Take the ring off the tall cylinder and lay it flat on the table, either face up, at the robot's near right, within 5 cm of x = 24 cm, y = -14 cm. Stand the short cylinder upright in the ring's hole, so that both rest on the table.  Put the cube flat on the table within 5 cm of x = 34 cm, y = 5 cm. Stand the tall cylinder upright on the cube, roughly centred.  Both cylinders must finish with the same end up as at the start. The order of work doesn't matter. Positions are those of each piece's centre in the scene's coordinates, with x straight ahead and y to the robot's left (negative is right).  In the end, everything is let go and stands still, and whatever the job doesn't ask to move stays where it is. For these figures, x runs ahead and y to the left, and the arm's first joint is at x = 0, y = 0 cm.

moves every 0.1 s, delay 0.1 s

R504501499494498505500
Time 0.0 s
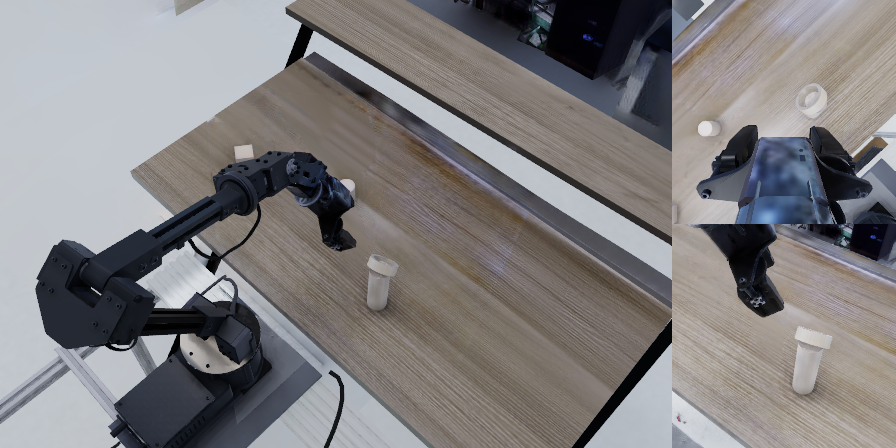C554 R498683384548587514495487599051

R508502499488496511500
R511503499486497513500
R510503500486497512500
R509504500486496512500
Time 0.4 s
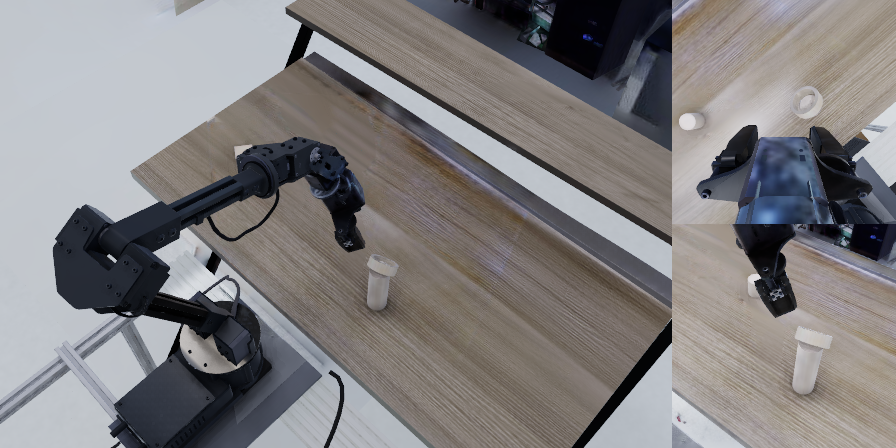C554 R502684384534594500489504599051

R509504500486495512500
R509504499486496512500
R509505500487496512500
R510504499486495512500
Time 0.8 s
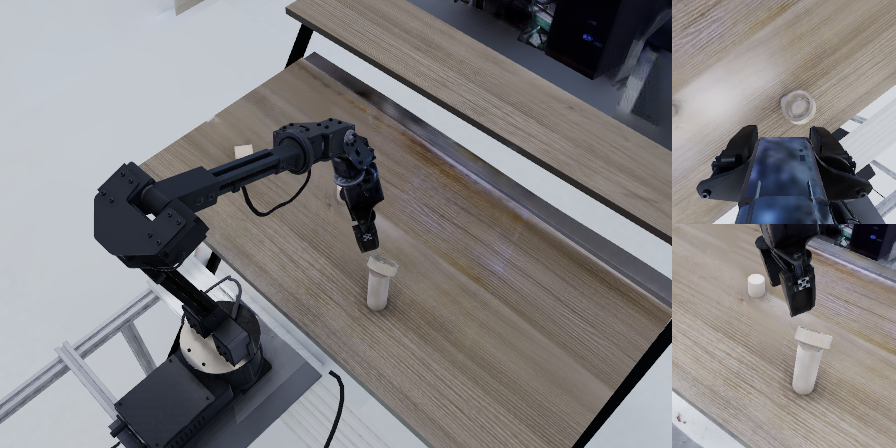C554 R505686384519596482480522596051

R510504498486495511500
R507502499491497506500
R506502499493498506500
R506503497490497508500
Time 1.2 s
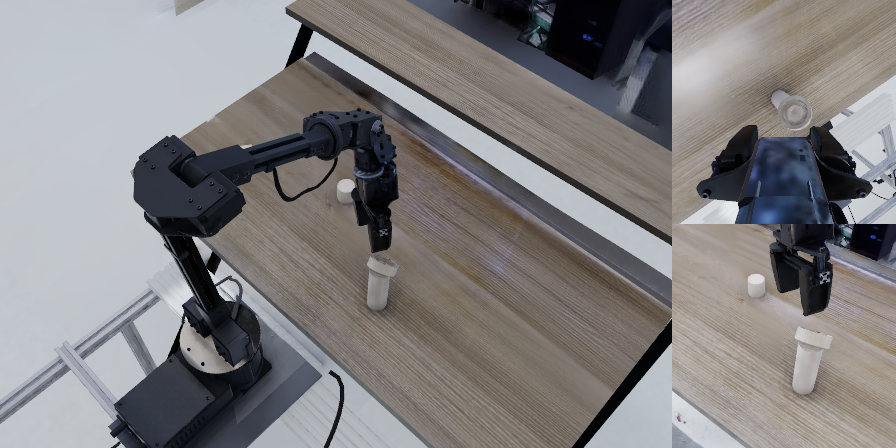C554 R507687383509595469472532591051

R507503498491497507500
R506503499491497507500
R506503498490497508500
R506504498490497508500
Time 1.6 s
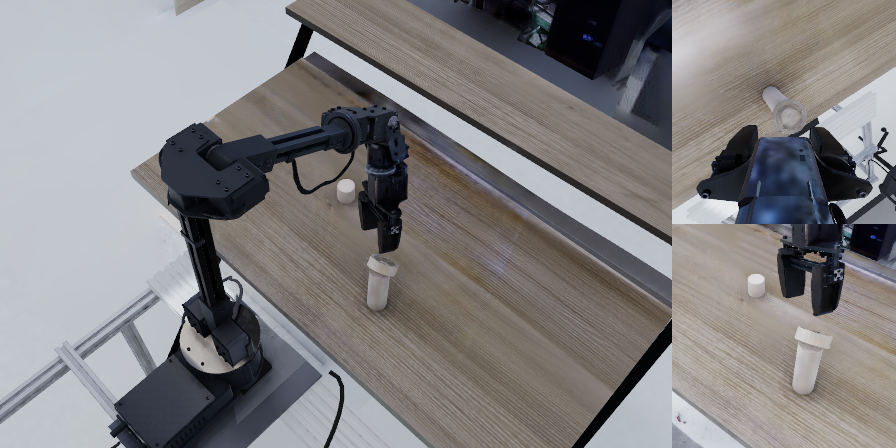C554 R509689383500590457464540584051

R504502498494498504500
R502500499
hold
hold
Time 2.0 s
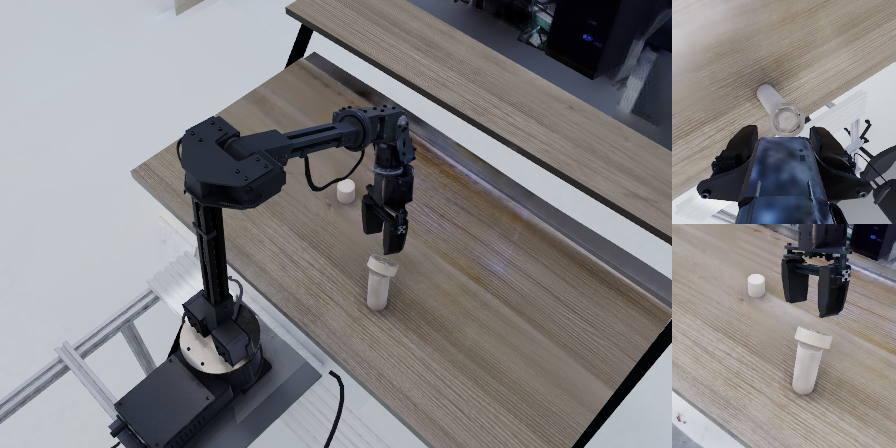C554 R510690383498588453461543582051

R504506496496498503500
R506513492493496506500
R502519488495499505500
R498520487
R498515490
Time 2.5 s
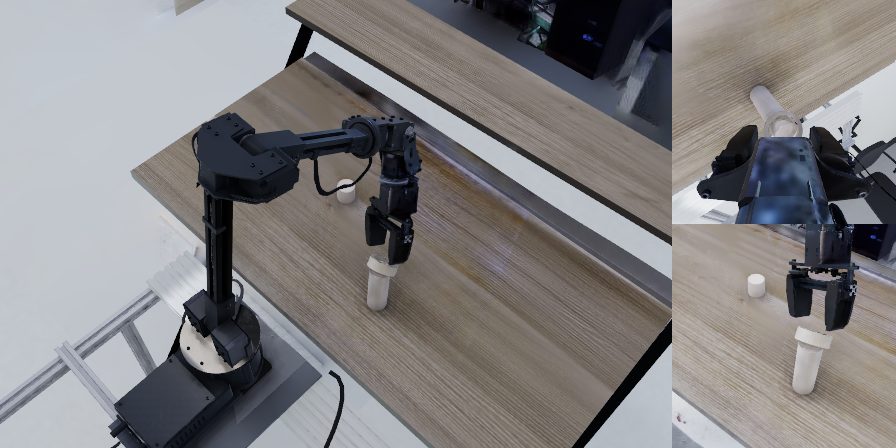C554 R511695379495585448457545578051

R499511493
R499506496499501500460
R499503497499501500460
R500502498500501500460
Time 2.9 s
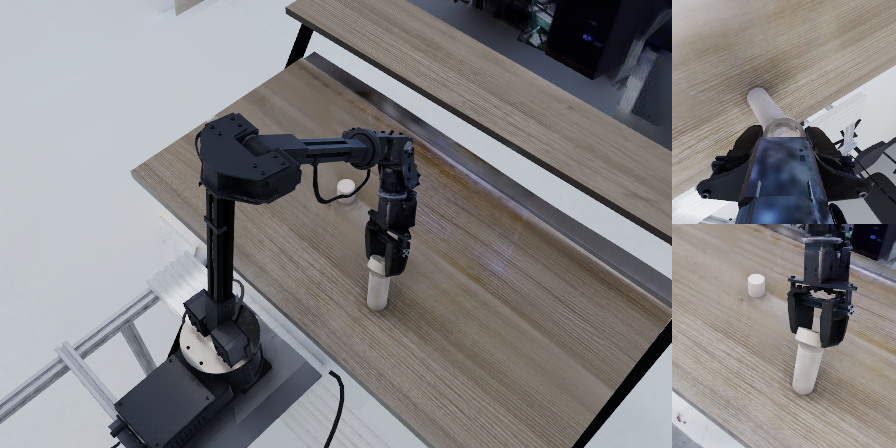C554 R511697378495585447457546578041

R500502498500500500461
R500502499500500500461
R499494504501499500490
R499486509502497500490
R499480510
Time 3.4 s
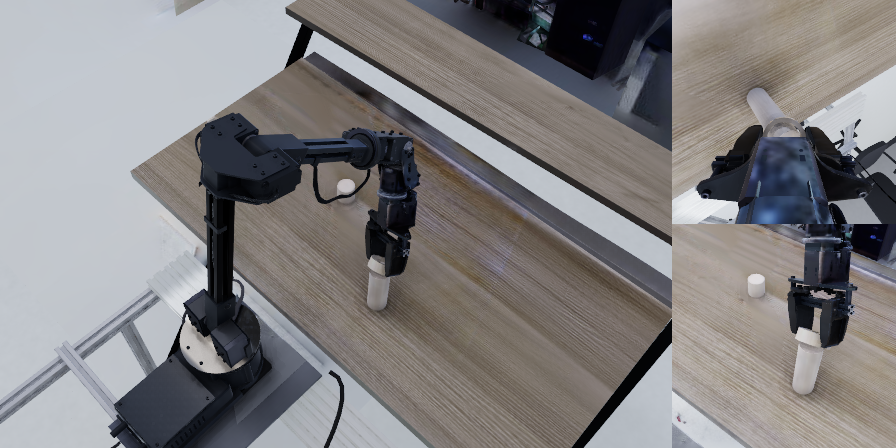C554 R511696378495585447457546578041

R501475510
R501484507
R500495504
R498499502
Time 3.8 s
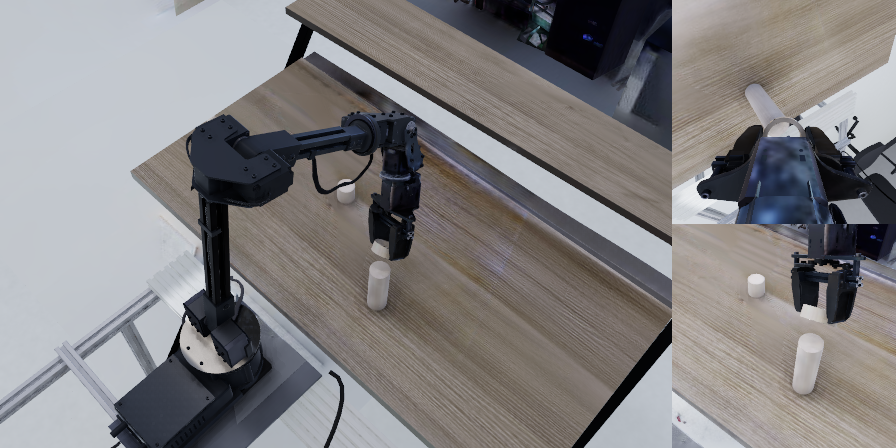C554 R512690379496585448456546577041

R498499502
R498499502
R498499502
R498499502
R499499502
R499499501
hold
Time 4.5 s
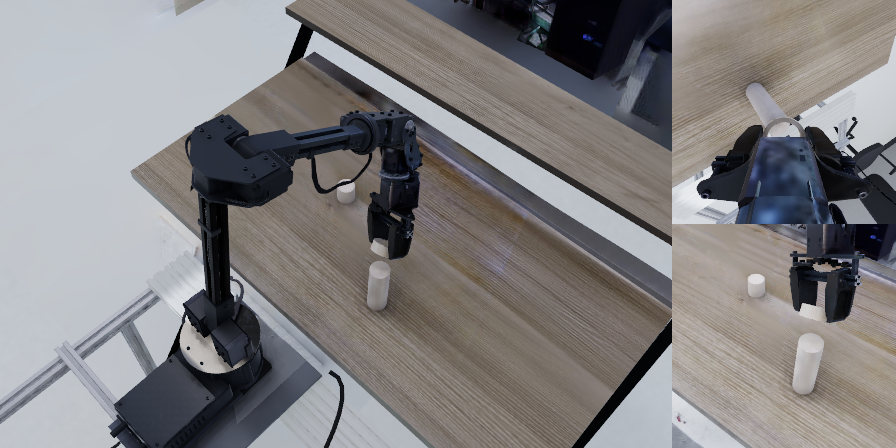C554 R512690380496585447455546577041

hold
R509504492507502496490
R518508484512505493490
R523513480515507491490
R522518480515507491490
R519520483515506491490
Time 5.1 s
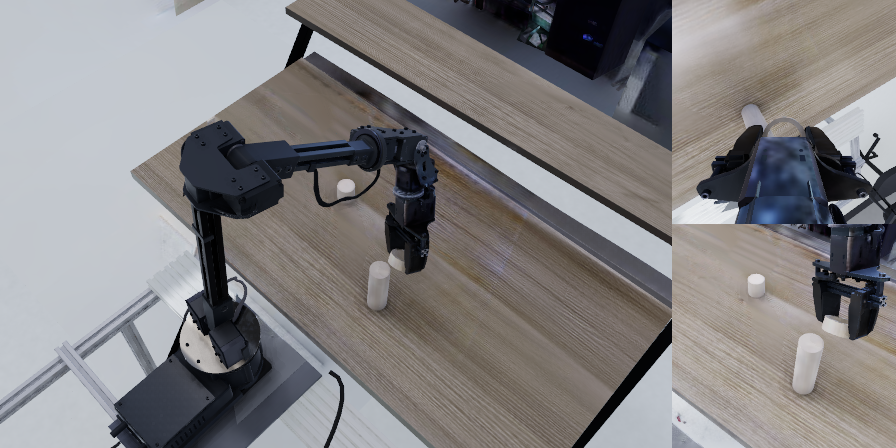C554 R520694375505593465464535587041

R518520483515506491490
R516523484514506492490
R515526484514506492490
R514528485514506492490
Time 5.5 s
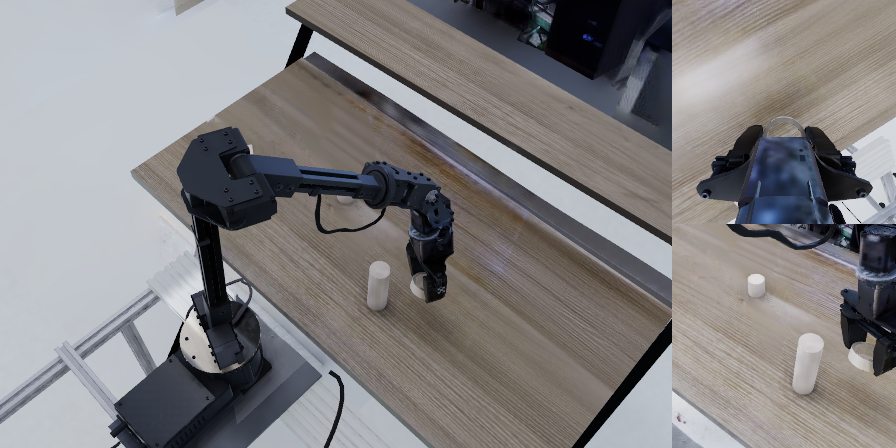C554 R528701370517597485473519594041

R512527486513506493490
R506519489508504496490
R503516492507504497490
R504516495507503496490
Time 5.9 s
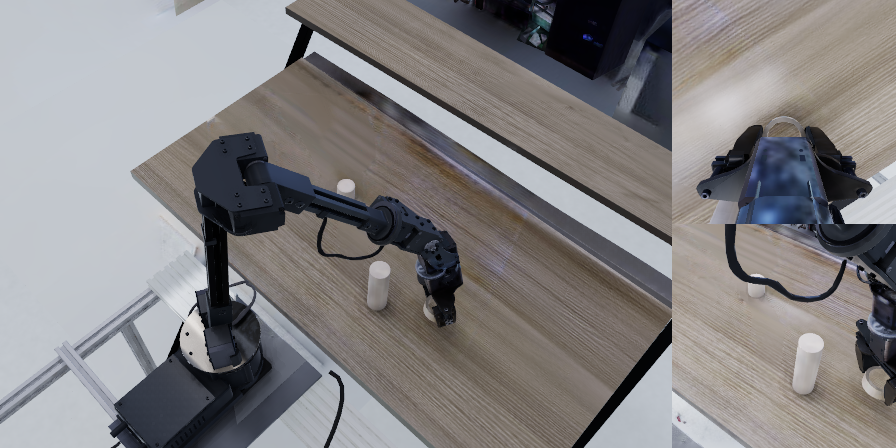C554 R532709367526597499478507597041

R503518493506504497490
R502514494505503497490
R500511494503503499490
R500509496502503500490
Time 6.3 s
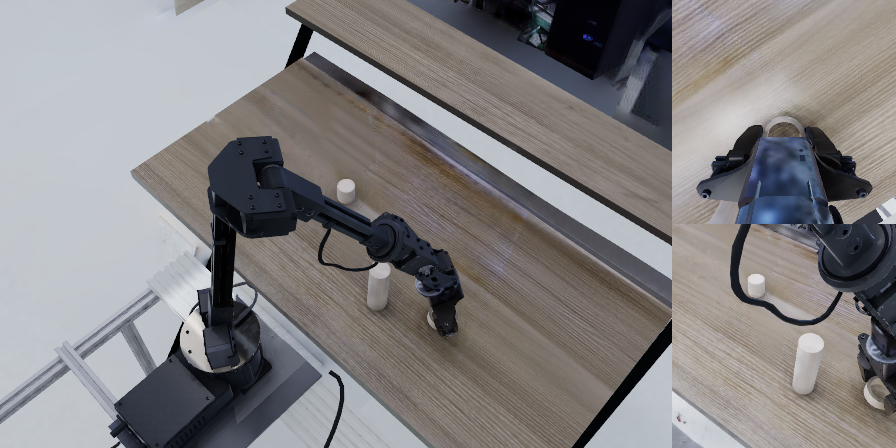C554 R533714366529595505480501598041

R500509497
R499510496
R498511496
R499510496
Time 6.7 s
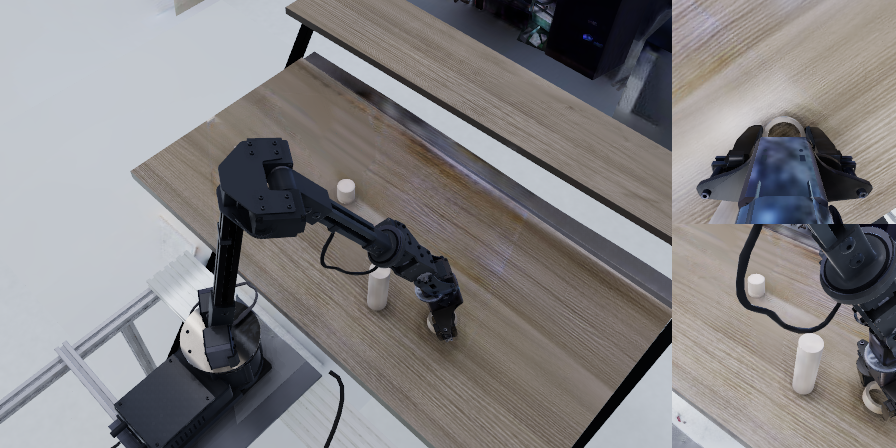C554 R533716366530595505481500598041

R499507497500501500514
R499504497500501500511
R499503497500502501510
R499503497
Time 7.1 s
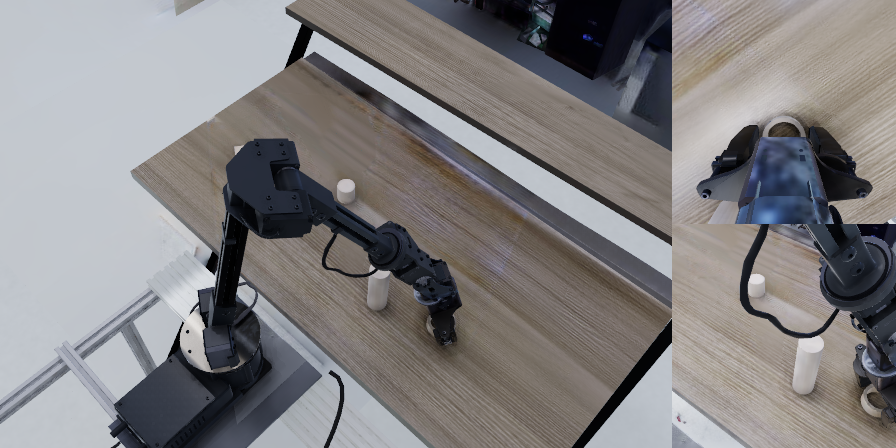C554 R533717366530595506481500598050

R499502496
R500502497
R500502497
R500502497
R499502497
R499502497
R500501497
R500501498
R500502498
R500501498
R500501497
R500501497
R500501498
R500501498
R500501498
R500501498
R498490497
R495480497
R496471515499494501500
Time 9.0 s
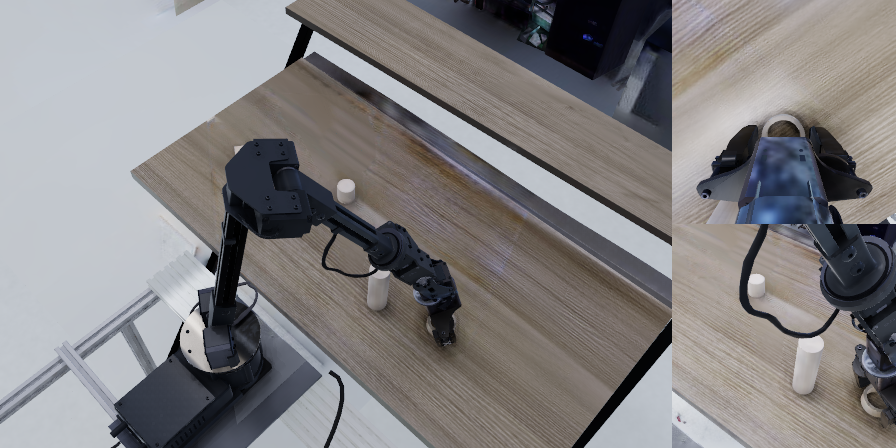C554 R532715366529595505481500598050

R495469532497489502500
R493478541497487503500
R491487539498487502500
R490494532498490503500
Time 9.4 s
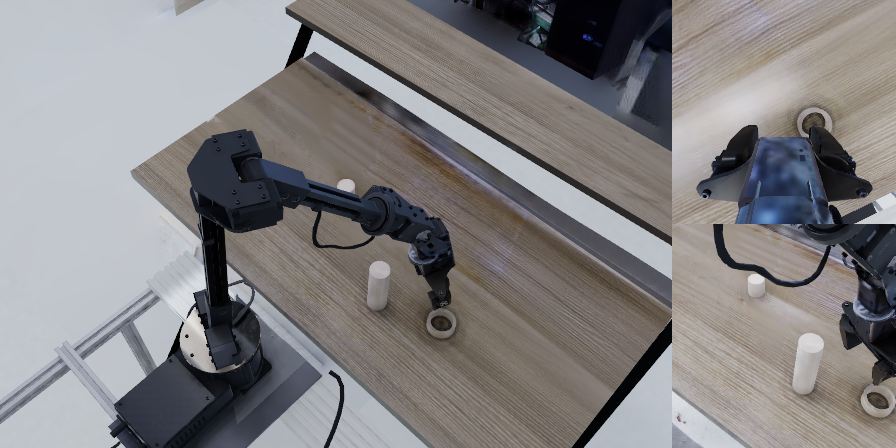C554 R528707378522597506467502594050

R489496532498490503500
R488496534498489503500
R488497533497490503500
R487499533498491504500
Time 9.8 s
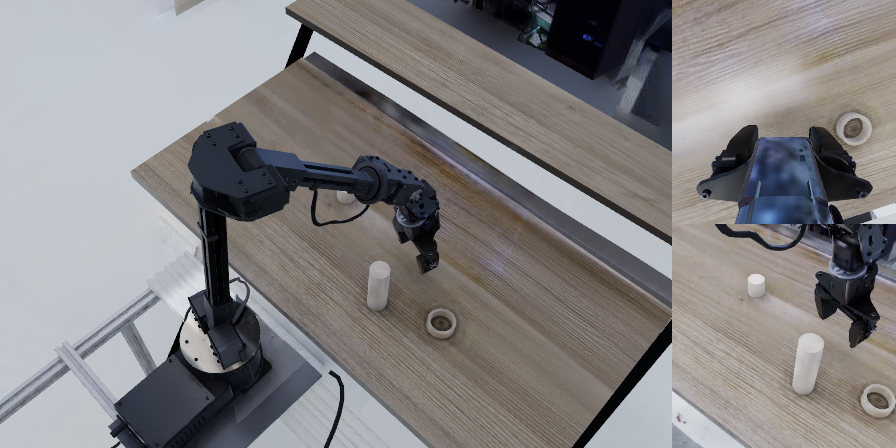C554 R523705391517598506454502589050

R486499534498490504500
R485500533499490504500
R484501534499490503500
R483502534498491504500
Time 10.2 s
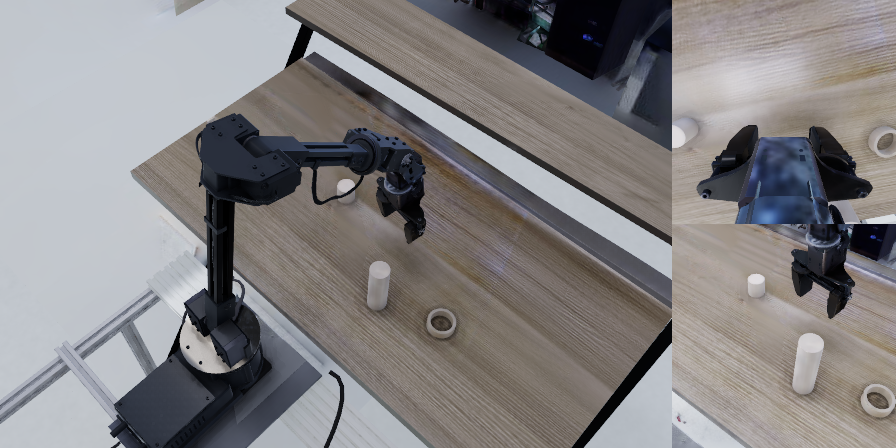C554 R518704404512599505441503581050

R483502532498491504500
R482503531498490504500
R482505530498489504500
R482505528499489503500
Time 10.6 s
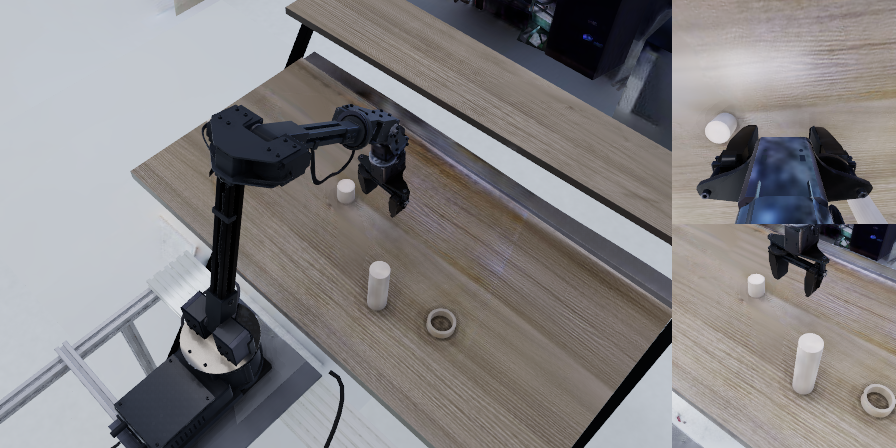C554 R511706416506600503431502573050

R487504518499493502500
R489504513499495502500
R489505511499495502500
R488506510499495502500
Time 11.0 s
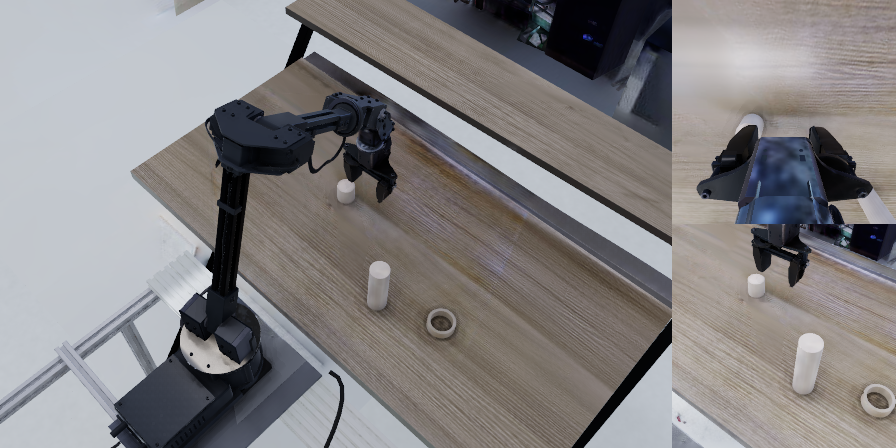C554 R506707422503600502425501566050

R489504509500496502500
R491503507500497502500
R493503506499497501500
R493504506
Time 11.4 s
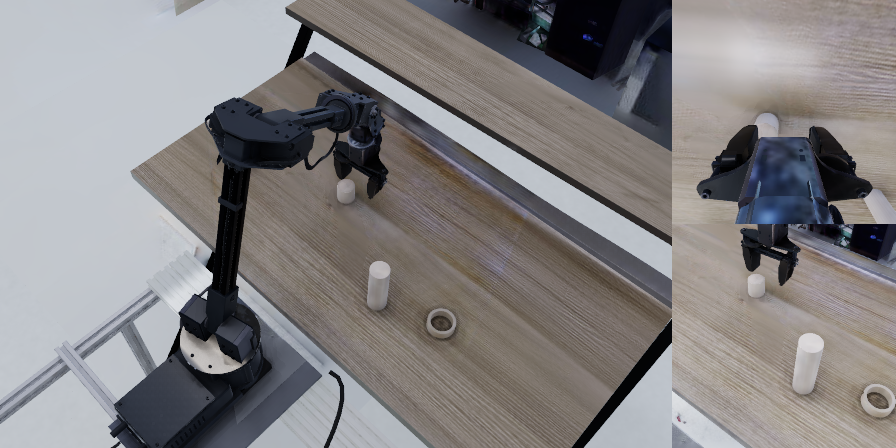C554 R503708424501600501423500563050

R493504506499497501500
R493503506500497501500
R495502504
R497501502
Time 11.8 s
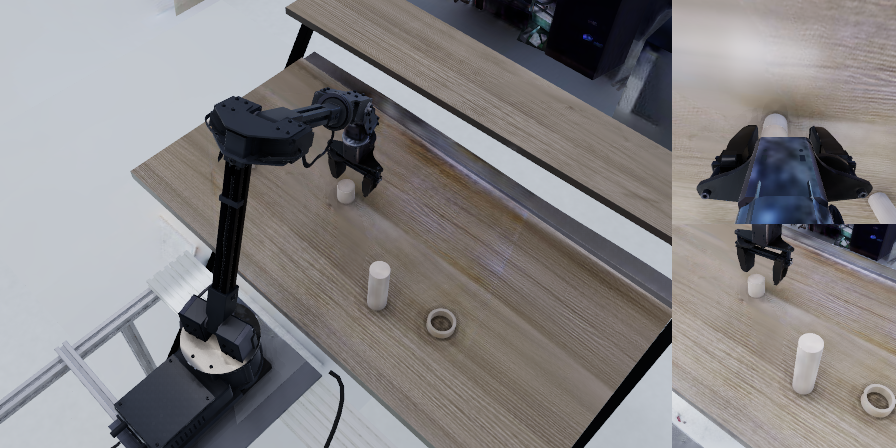C554 R501709426500600500421500561050

R498501502
R499500502
R499501502
R499501502
R499501502
R499500502
R499500502
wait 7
R496500499500493500500
R493500498501486500500
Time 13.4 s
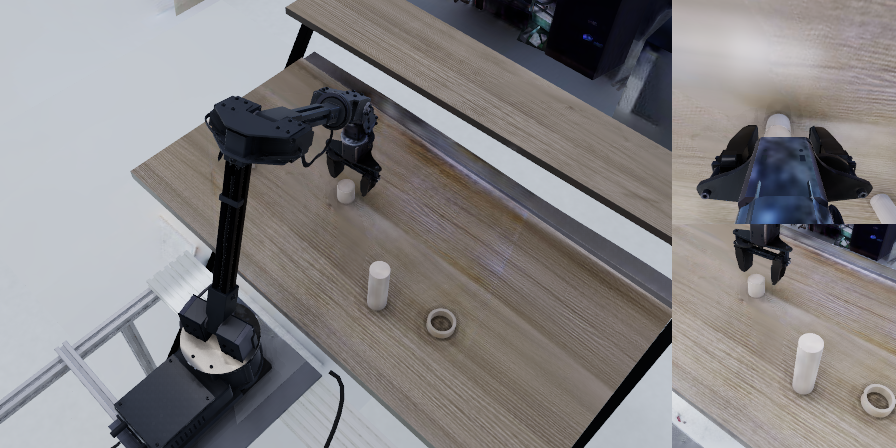C554 R501710426500600500418500558050

R492508498500488500500
R494516497499493501500
R497515497
R498513497
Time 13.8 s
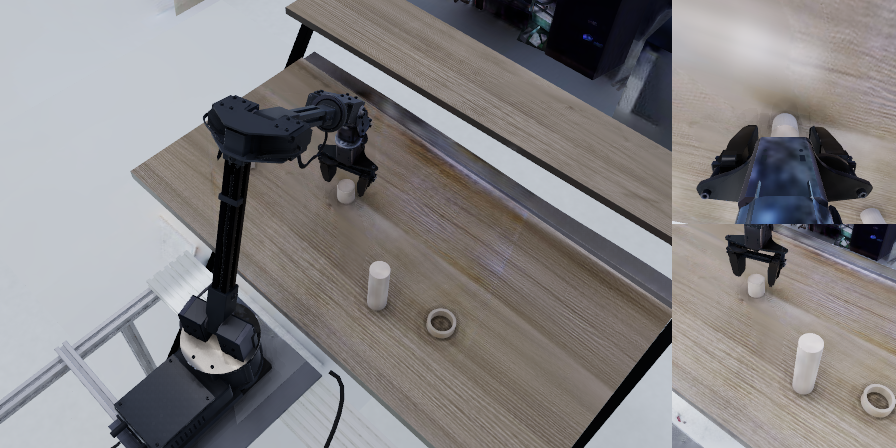C554 R498713426499600500412499547050

R499507498500501500460
R499504498499501500460
R499502498499501500463
R500501498500500500473
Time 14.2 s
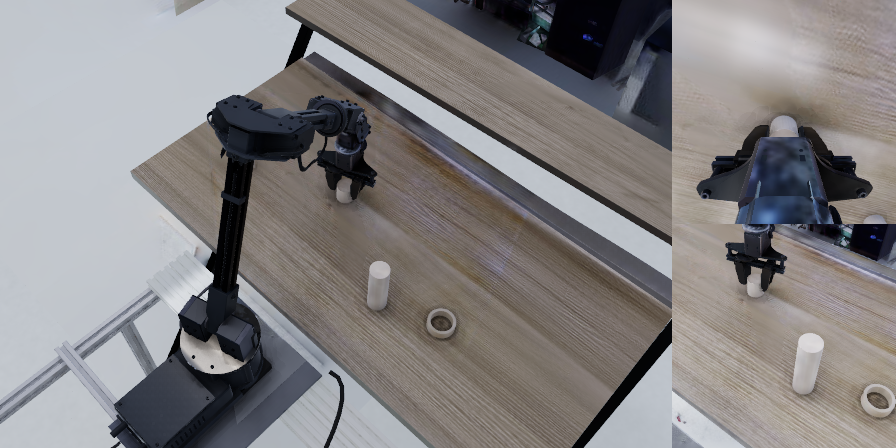C554 R498715426499600500412499547028

R500502498500500500473
R500502498499500500473
R501486499500501499490
R502469501500502498490
R502476501
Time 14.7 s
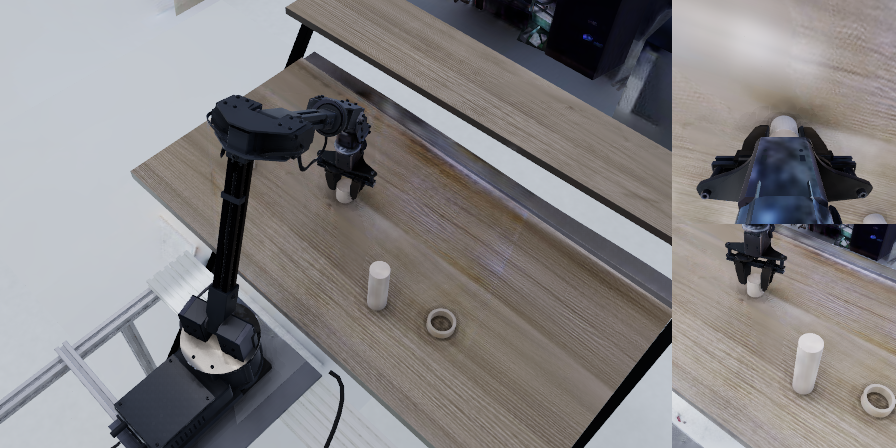C554 R498711425498600499412499547028

R502488502
R502497500
hold
R501499499
hold
R501499499
R501499499
R501499498
hold
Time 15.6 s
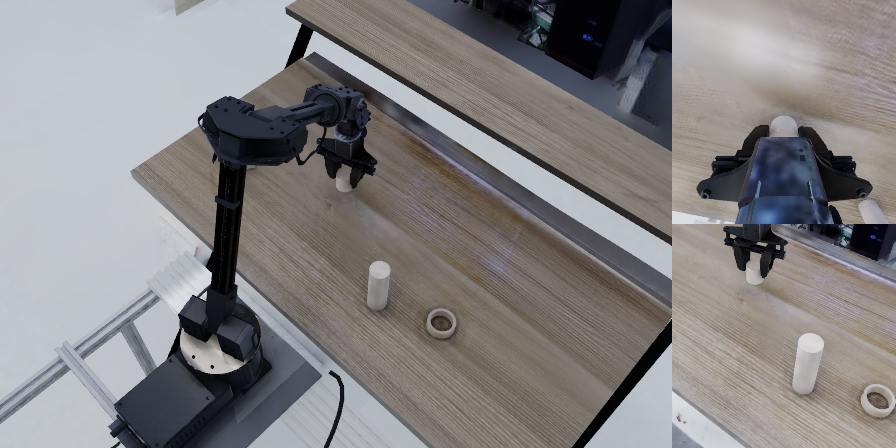C554 R498708426500600501412499548028

hold
hold
R508496486499503500490
R515493474499505501490
R517492473499506501490
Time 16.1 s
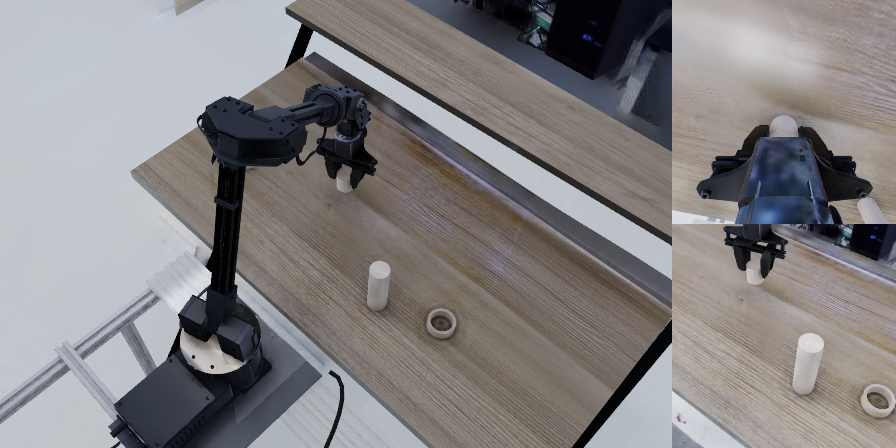C554 R500706423500600501413499550028

R520493471499507500490
R519494469500507500490
R520494468500507500490
R520494468500508500490
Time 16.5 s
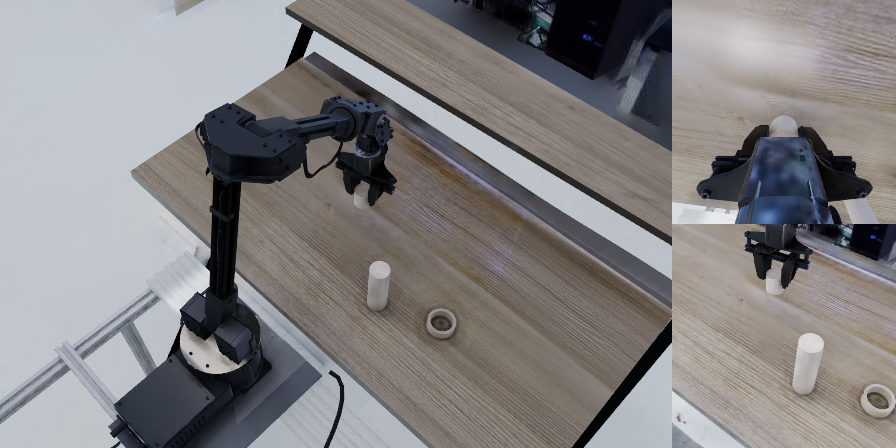C554 R507704412499600500419500558028

R520495468500508500490
R519496469500508500490
R519497468500508500490
R519497466500507500490
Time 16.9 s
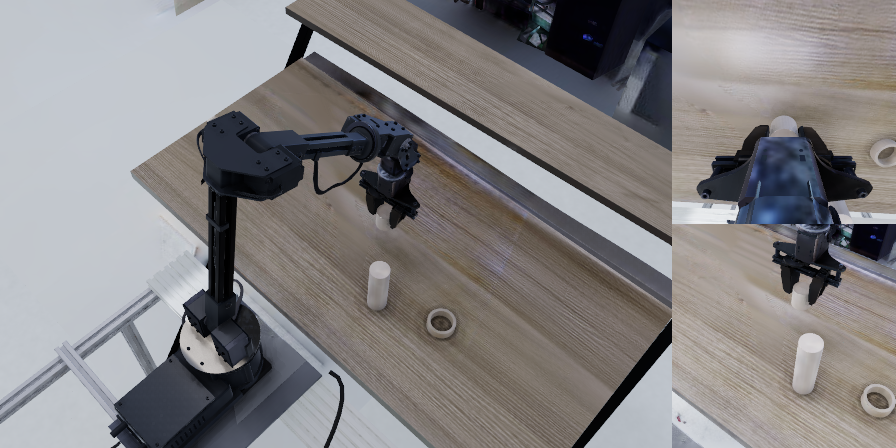C554 R515702401500600500424500566028

R519497467500507500490
R519498467500508500490
R518499467500508500490
R517500468500507500490
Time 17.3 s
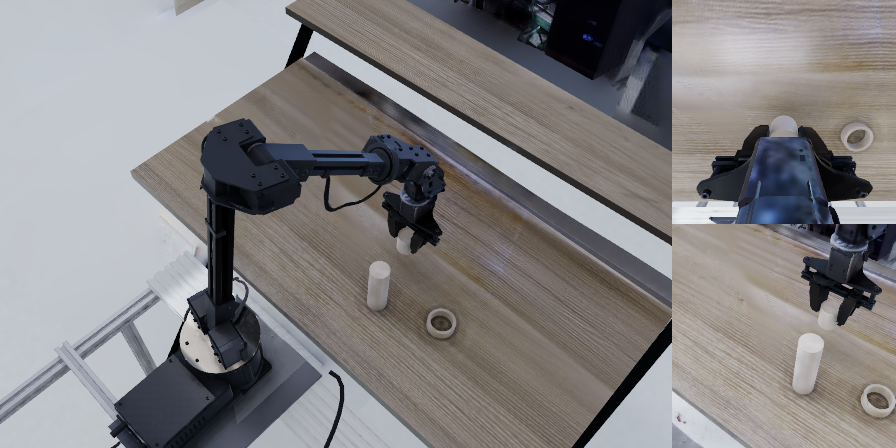C554 R522702389500600501431500573028

R519501469500507499490
R522501468500508498490
R523502469501508498490
R514502480501505499490
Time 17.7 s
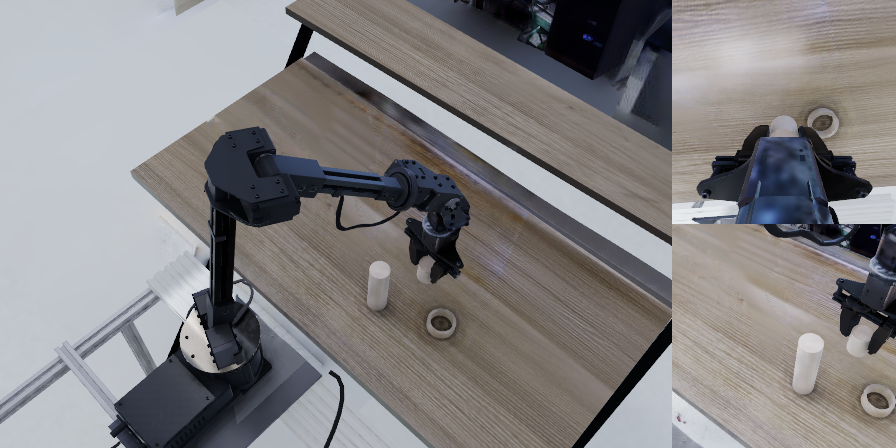C554 R529702376500600500439500579028

R508505485500503500490
R505508484500502500490
R506509482500504500490
R504508483500504500490
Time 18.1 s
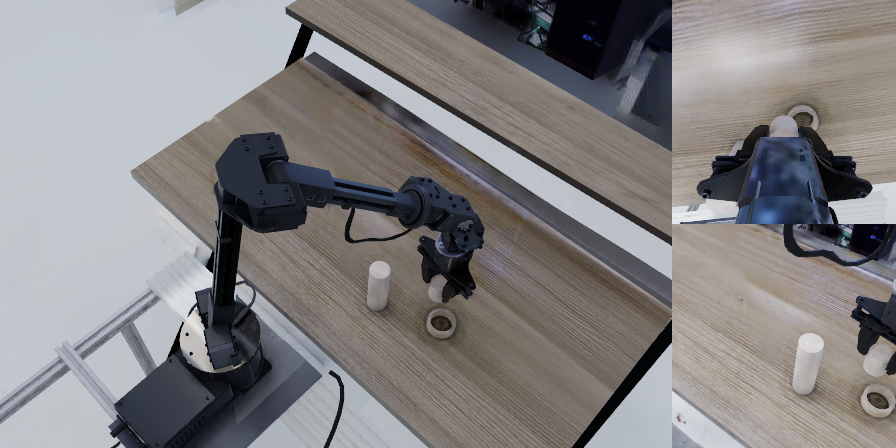C554 R532704371500600500442500581028

R503508488
R502506490
R501507492500501501490
R500508494501502501490
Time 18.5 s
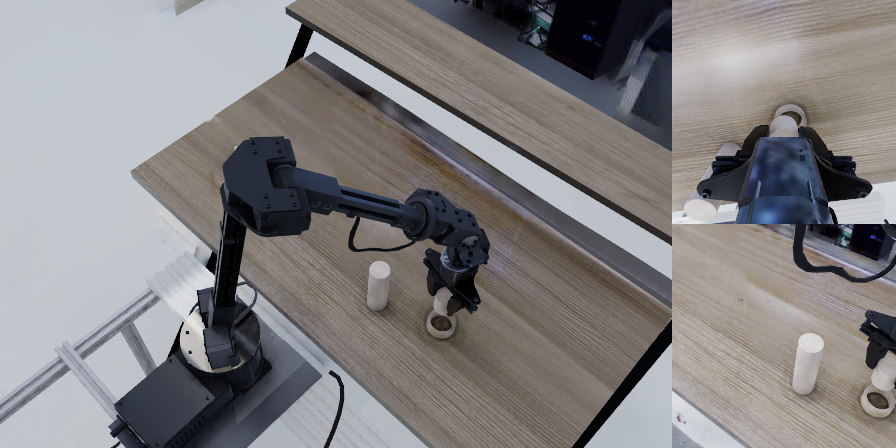C554 R533706368500600500443500582028

R499509495
R498509495
R499507495
R499504496
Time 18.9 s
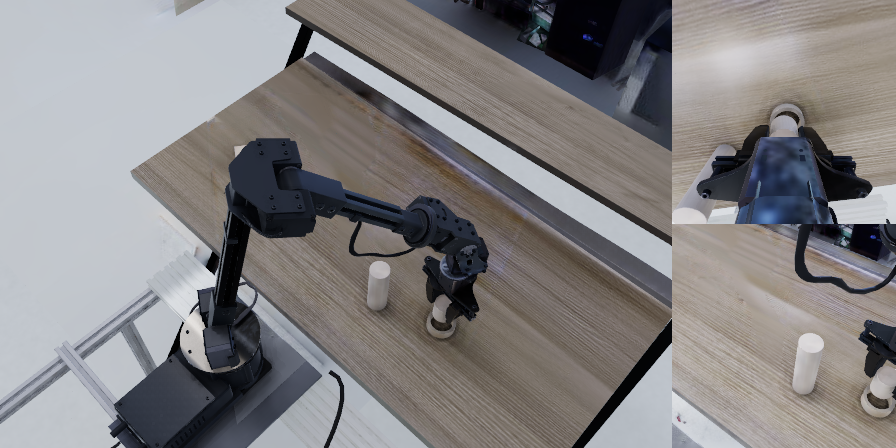C554 R532708367500600500443500582028

R500502497
R500502497
R501502497
R501502497
R500501497
R500501497
R501501497
R500501498
R500501497
R500501497
R501502497
R501501497
R500501497
R500503496
R501505496
R501506496
R501506495
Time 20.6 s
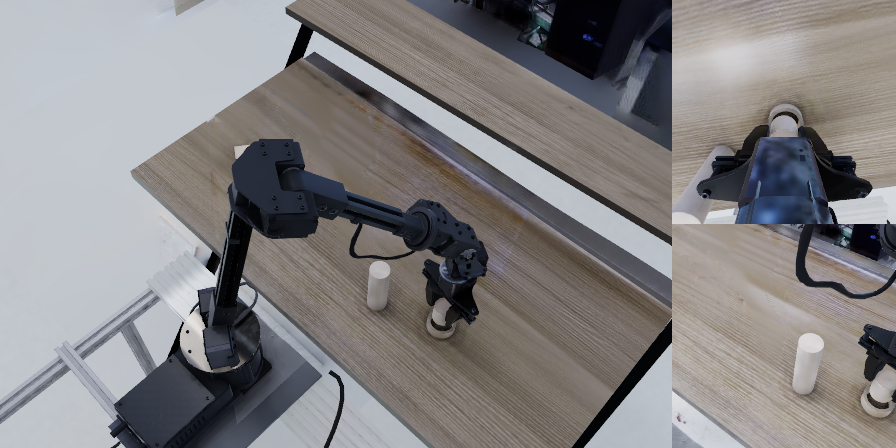C554 R532709367500600500443500582028

R500505496
R500505496
R500506497
R500508497
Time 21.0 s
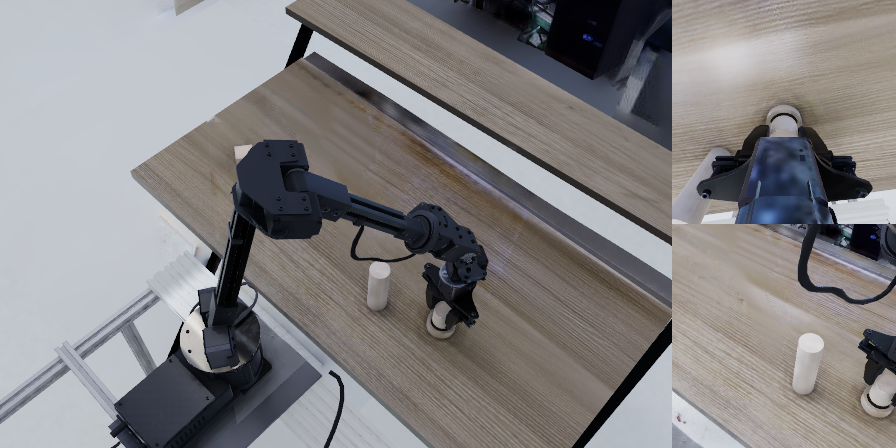C554 R533711366500600500443500582028

R500509497
R500510497
R499510497
R499508497
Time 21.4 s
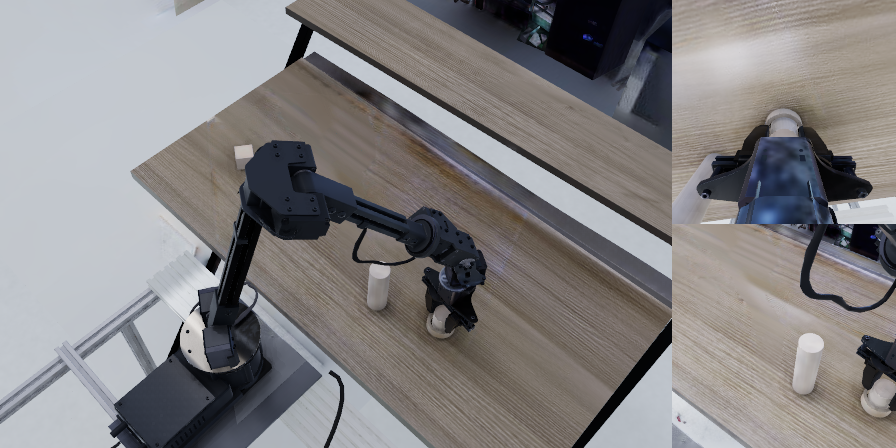C554 R533714366500600500443500582028

R499505497
R500502497
R500501497
R500502497
R500502497
R500502497
R500501497
R500501497
R500501497
R500501497
R500501497
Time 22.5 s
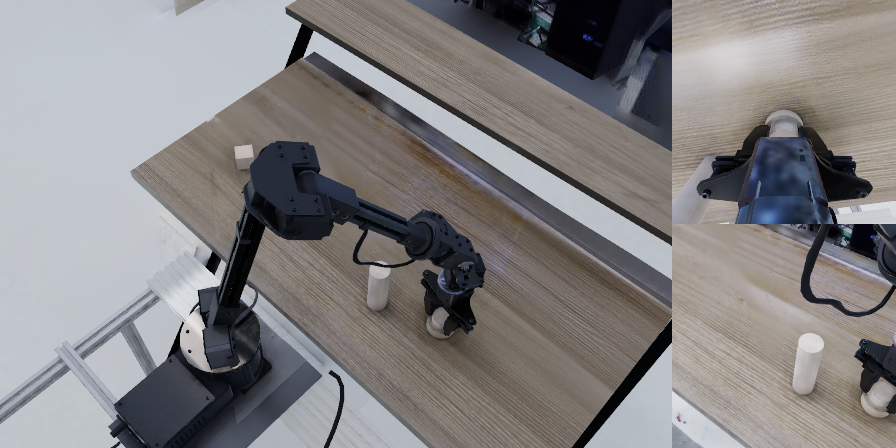C554 R533715366500600500443500582028

R500501498
R500501498
hold
hold
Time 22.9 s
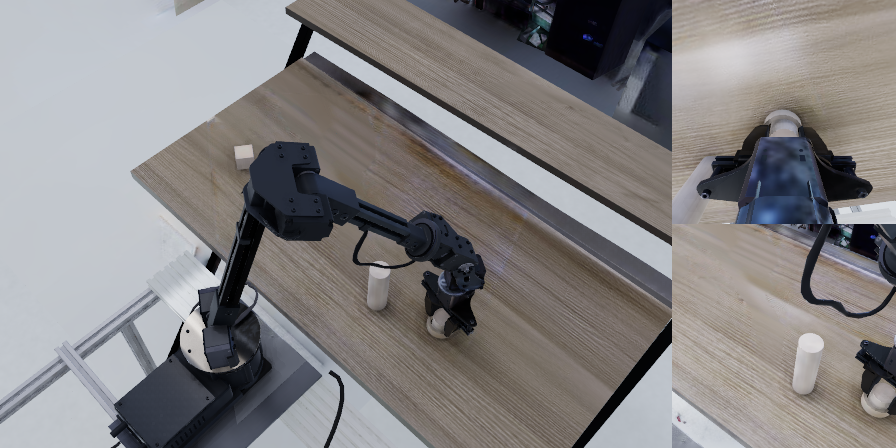C554 R533715366500600500443500582028

R499501500500501501523
R499501500500500501523
R500501500500500500520
hold
hold
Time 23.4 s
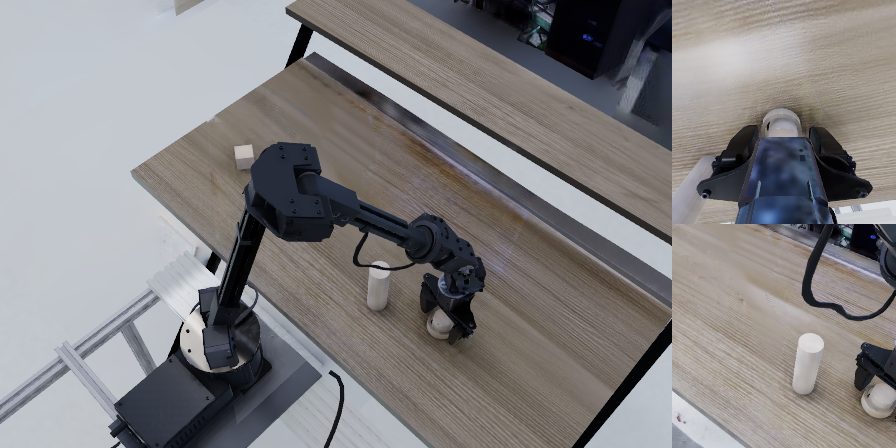C554 R533715365500600500444500583050

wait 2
R501487504500498500500
R502473507499496499500
R497473519499493499500
R494478532500491498500
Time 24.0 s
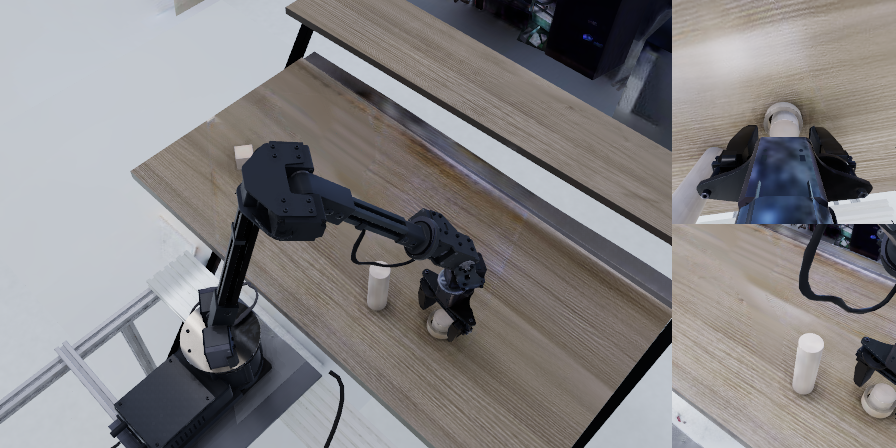C554 R532709367500600500442500581050

R488483538500489499500
R493488523500494499500
R490492522501493500500
R483495527501492501500
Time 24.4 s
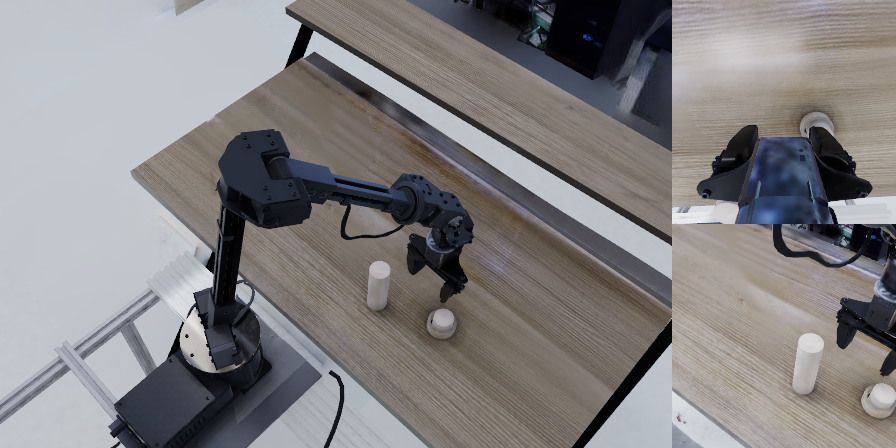C554 R528706377500600500433500575050

R478495533500490501500
R483496525500492501500
R483496524500492500500
R481494529501491500500
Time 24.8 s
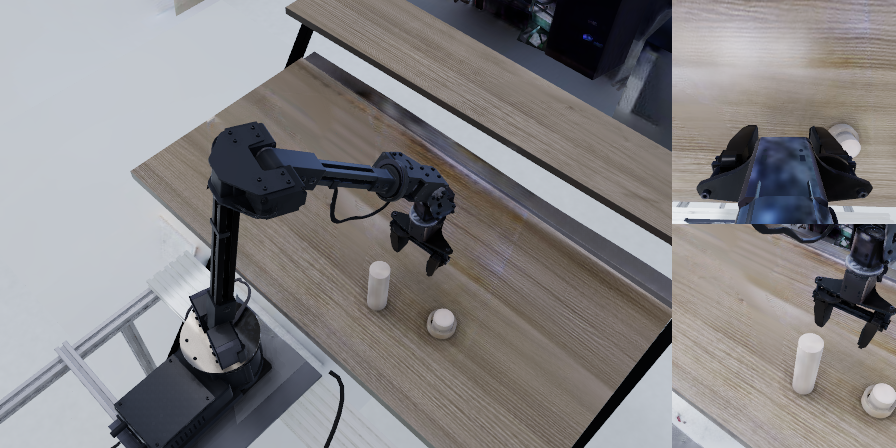C554 R523705387500600500426500567050

R478494535501489500500
R485495524500493500500
R484497522500493500500
R480498527500491500500
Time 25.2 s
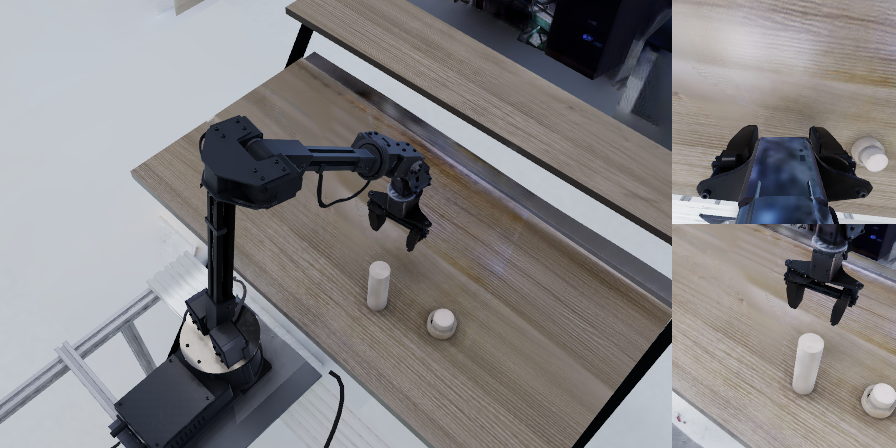C554 R515704397499600500418499558050

R476499533500489500500
R484498523500492500500
R483499521500493501500
R479499526500491501500
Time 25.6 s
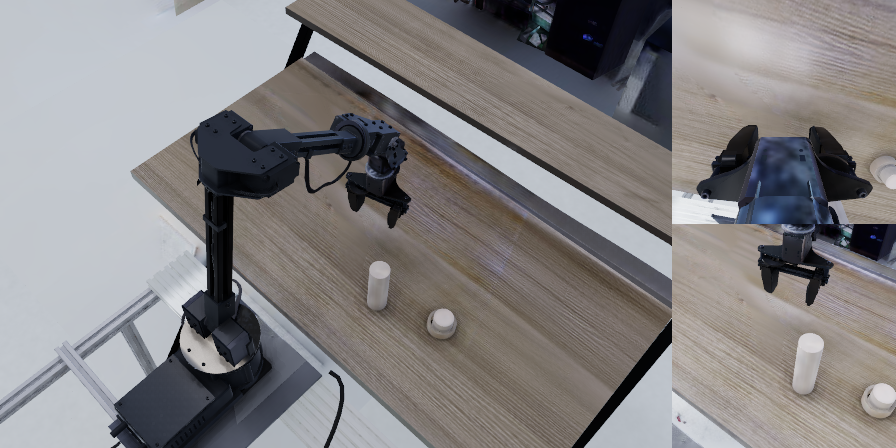C554 R509704406500600501412500548050

R473499532500489500500
R481498522500493500500
R482498521500493500500
R478499525500491500500
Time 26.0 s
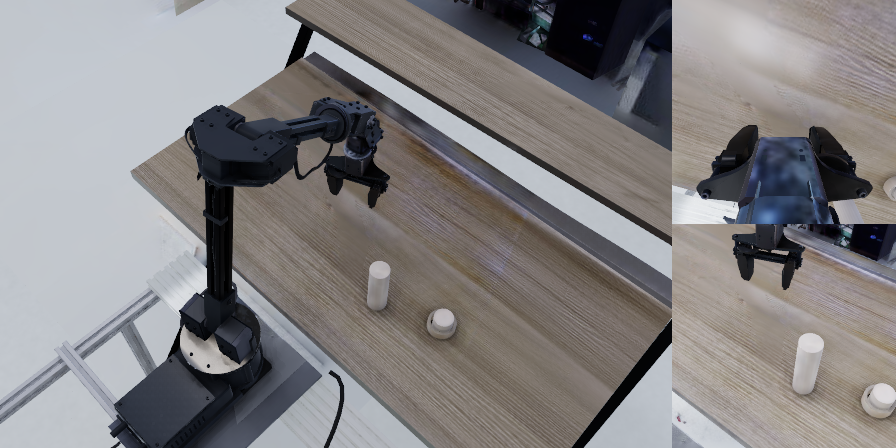C554 R501704415500600501408500539050

R472500530500489500500
R480500520500493500500
R481500519500493500500
R476500524500491501500
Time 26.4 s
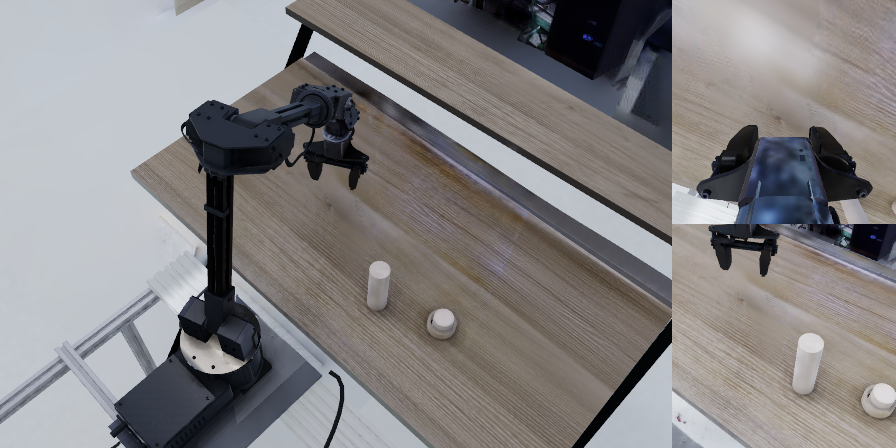C554 R493704424500600501404500528050

R470501529500488501500
R479500519500493500500
R479501517500493500500
R474501521499491500500
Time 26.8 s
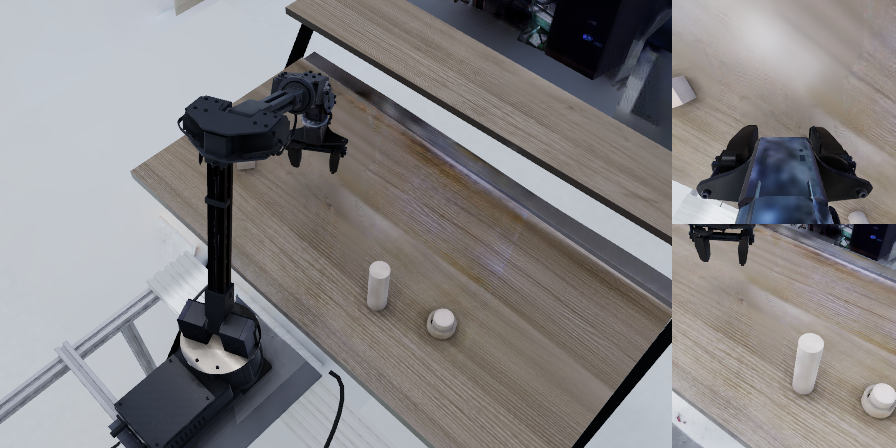C554 R485705432499600501401499517050

R467502526500489500500
R477501517500493500500
R478502514500493500500
R472503517500491500500
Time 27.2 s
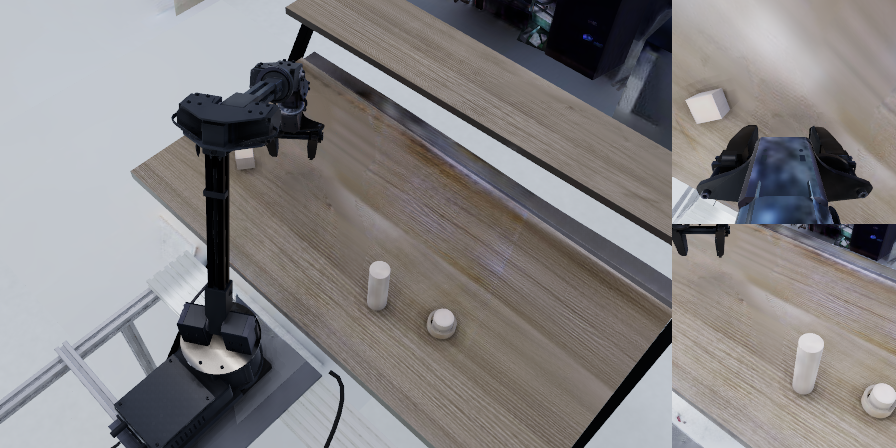C554 R476706439499600501400499506050

R467503519500490500500
R473503513499492500500
R479503506500494500500
R482504503500495500500
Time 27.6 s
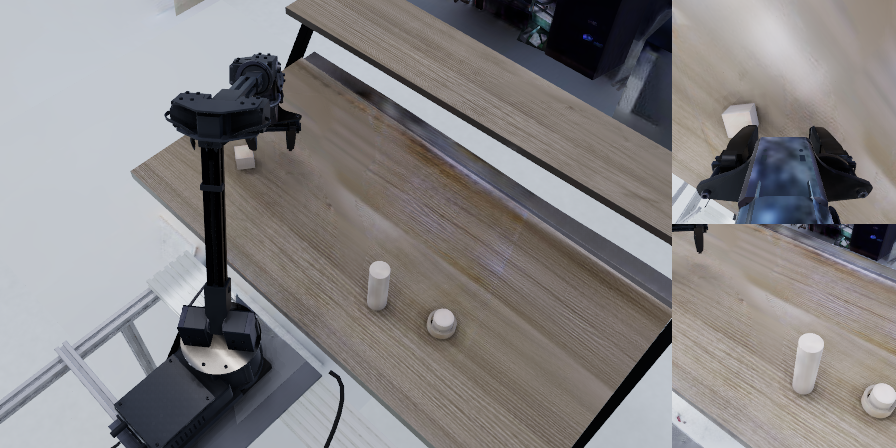C554 R467708444499600500400499495050

R480504502500495500500
R482504501500495500500
R486503501500496500500
R488501502
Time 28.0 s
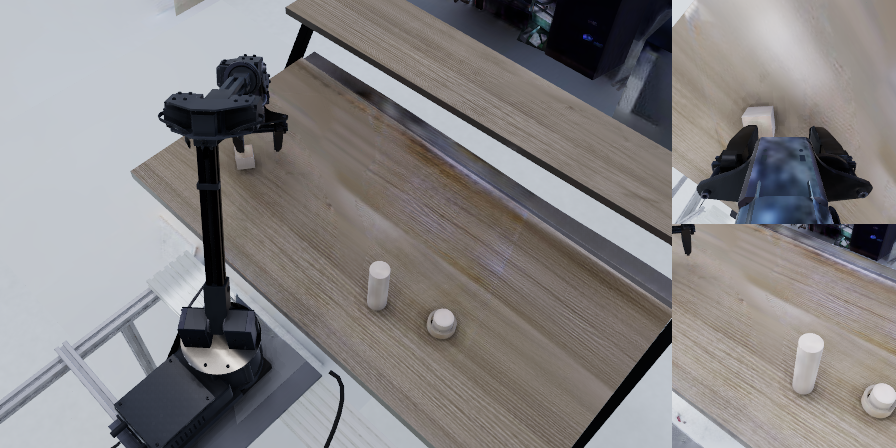C554 R461710444499600499401499490050

R489502502501498500500
R488501502501497500500
R488501501500497500500
R490502500
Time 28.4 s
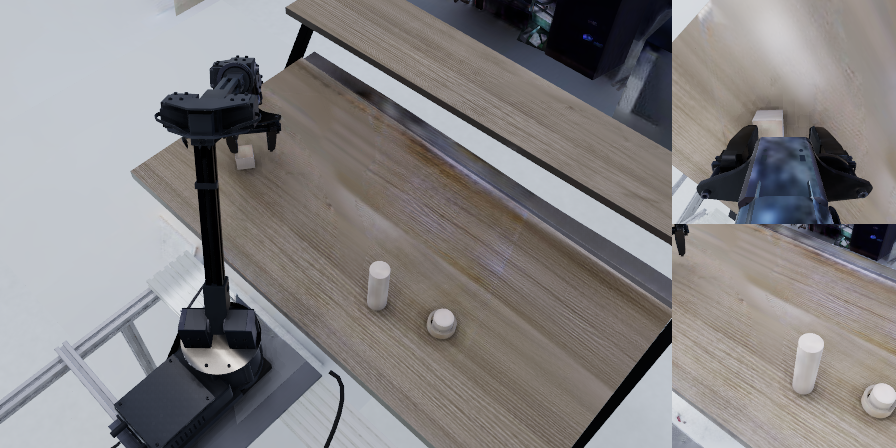C554 R458711445499600500401499487050

R492501501
R495500501
R496499501
R496499501
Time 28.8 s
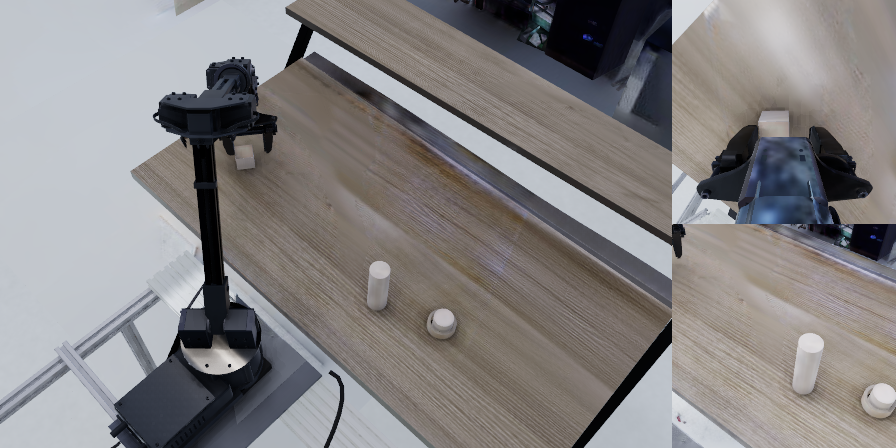C554 R457711445499600499401499486050

R496499501
R496499501
R496499501
R496499501
R496499501
R496499501
R495499501
R496499501
R496499501
R492501500502497499500
R488504499503495499500
R489510497501495499500
R494515498499496500500
R497512499
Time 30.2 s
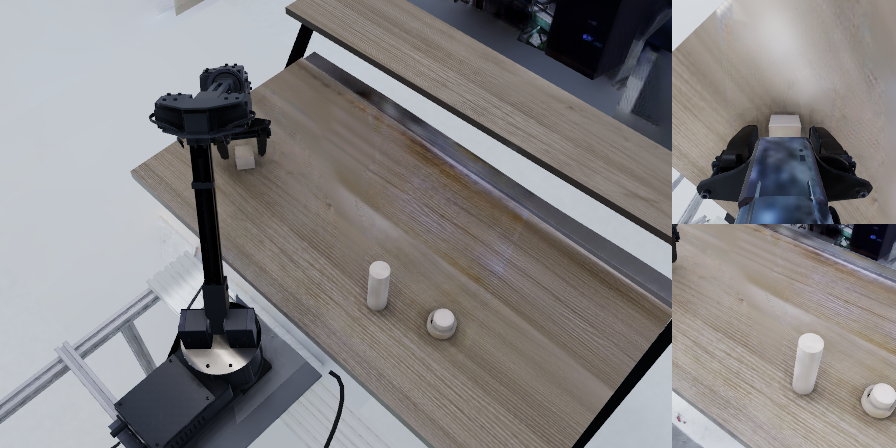C554 R455714445499600502401500483050

R497510499
R498504500500498499460
R498501500500498499460
R497500500500499500463
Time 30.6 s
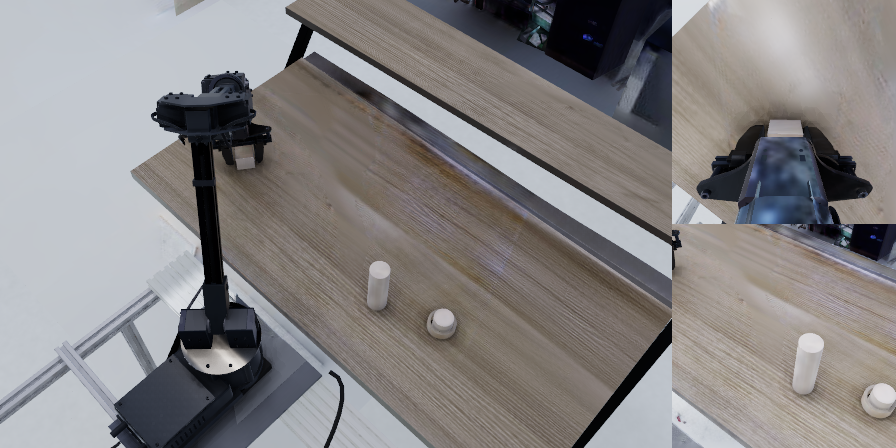C554 R455717444499600501401499483030

R497500500500499500471
R498500500500499500471
R498500500500499500471
R497485500
R497471501500501500490
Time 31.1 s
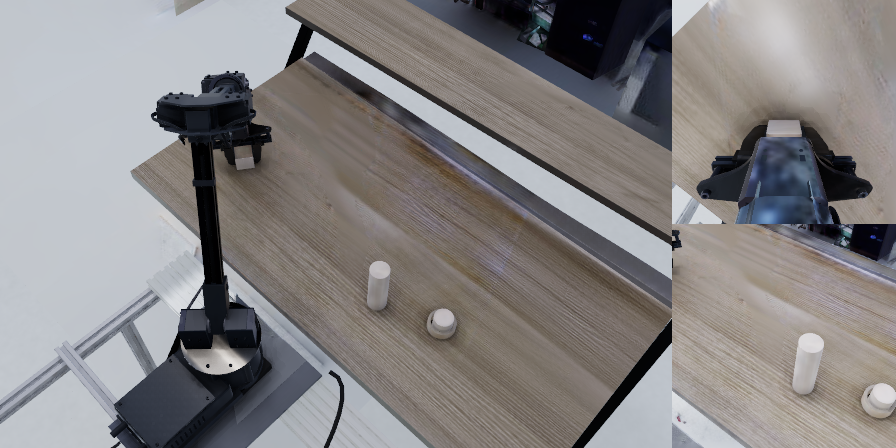C554 R455717444499600500401499483030

R497476502
R497487503
R497496501
R497497501
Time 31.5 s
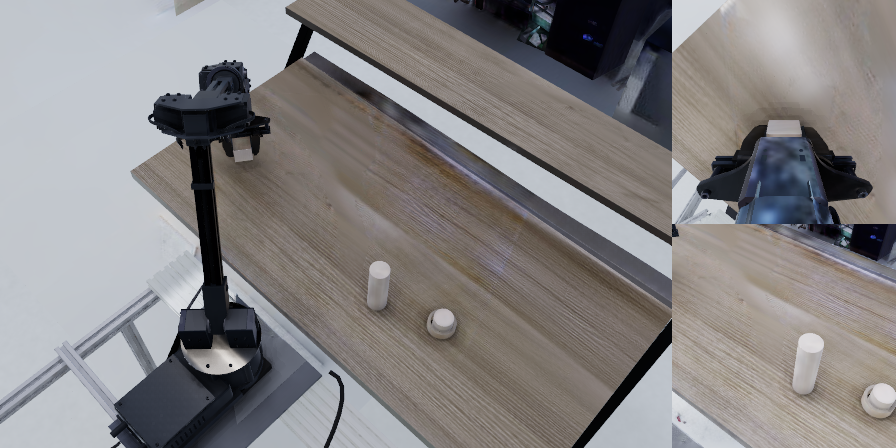C554 R455712444499600501401499483030

R497498501
R498498501
R498498501
R498497501
R498498501
R498498501
R498498501
R498497501
R498498500
R498498501
R511495495500504500490
R525492490501510500490
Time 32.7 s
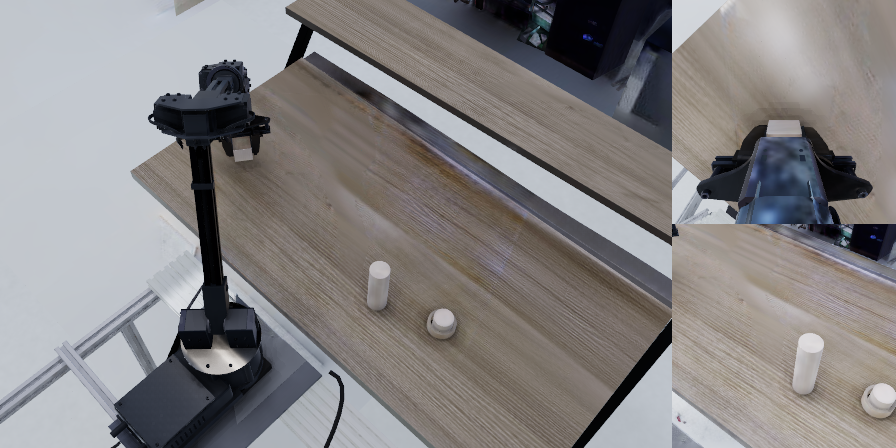C554 R455711444499600501401499483030

R528491489501511500490
R533494487501512500490
R531496485500512500490
R532496484500513500490
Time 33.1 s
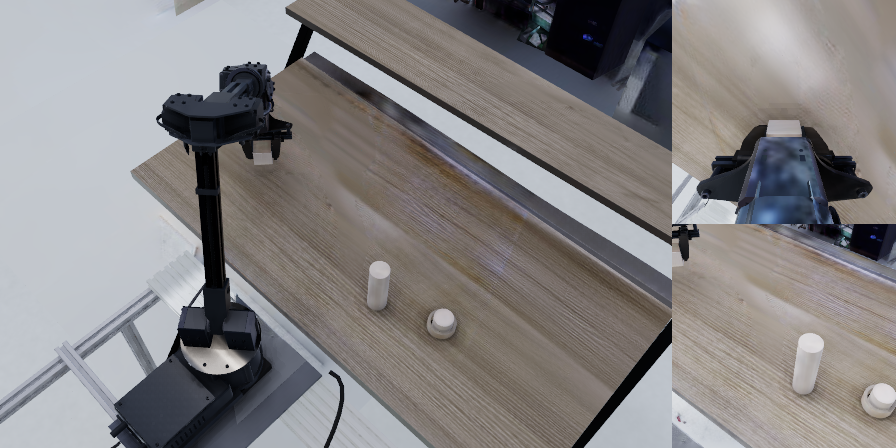C554 R467709438499600500400499499030

R534497484501513499490
R534497484501513499490
R534498484501512500490
R535499485501513499490
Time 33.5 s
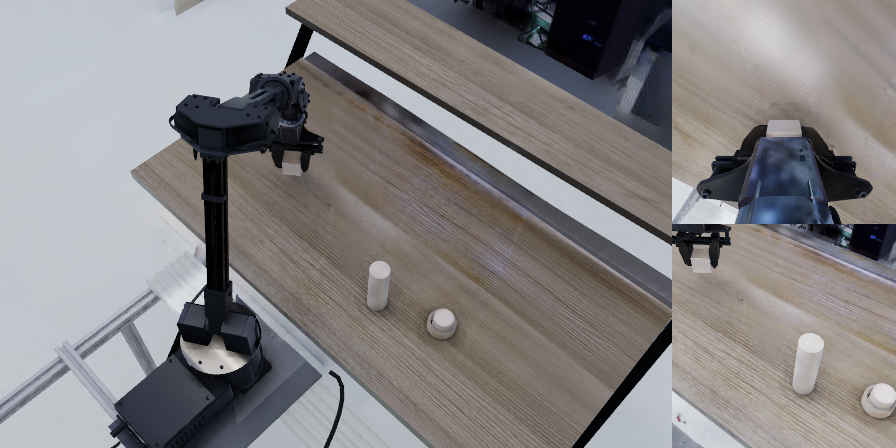C554 R480708432499600500401499517030

R534500484501513499490
R533501484501512499490
R533503484500512500490
R534505484500512500490
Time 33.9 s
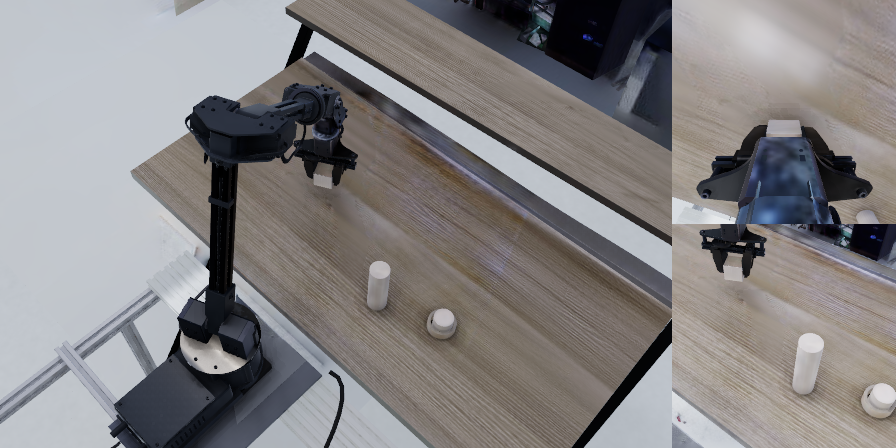C554 R493709426500600501406499533030

R532506484500512500490
R520504490500507500490
R516506493500506499490
R517507495501506499490
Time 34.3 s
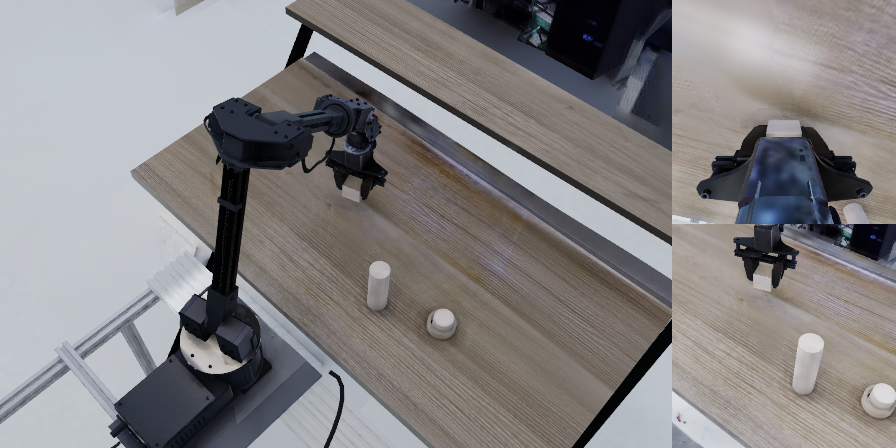C554 R502710422500600502410500544030

R519507494501507499490
R517506494500506499490
R513504496500504499490
R509501499
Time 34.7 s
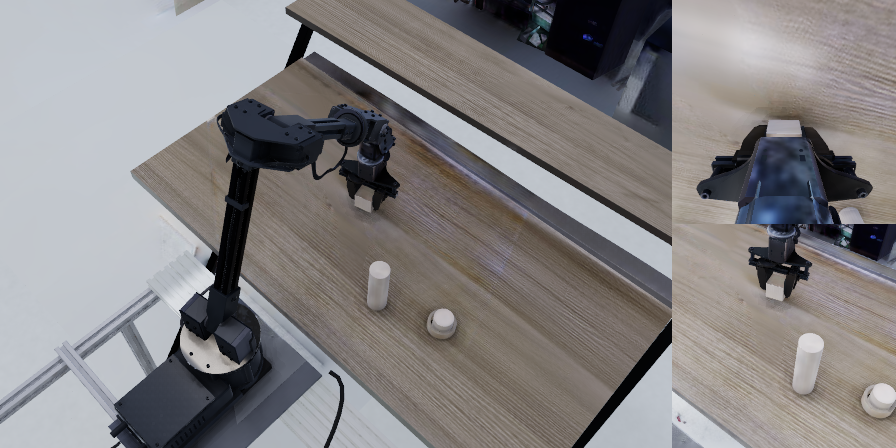C554 R508714419500600501414500551030

R505503499
R502505500501500500490
R501507499
R500508498
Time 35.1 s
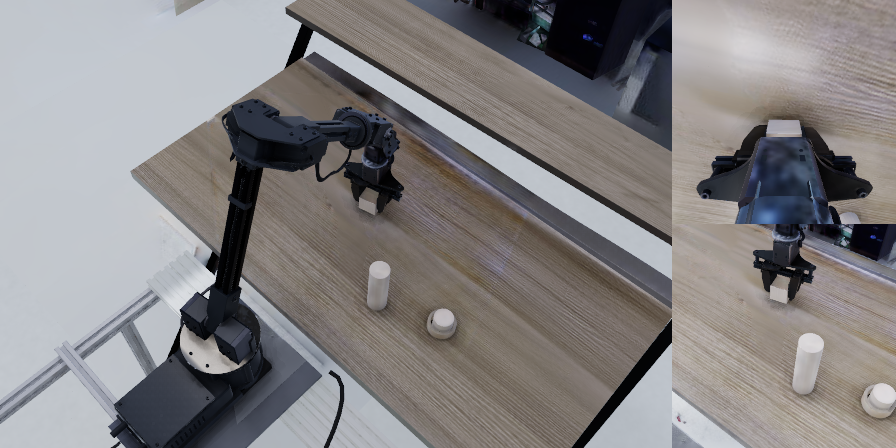C554 R509715420501600502414500552030

R501507498
R500506498500500501490
R500504498499500501522
R501501499500500500522
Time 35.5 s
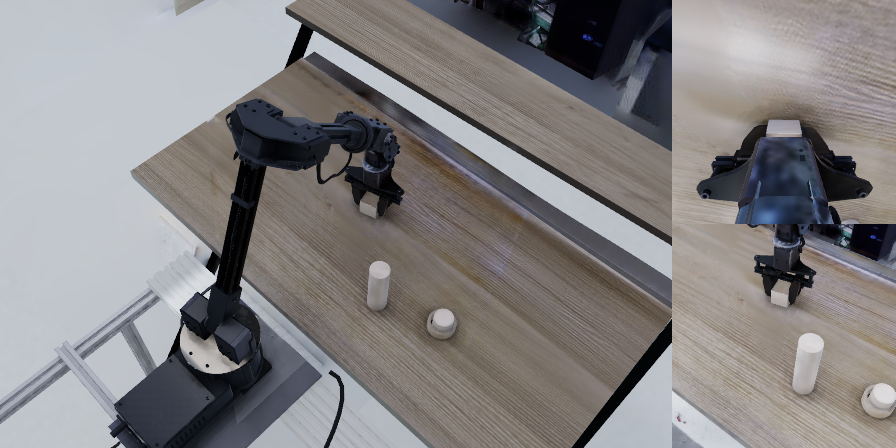C554 R509717419501600502414500551032

R501500499500500500519
hold
hold
hold
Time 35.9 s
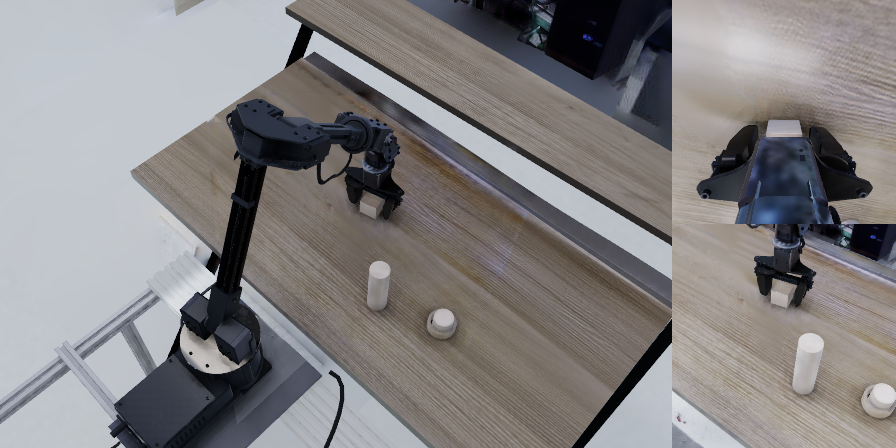C554 R509717419501600502414500552050

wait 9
R501488500
R502477500499499499500
R506466490499505500500
R509460481500512500500
R511466473500514500500
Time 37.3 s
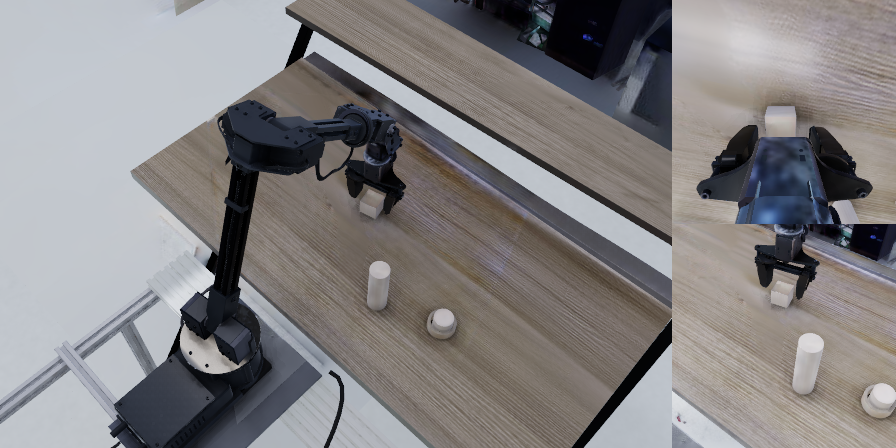C554 R511707415500600500418499557050

R509475470500513500500
R507481470500512500500
R505484468500512500500
R504486466500512500500
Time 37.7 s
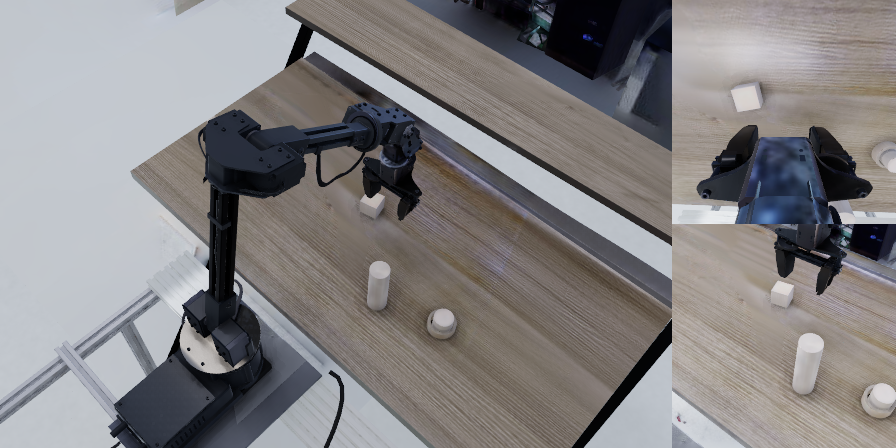C554 R515698404501600502428499569050

R503487466499512501500
R501489465499512501500
R499491467500510500500
R498493470500509500500
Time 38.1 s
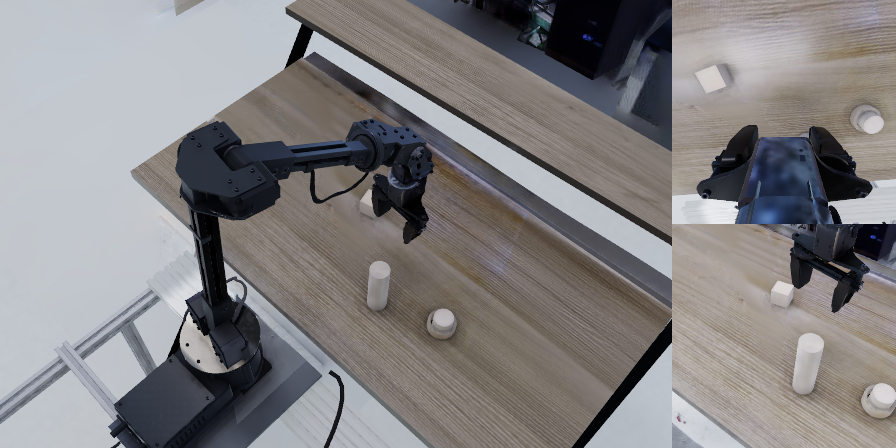C554 R516694390500600501440499580050

R498495479499506500500
R496499483499506500500
R494501485500506500500
R494502486500506500500
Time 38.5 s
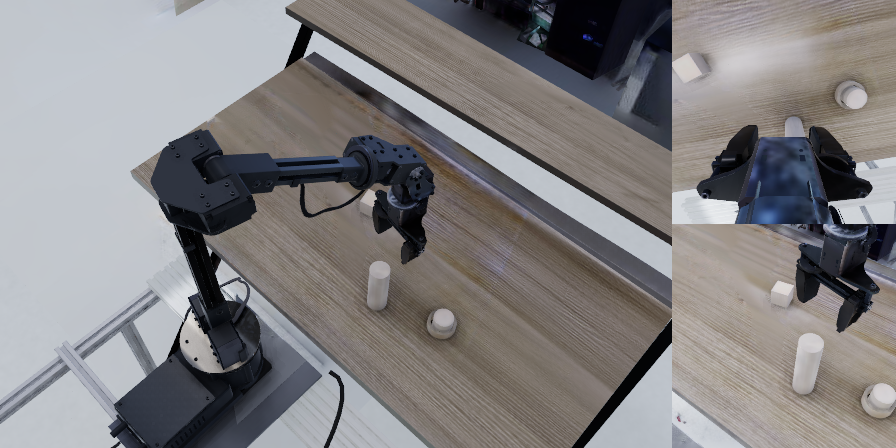C554 R515694383499600501446499584050

R495501489500505500500
R496501492500504499500
R497500493501504499500
R496500493501504499500
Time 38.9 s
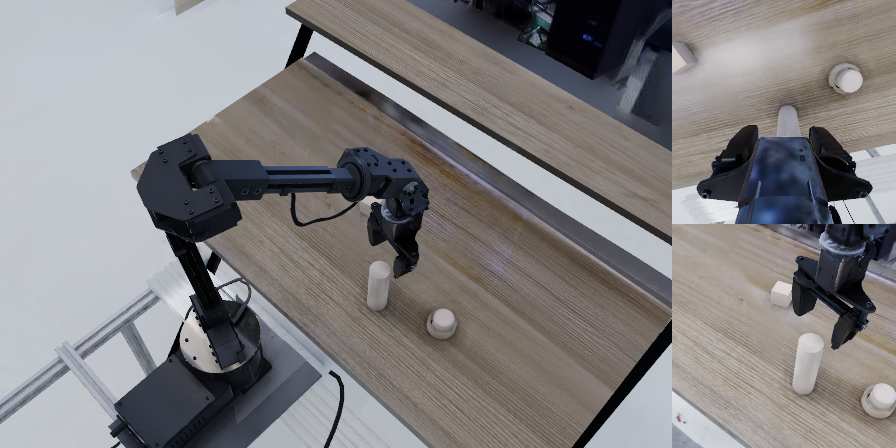C554 R513694379499600500450499587050

R497500493500504499500
R497501494500503499500
R499500497
hold
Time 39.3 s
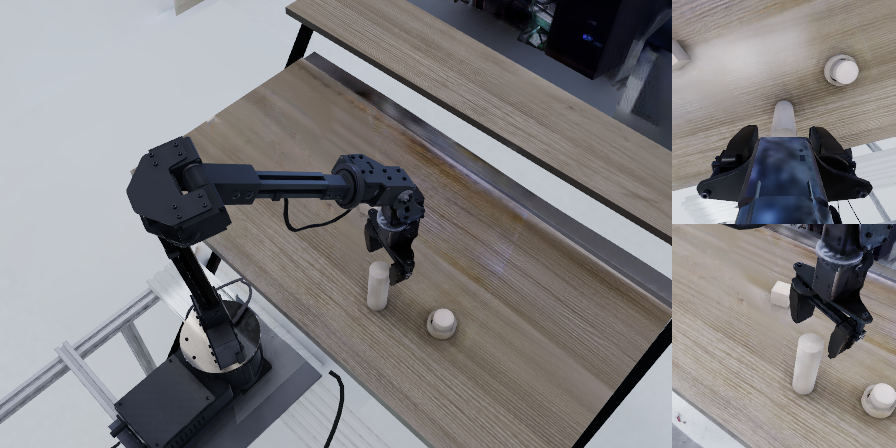C554 R512695377500600501453499588050

hold
hold
R495506500
R490512500500502500500
R491516501
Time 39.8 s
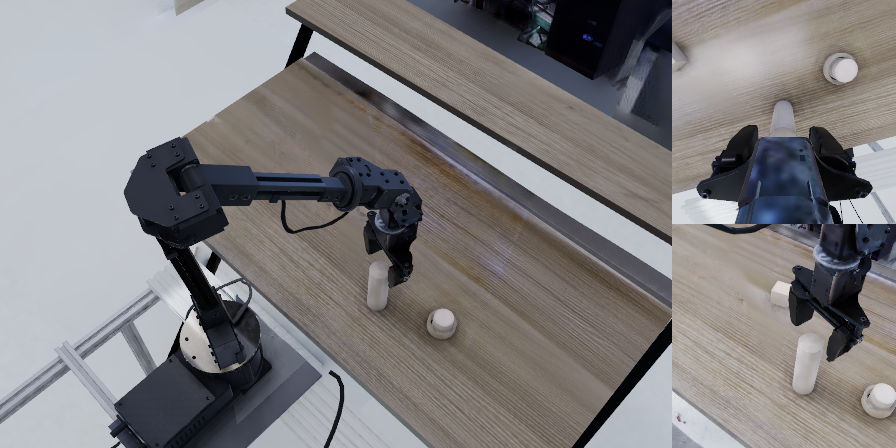C554 R510697376500600501456499590050

R496517501
R497514503500498501500
R496511504500498502500
R498505504500498501460
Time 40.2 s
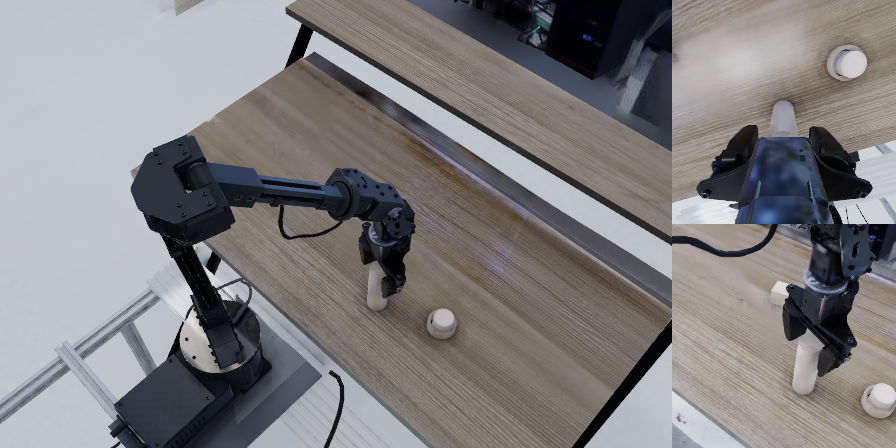C554 R510701376501600501456499590050

R498503502500498501460
R499501502500498501463
R499501502500499501472
R498501502500499500472
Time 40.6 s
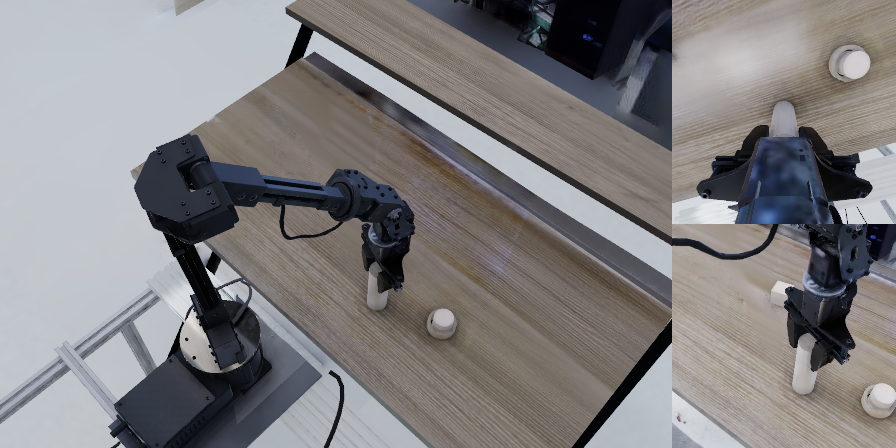C554 R510702376501600501456500590029

R498501502500499500472
R500487501
R501472501499499500490
R500478501
R503490504
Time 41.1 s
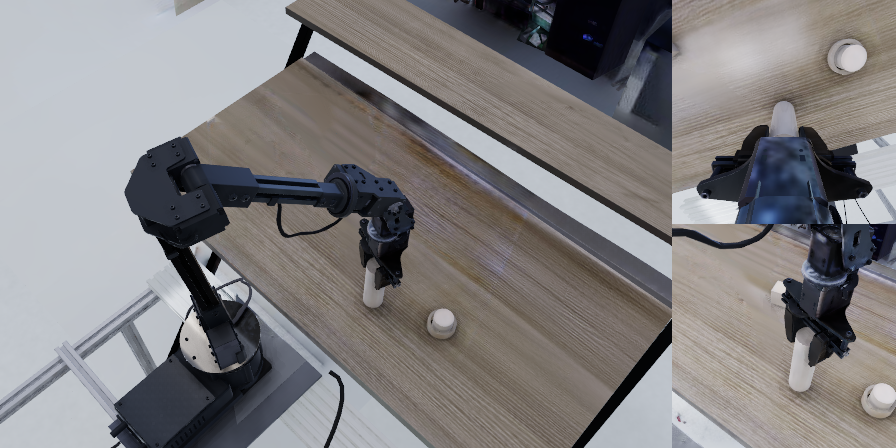C554 R510696376500600501456499590029

R500498502
R500498502
R500499502
R500498502
R500498502
R500499502
R500499502
R500499502
R500499502
R500498502
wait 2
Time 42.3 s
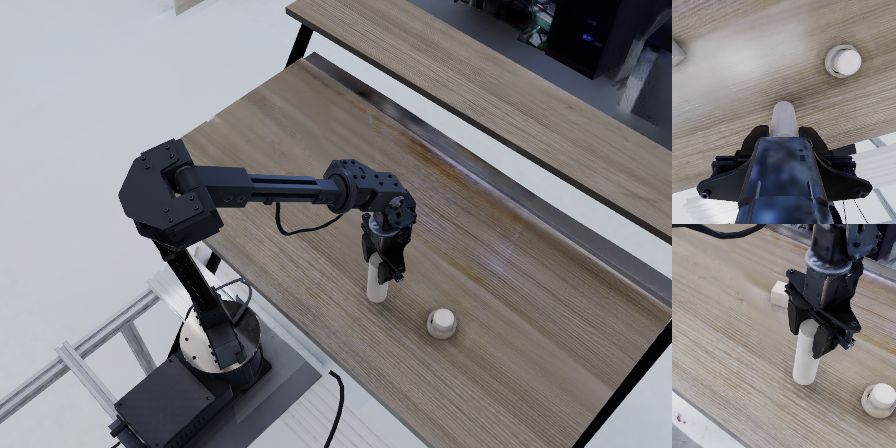C554 R510696376500600501456499590029

hold
R499493515500495500490
R499487527500491501490
R500486536500488500490
R500491536500489500490
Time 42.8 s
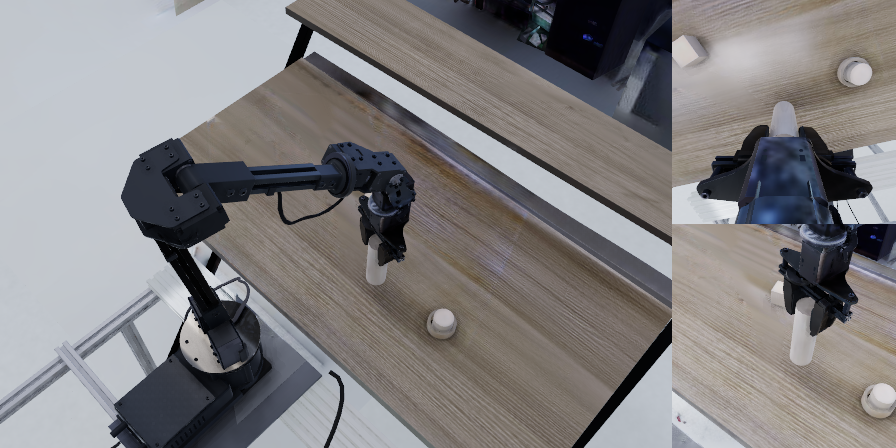C554 R509691385500600501446499584029

R499494532500491500490
R499495532500491500490
R499496535500490500490
R499497533500490500490
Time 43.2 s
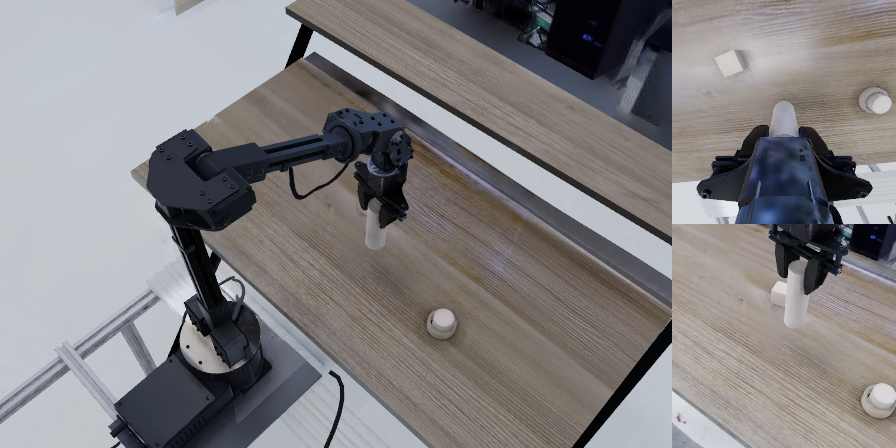C554 R509689398500600501435499576029

R500499533500490500490
R500500535500489500490
R499502533500489500490
R500505527501491499490
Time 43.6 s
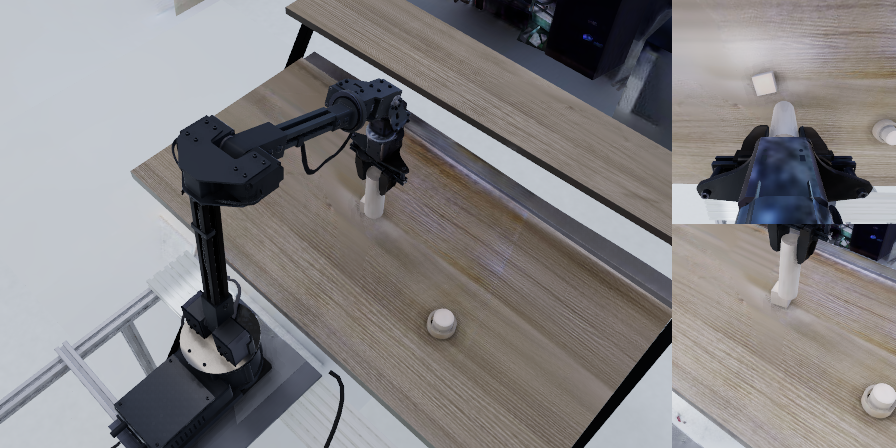C554 R509689412500600501426499567029

R501508521501493499490
R501508517501494499490
R500507514501495499490
R501505512501496499490
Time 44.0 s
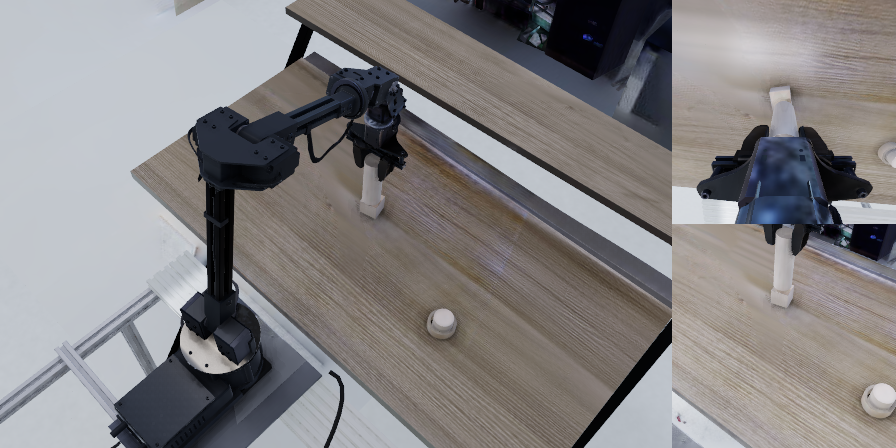C554 R508691418500600501421499561029

R500506507
R500507503500499500490
R499508501
R498509500500500501490
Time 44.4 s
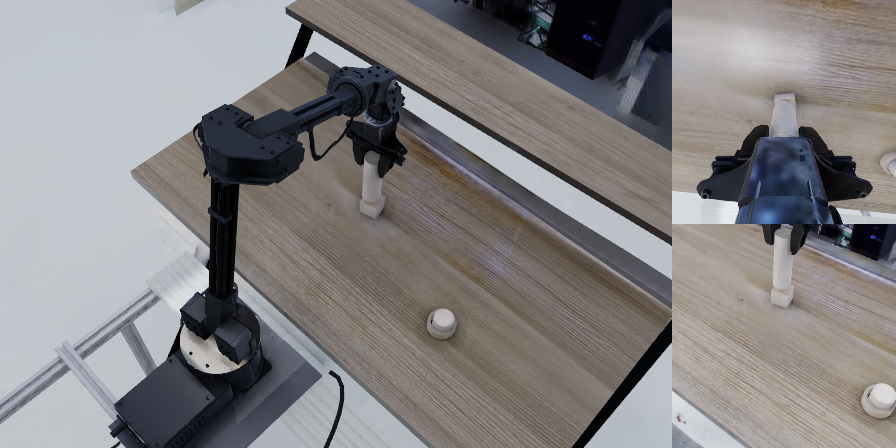C554 R509693420500600501420499560029

R498509500
R498508500
R498506500
R499504500
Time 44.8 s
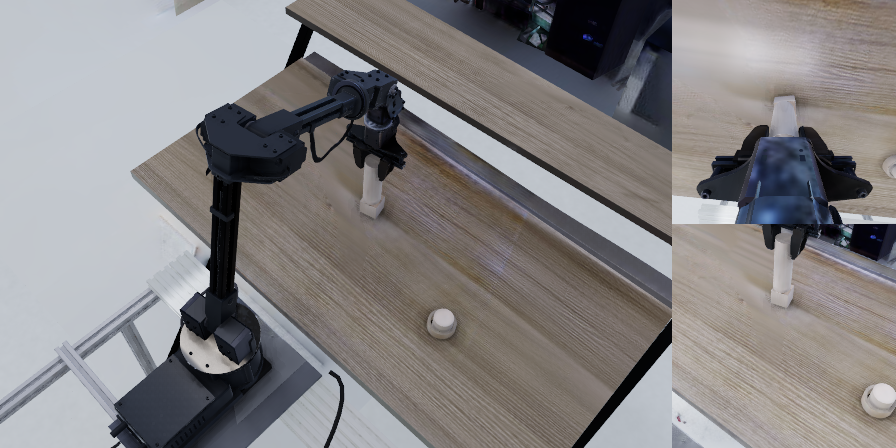C554 R509695420500600501420499560029

R499503500
R499503500
R499503500
R499503500
R499503500
R499503501
R499502500
hold
R499502501
hold
R500502500
R500502500
R499502500
R499502500
R499503500500500501523
R499502501500499501523
R500502500500499500520
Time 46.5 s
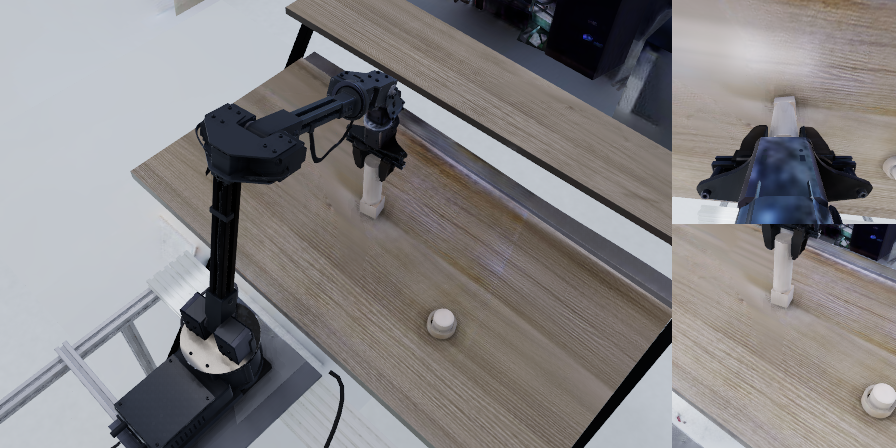C554 R509695420500600502420499559047

hold
hold
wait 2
R500483500
R501468499499500499500
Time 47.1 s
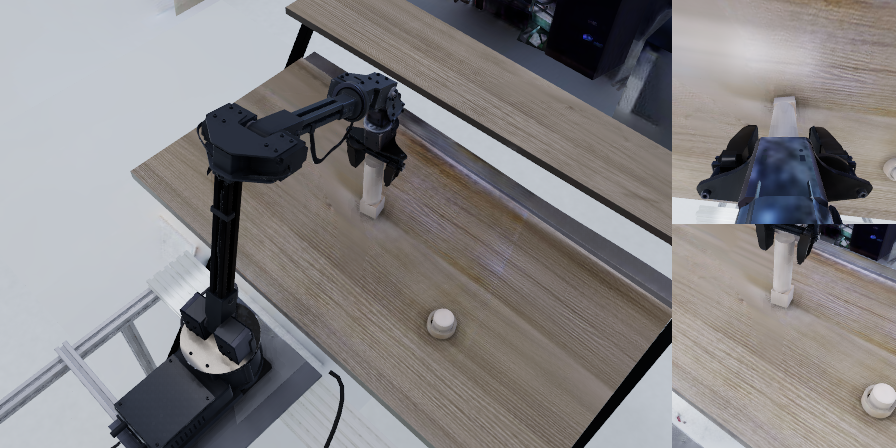C554 R508695419500600501419499559050

R494461485499501499500
R486460472500502500500
R485472472
R489488480
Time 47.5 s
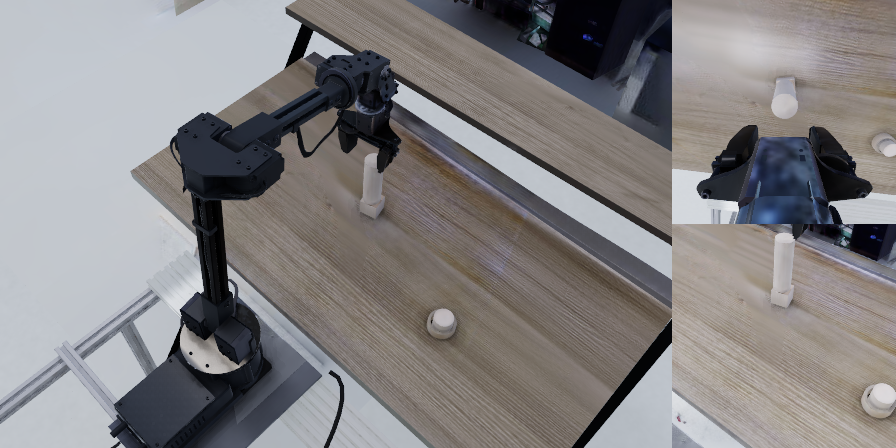C554 R504680413501600502419499559050

R493495484
R494497486
R496495489
R497496490
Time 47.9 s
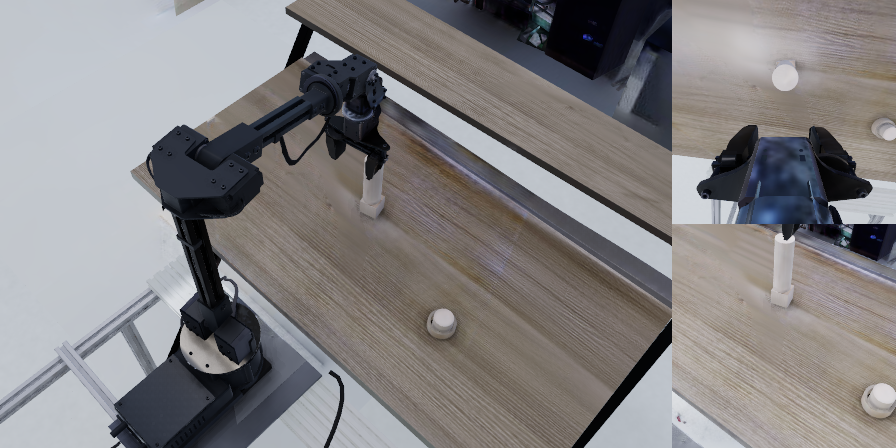C554 R501679409500600502419499559050

R497497490
R497497491
R497496491
R498497492
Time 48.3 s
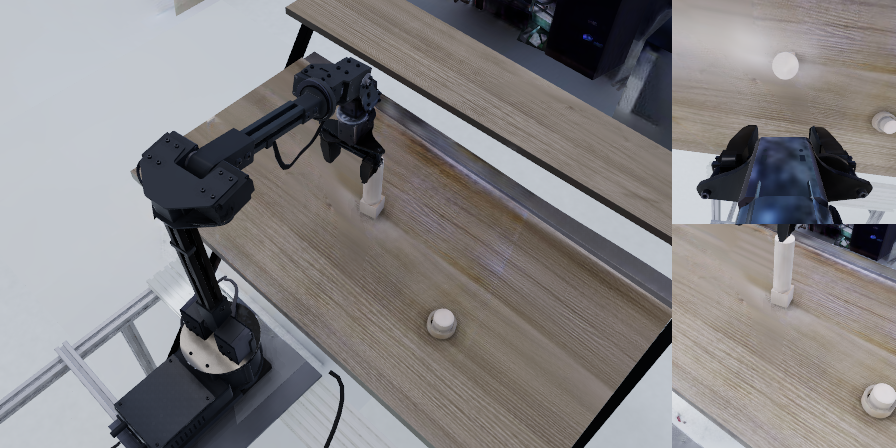C554 R499679406500600502419499559050

R500498494
R501499496
R502499497
R501499497
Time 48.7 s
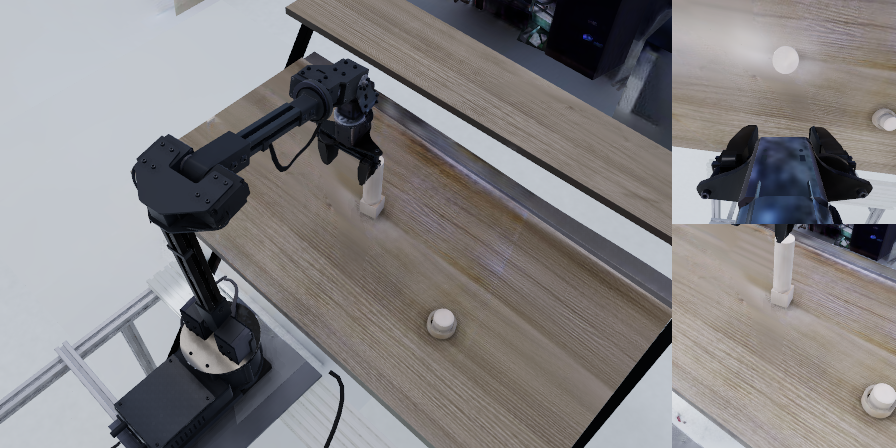C554 R498678406500600502419499559050

R502499497
R502499497
R501499497
R502498497
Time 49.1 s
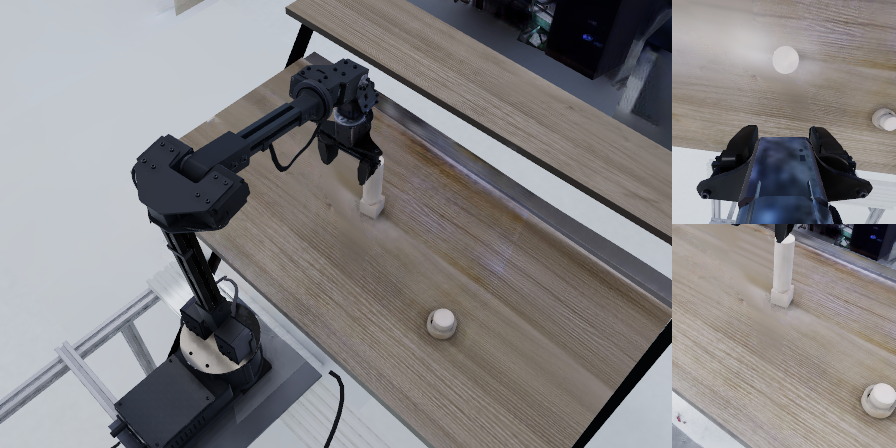C554 R498678406500600502419499559050

R502499496
R502499497
R502499497
R502498497
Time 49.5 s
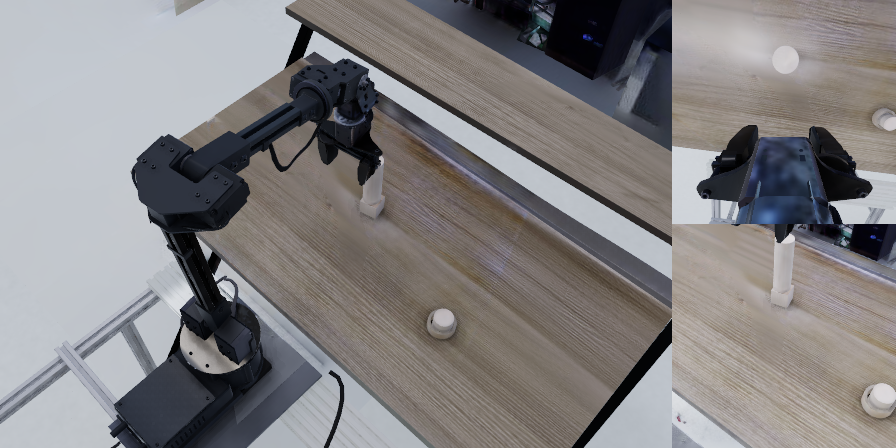C554 R498678406500600501419499559050

R502499497
R502499497
R502498497
R501499497
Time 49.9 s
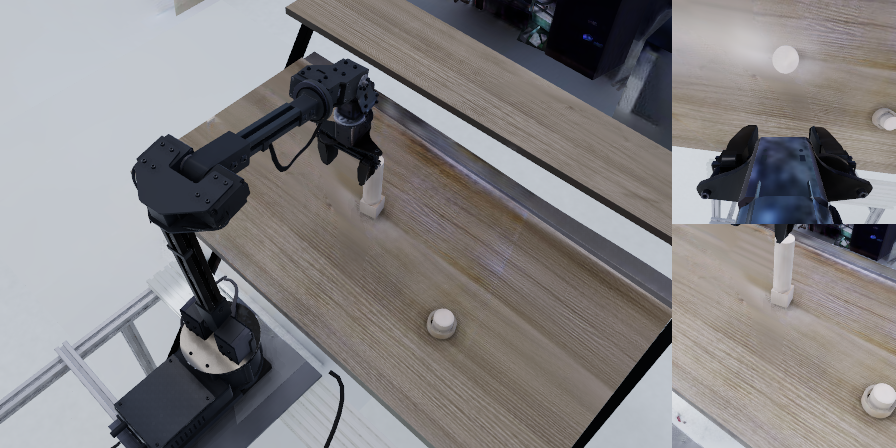C554 R498678406500600501419499559050

R502499497
R501499497
R502499497
R502499497
R502498497
R502499497
R502499497
done
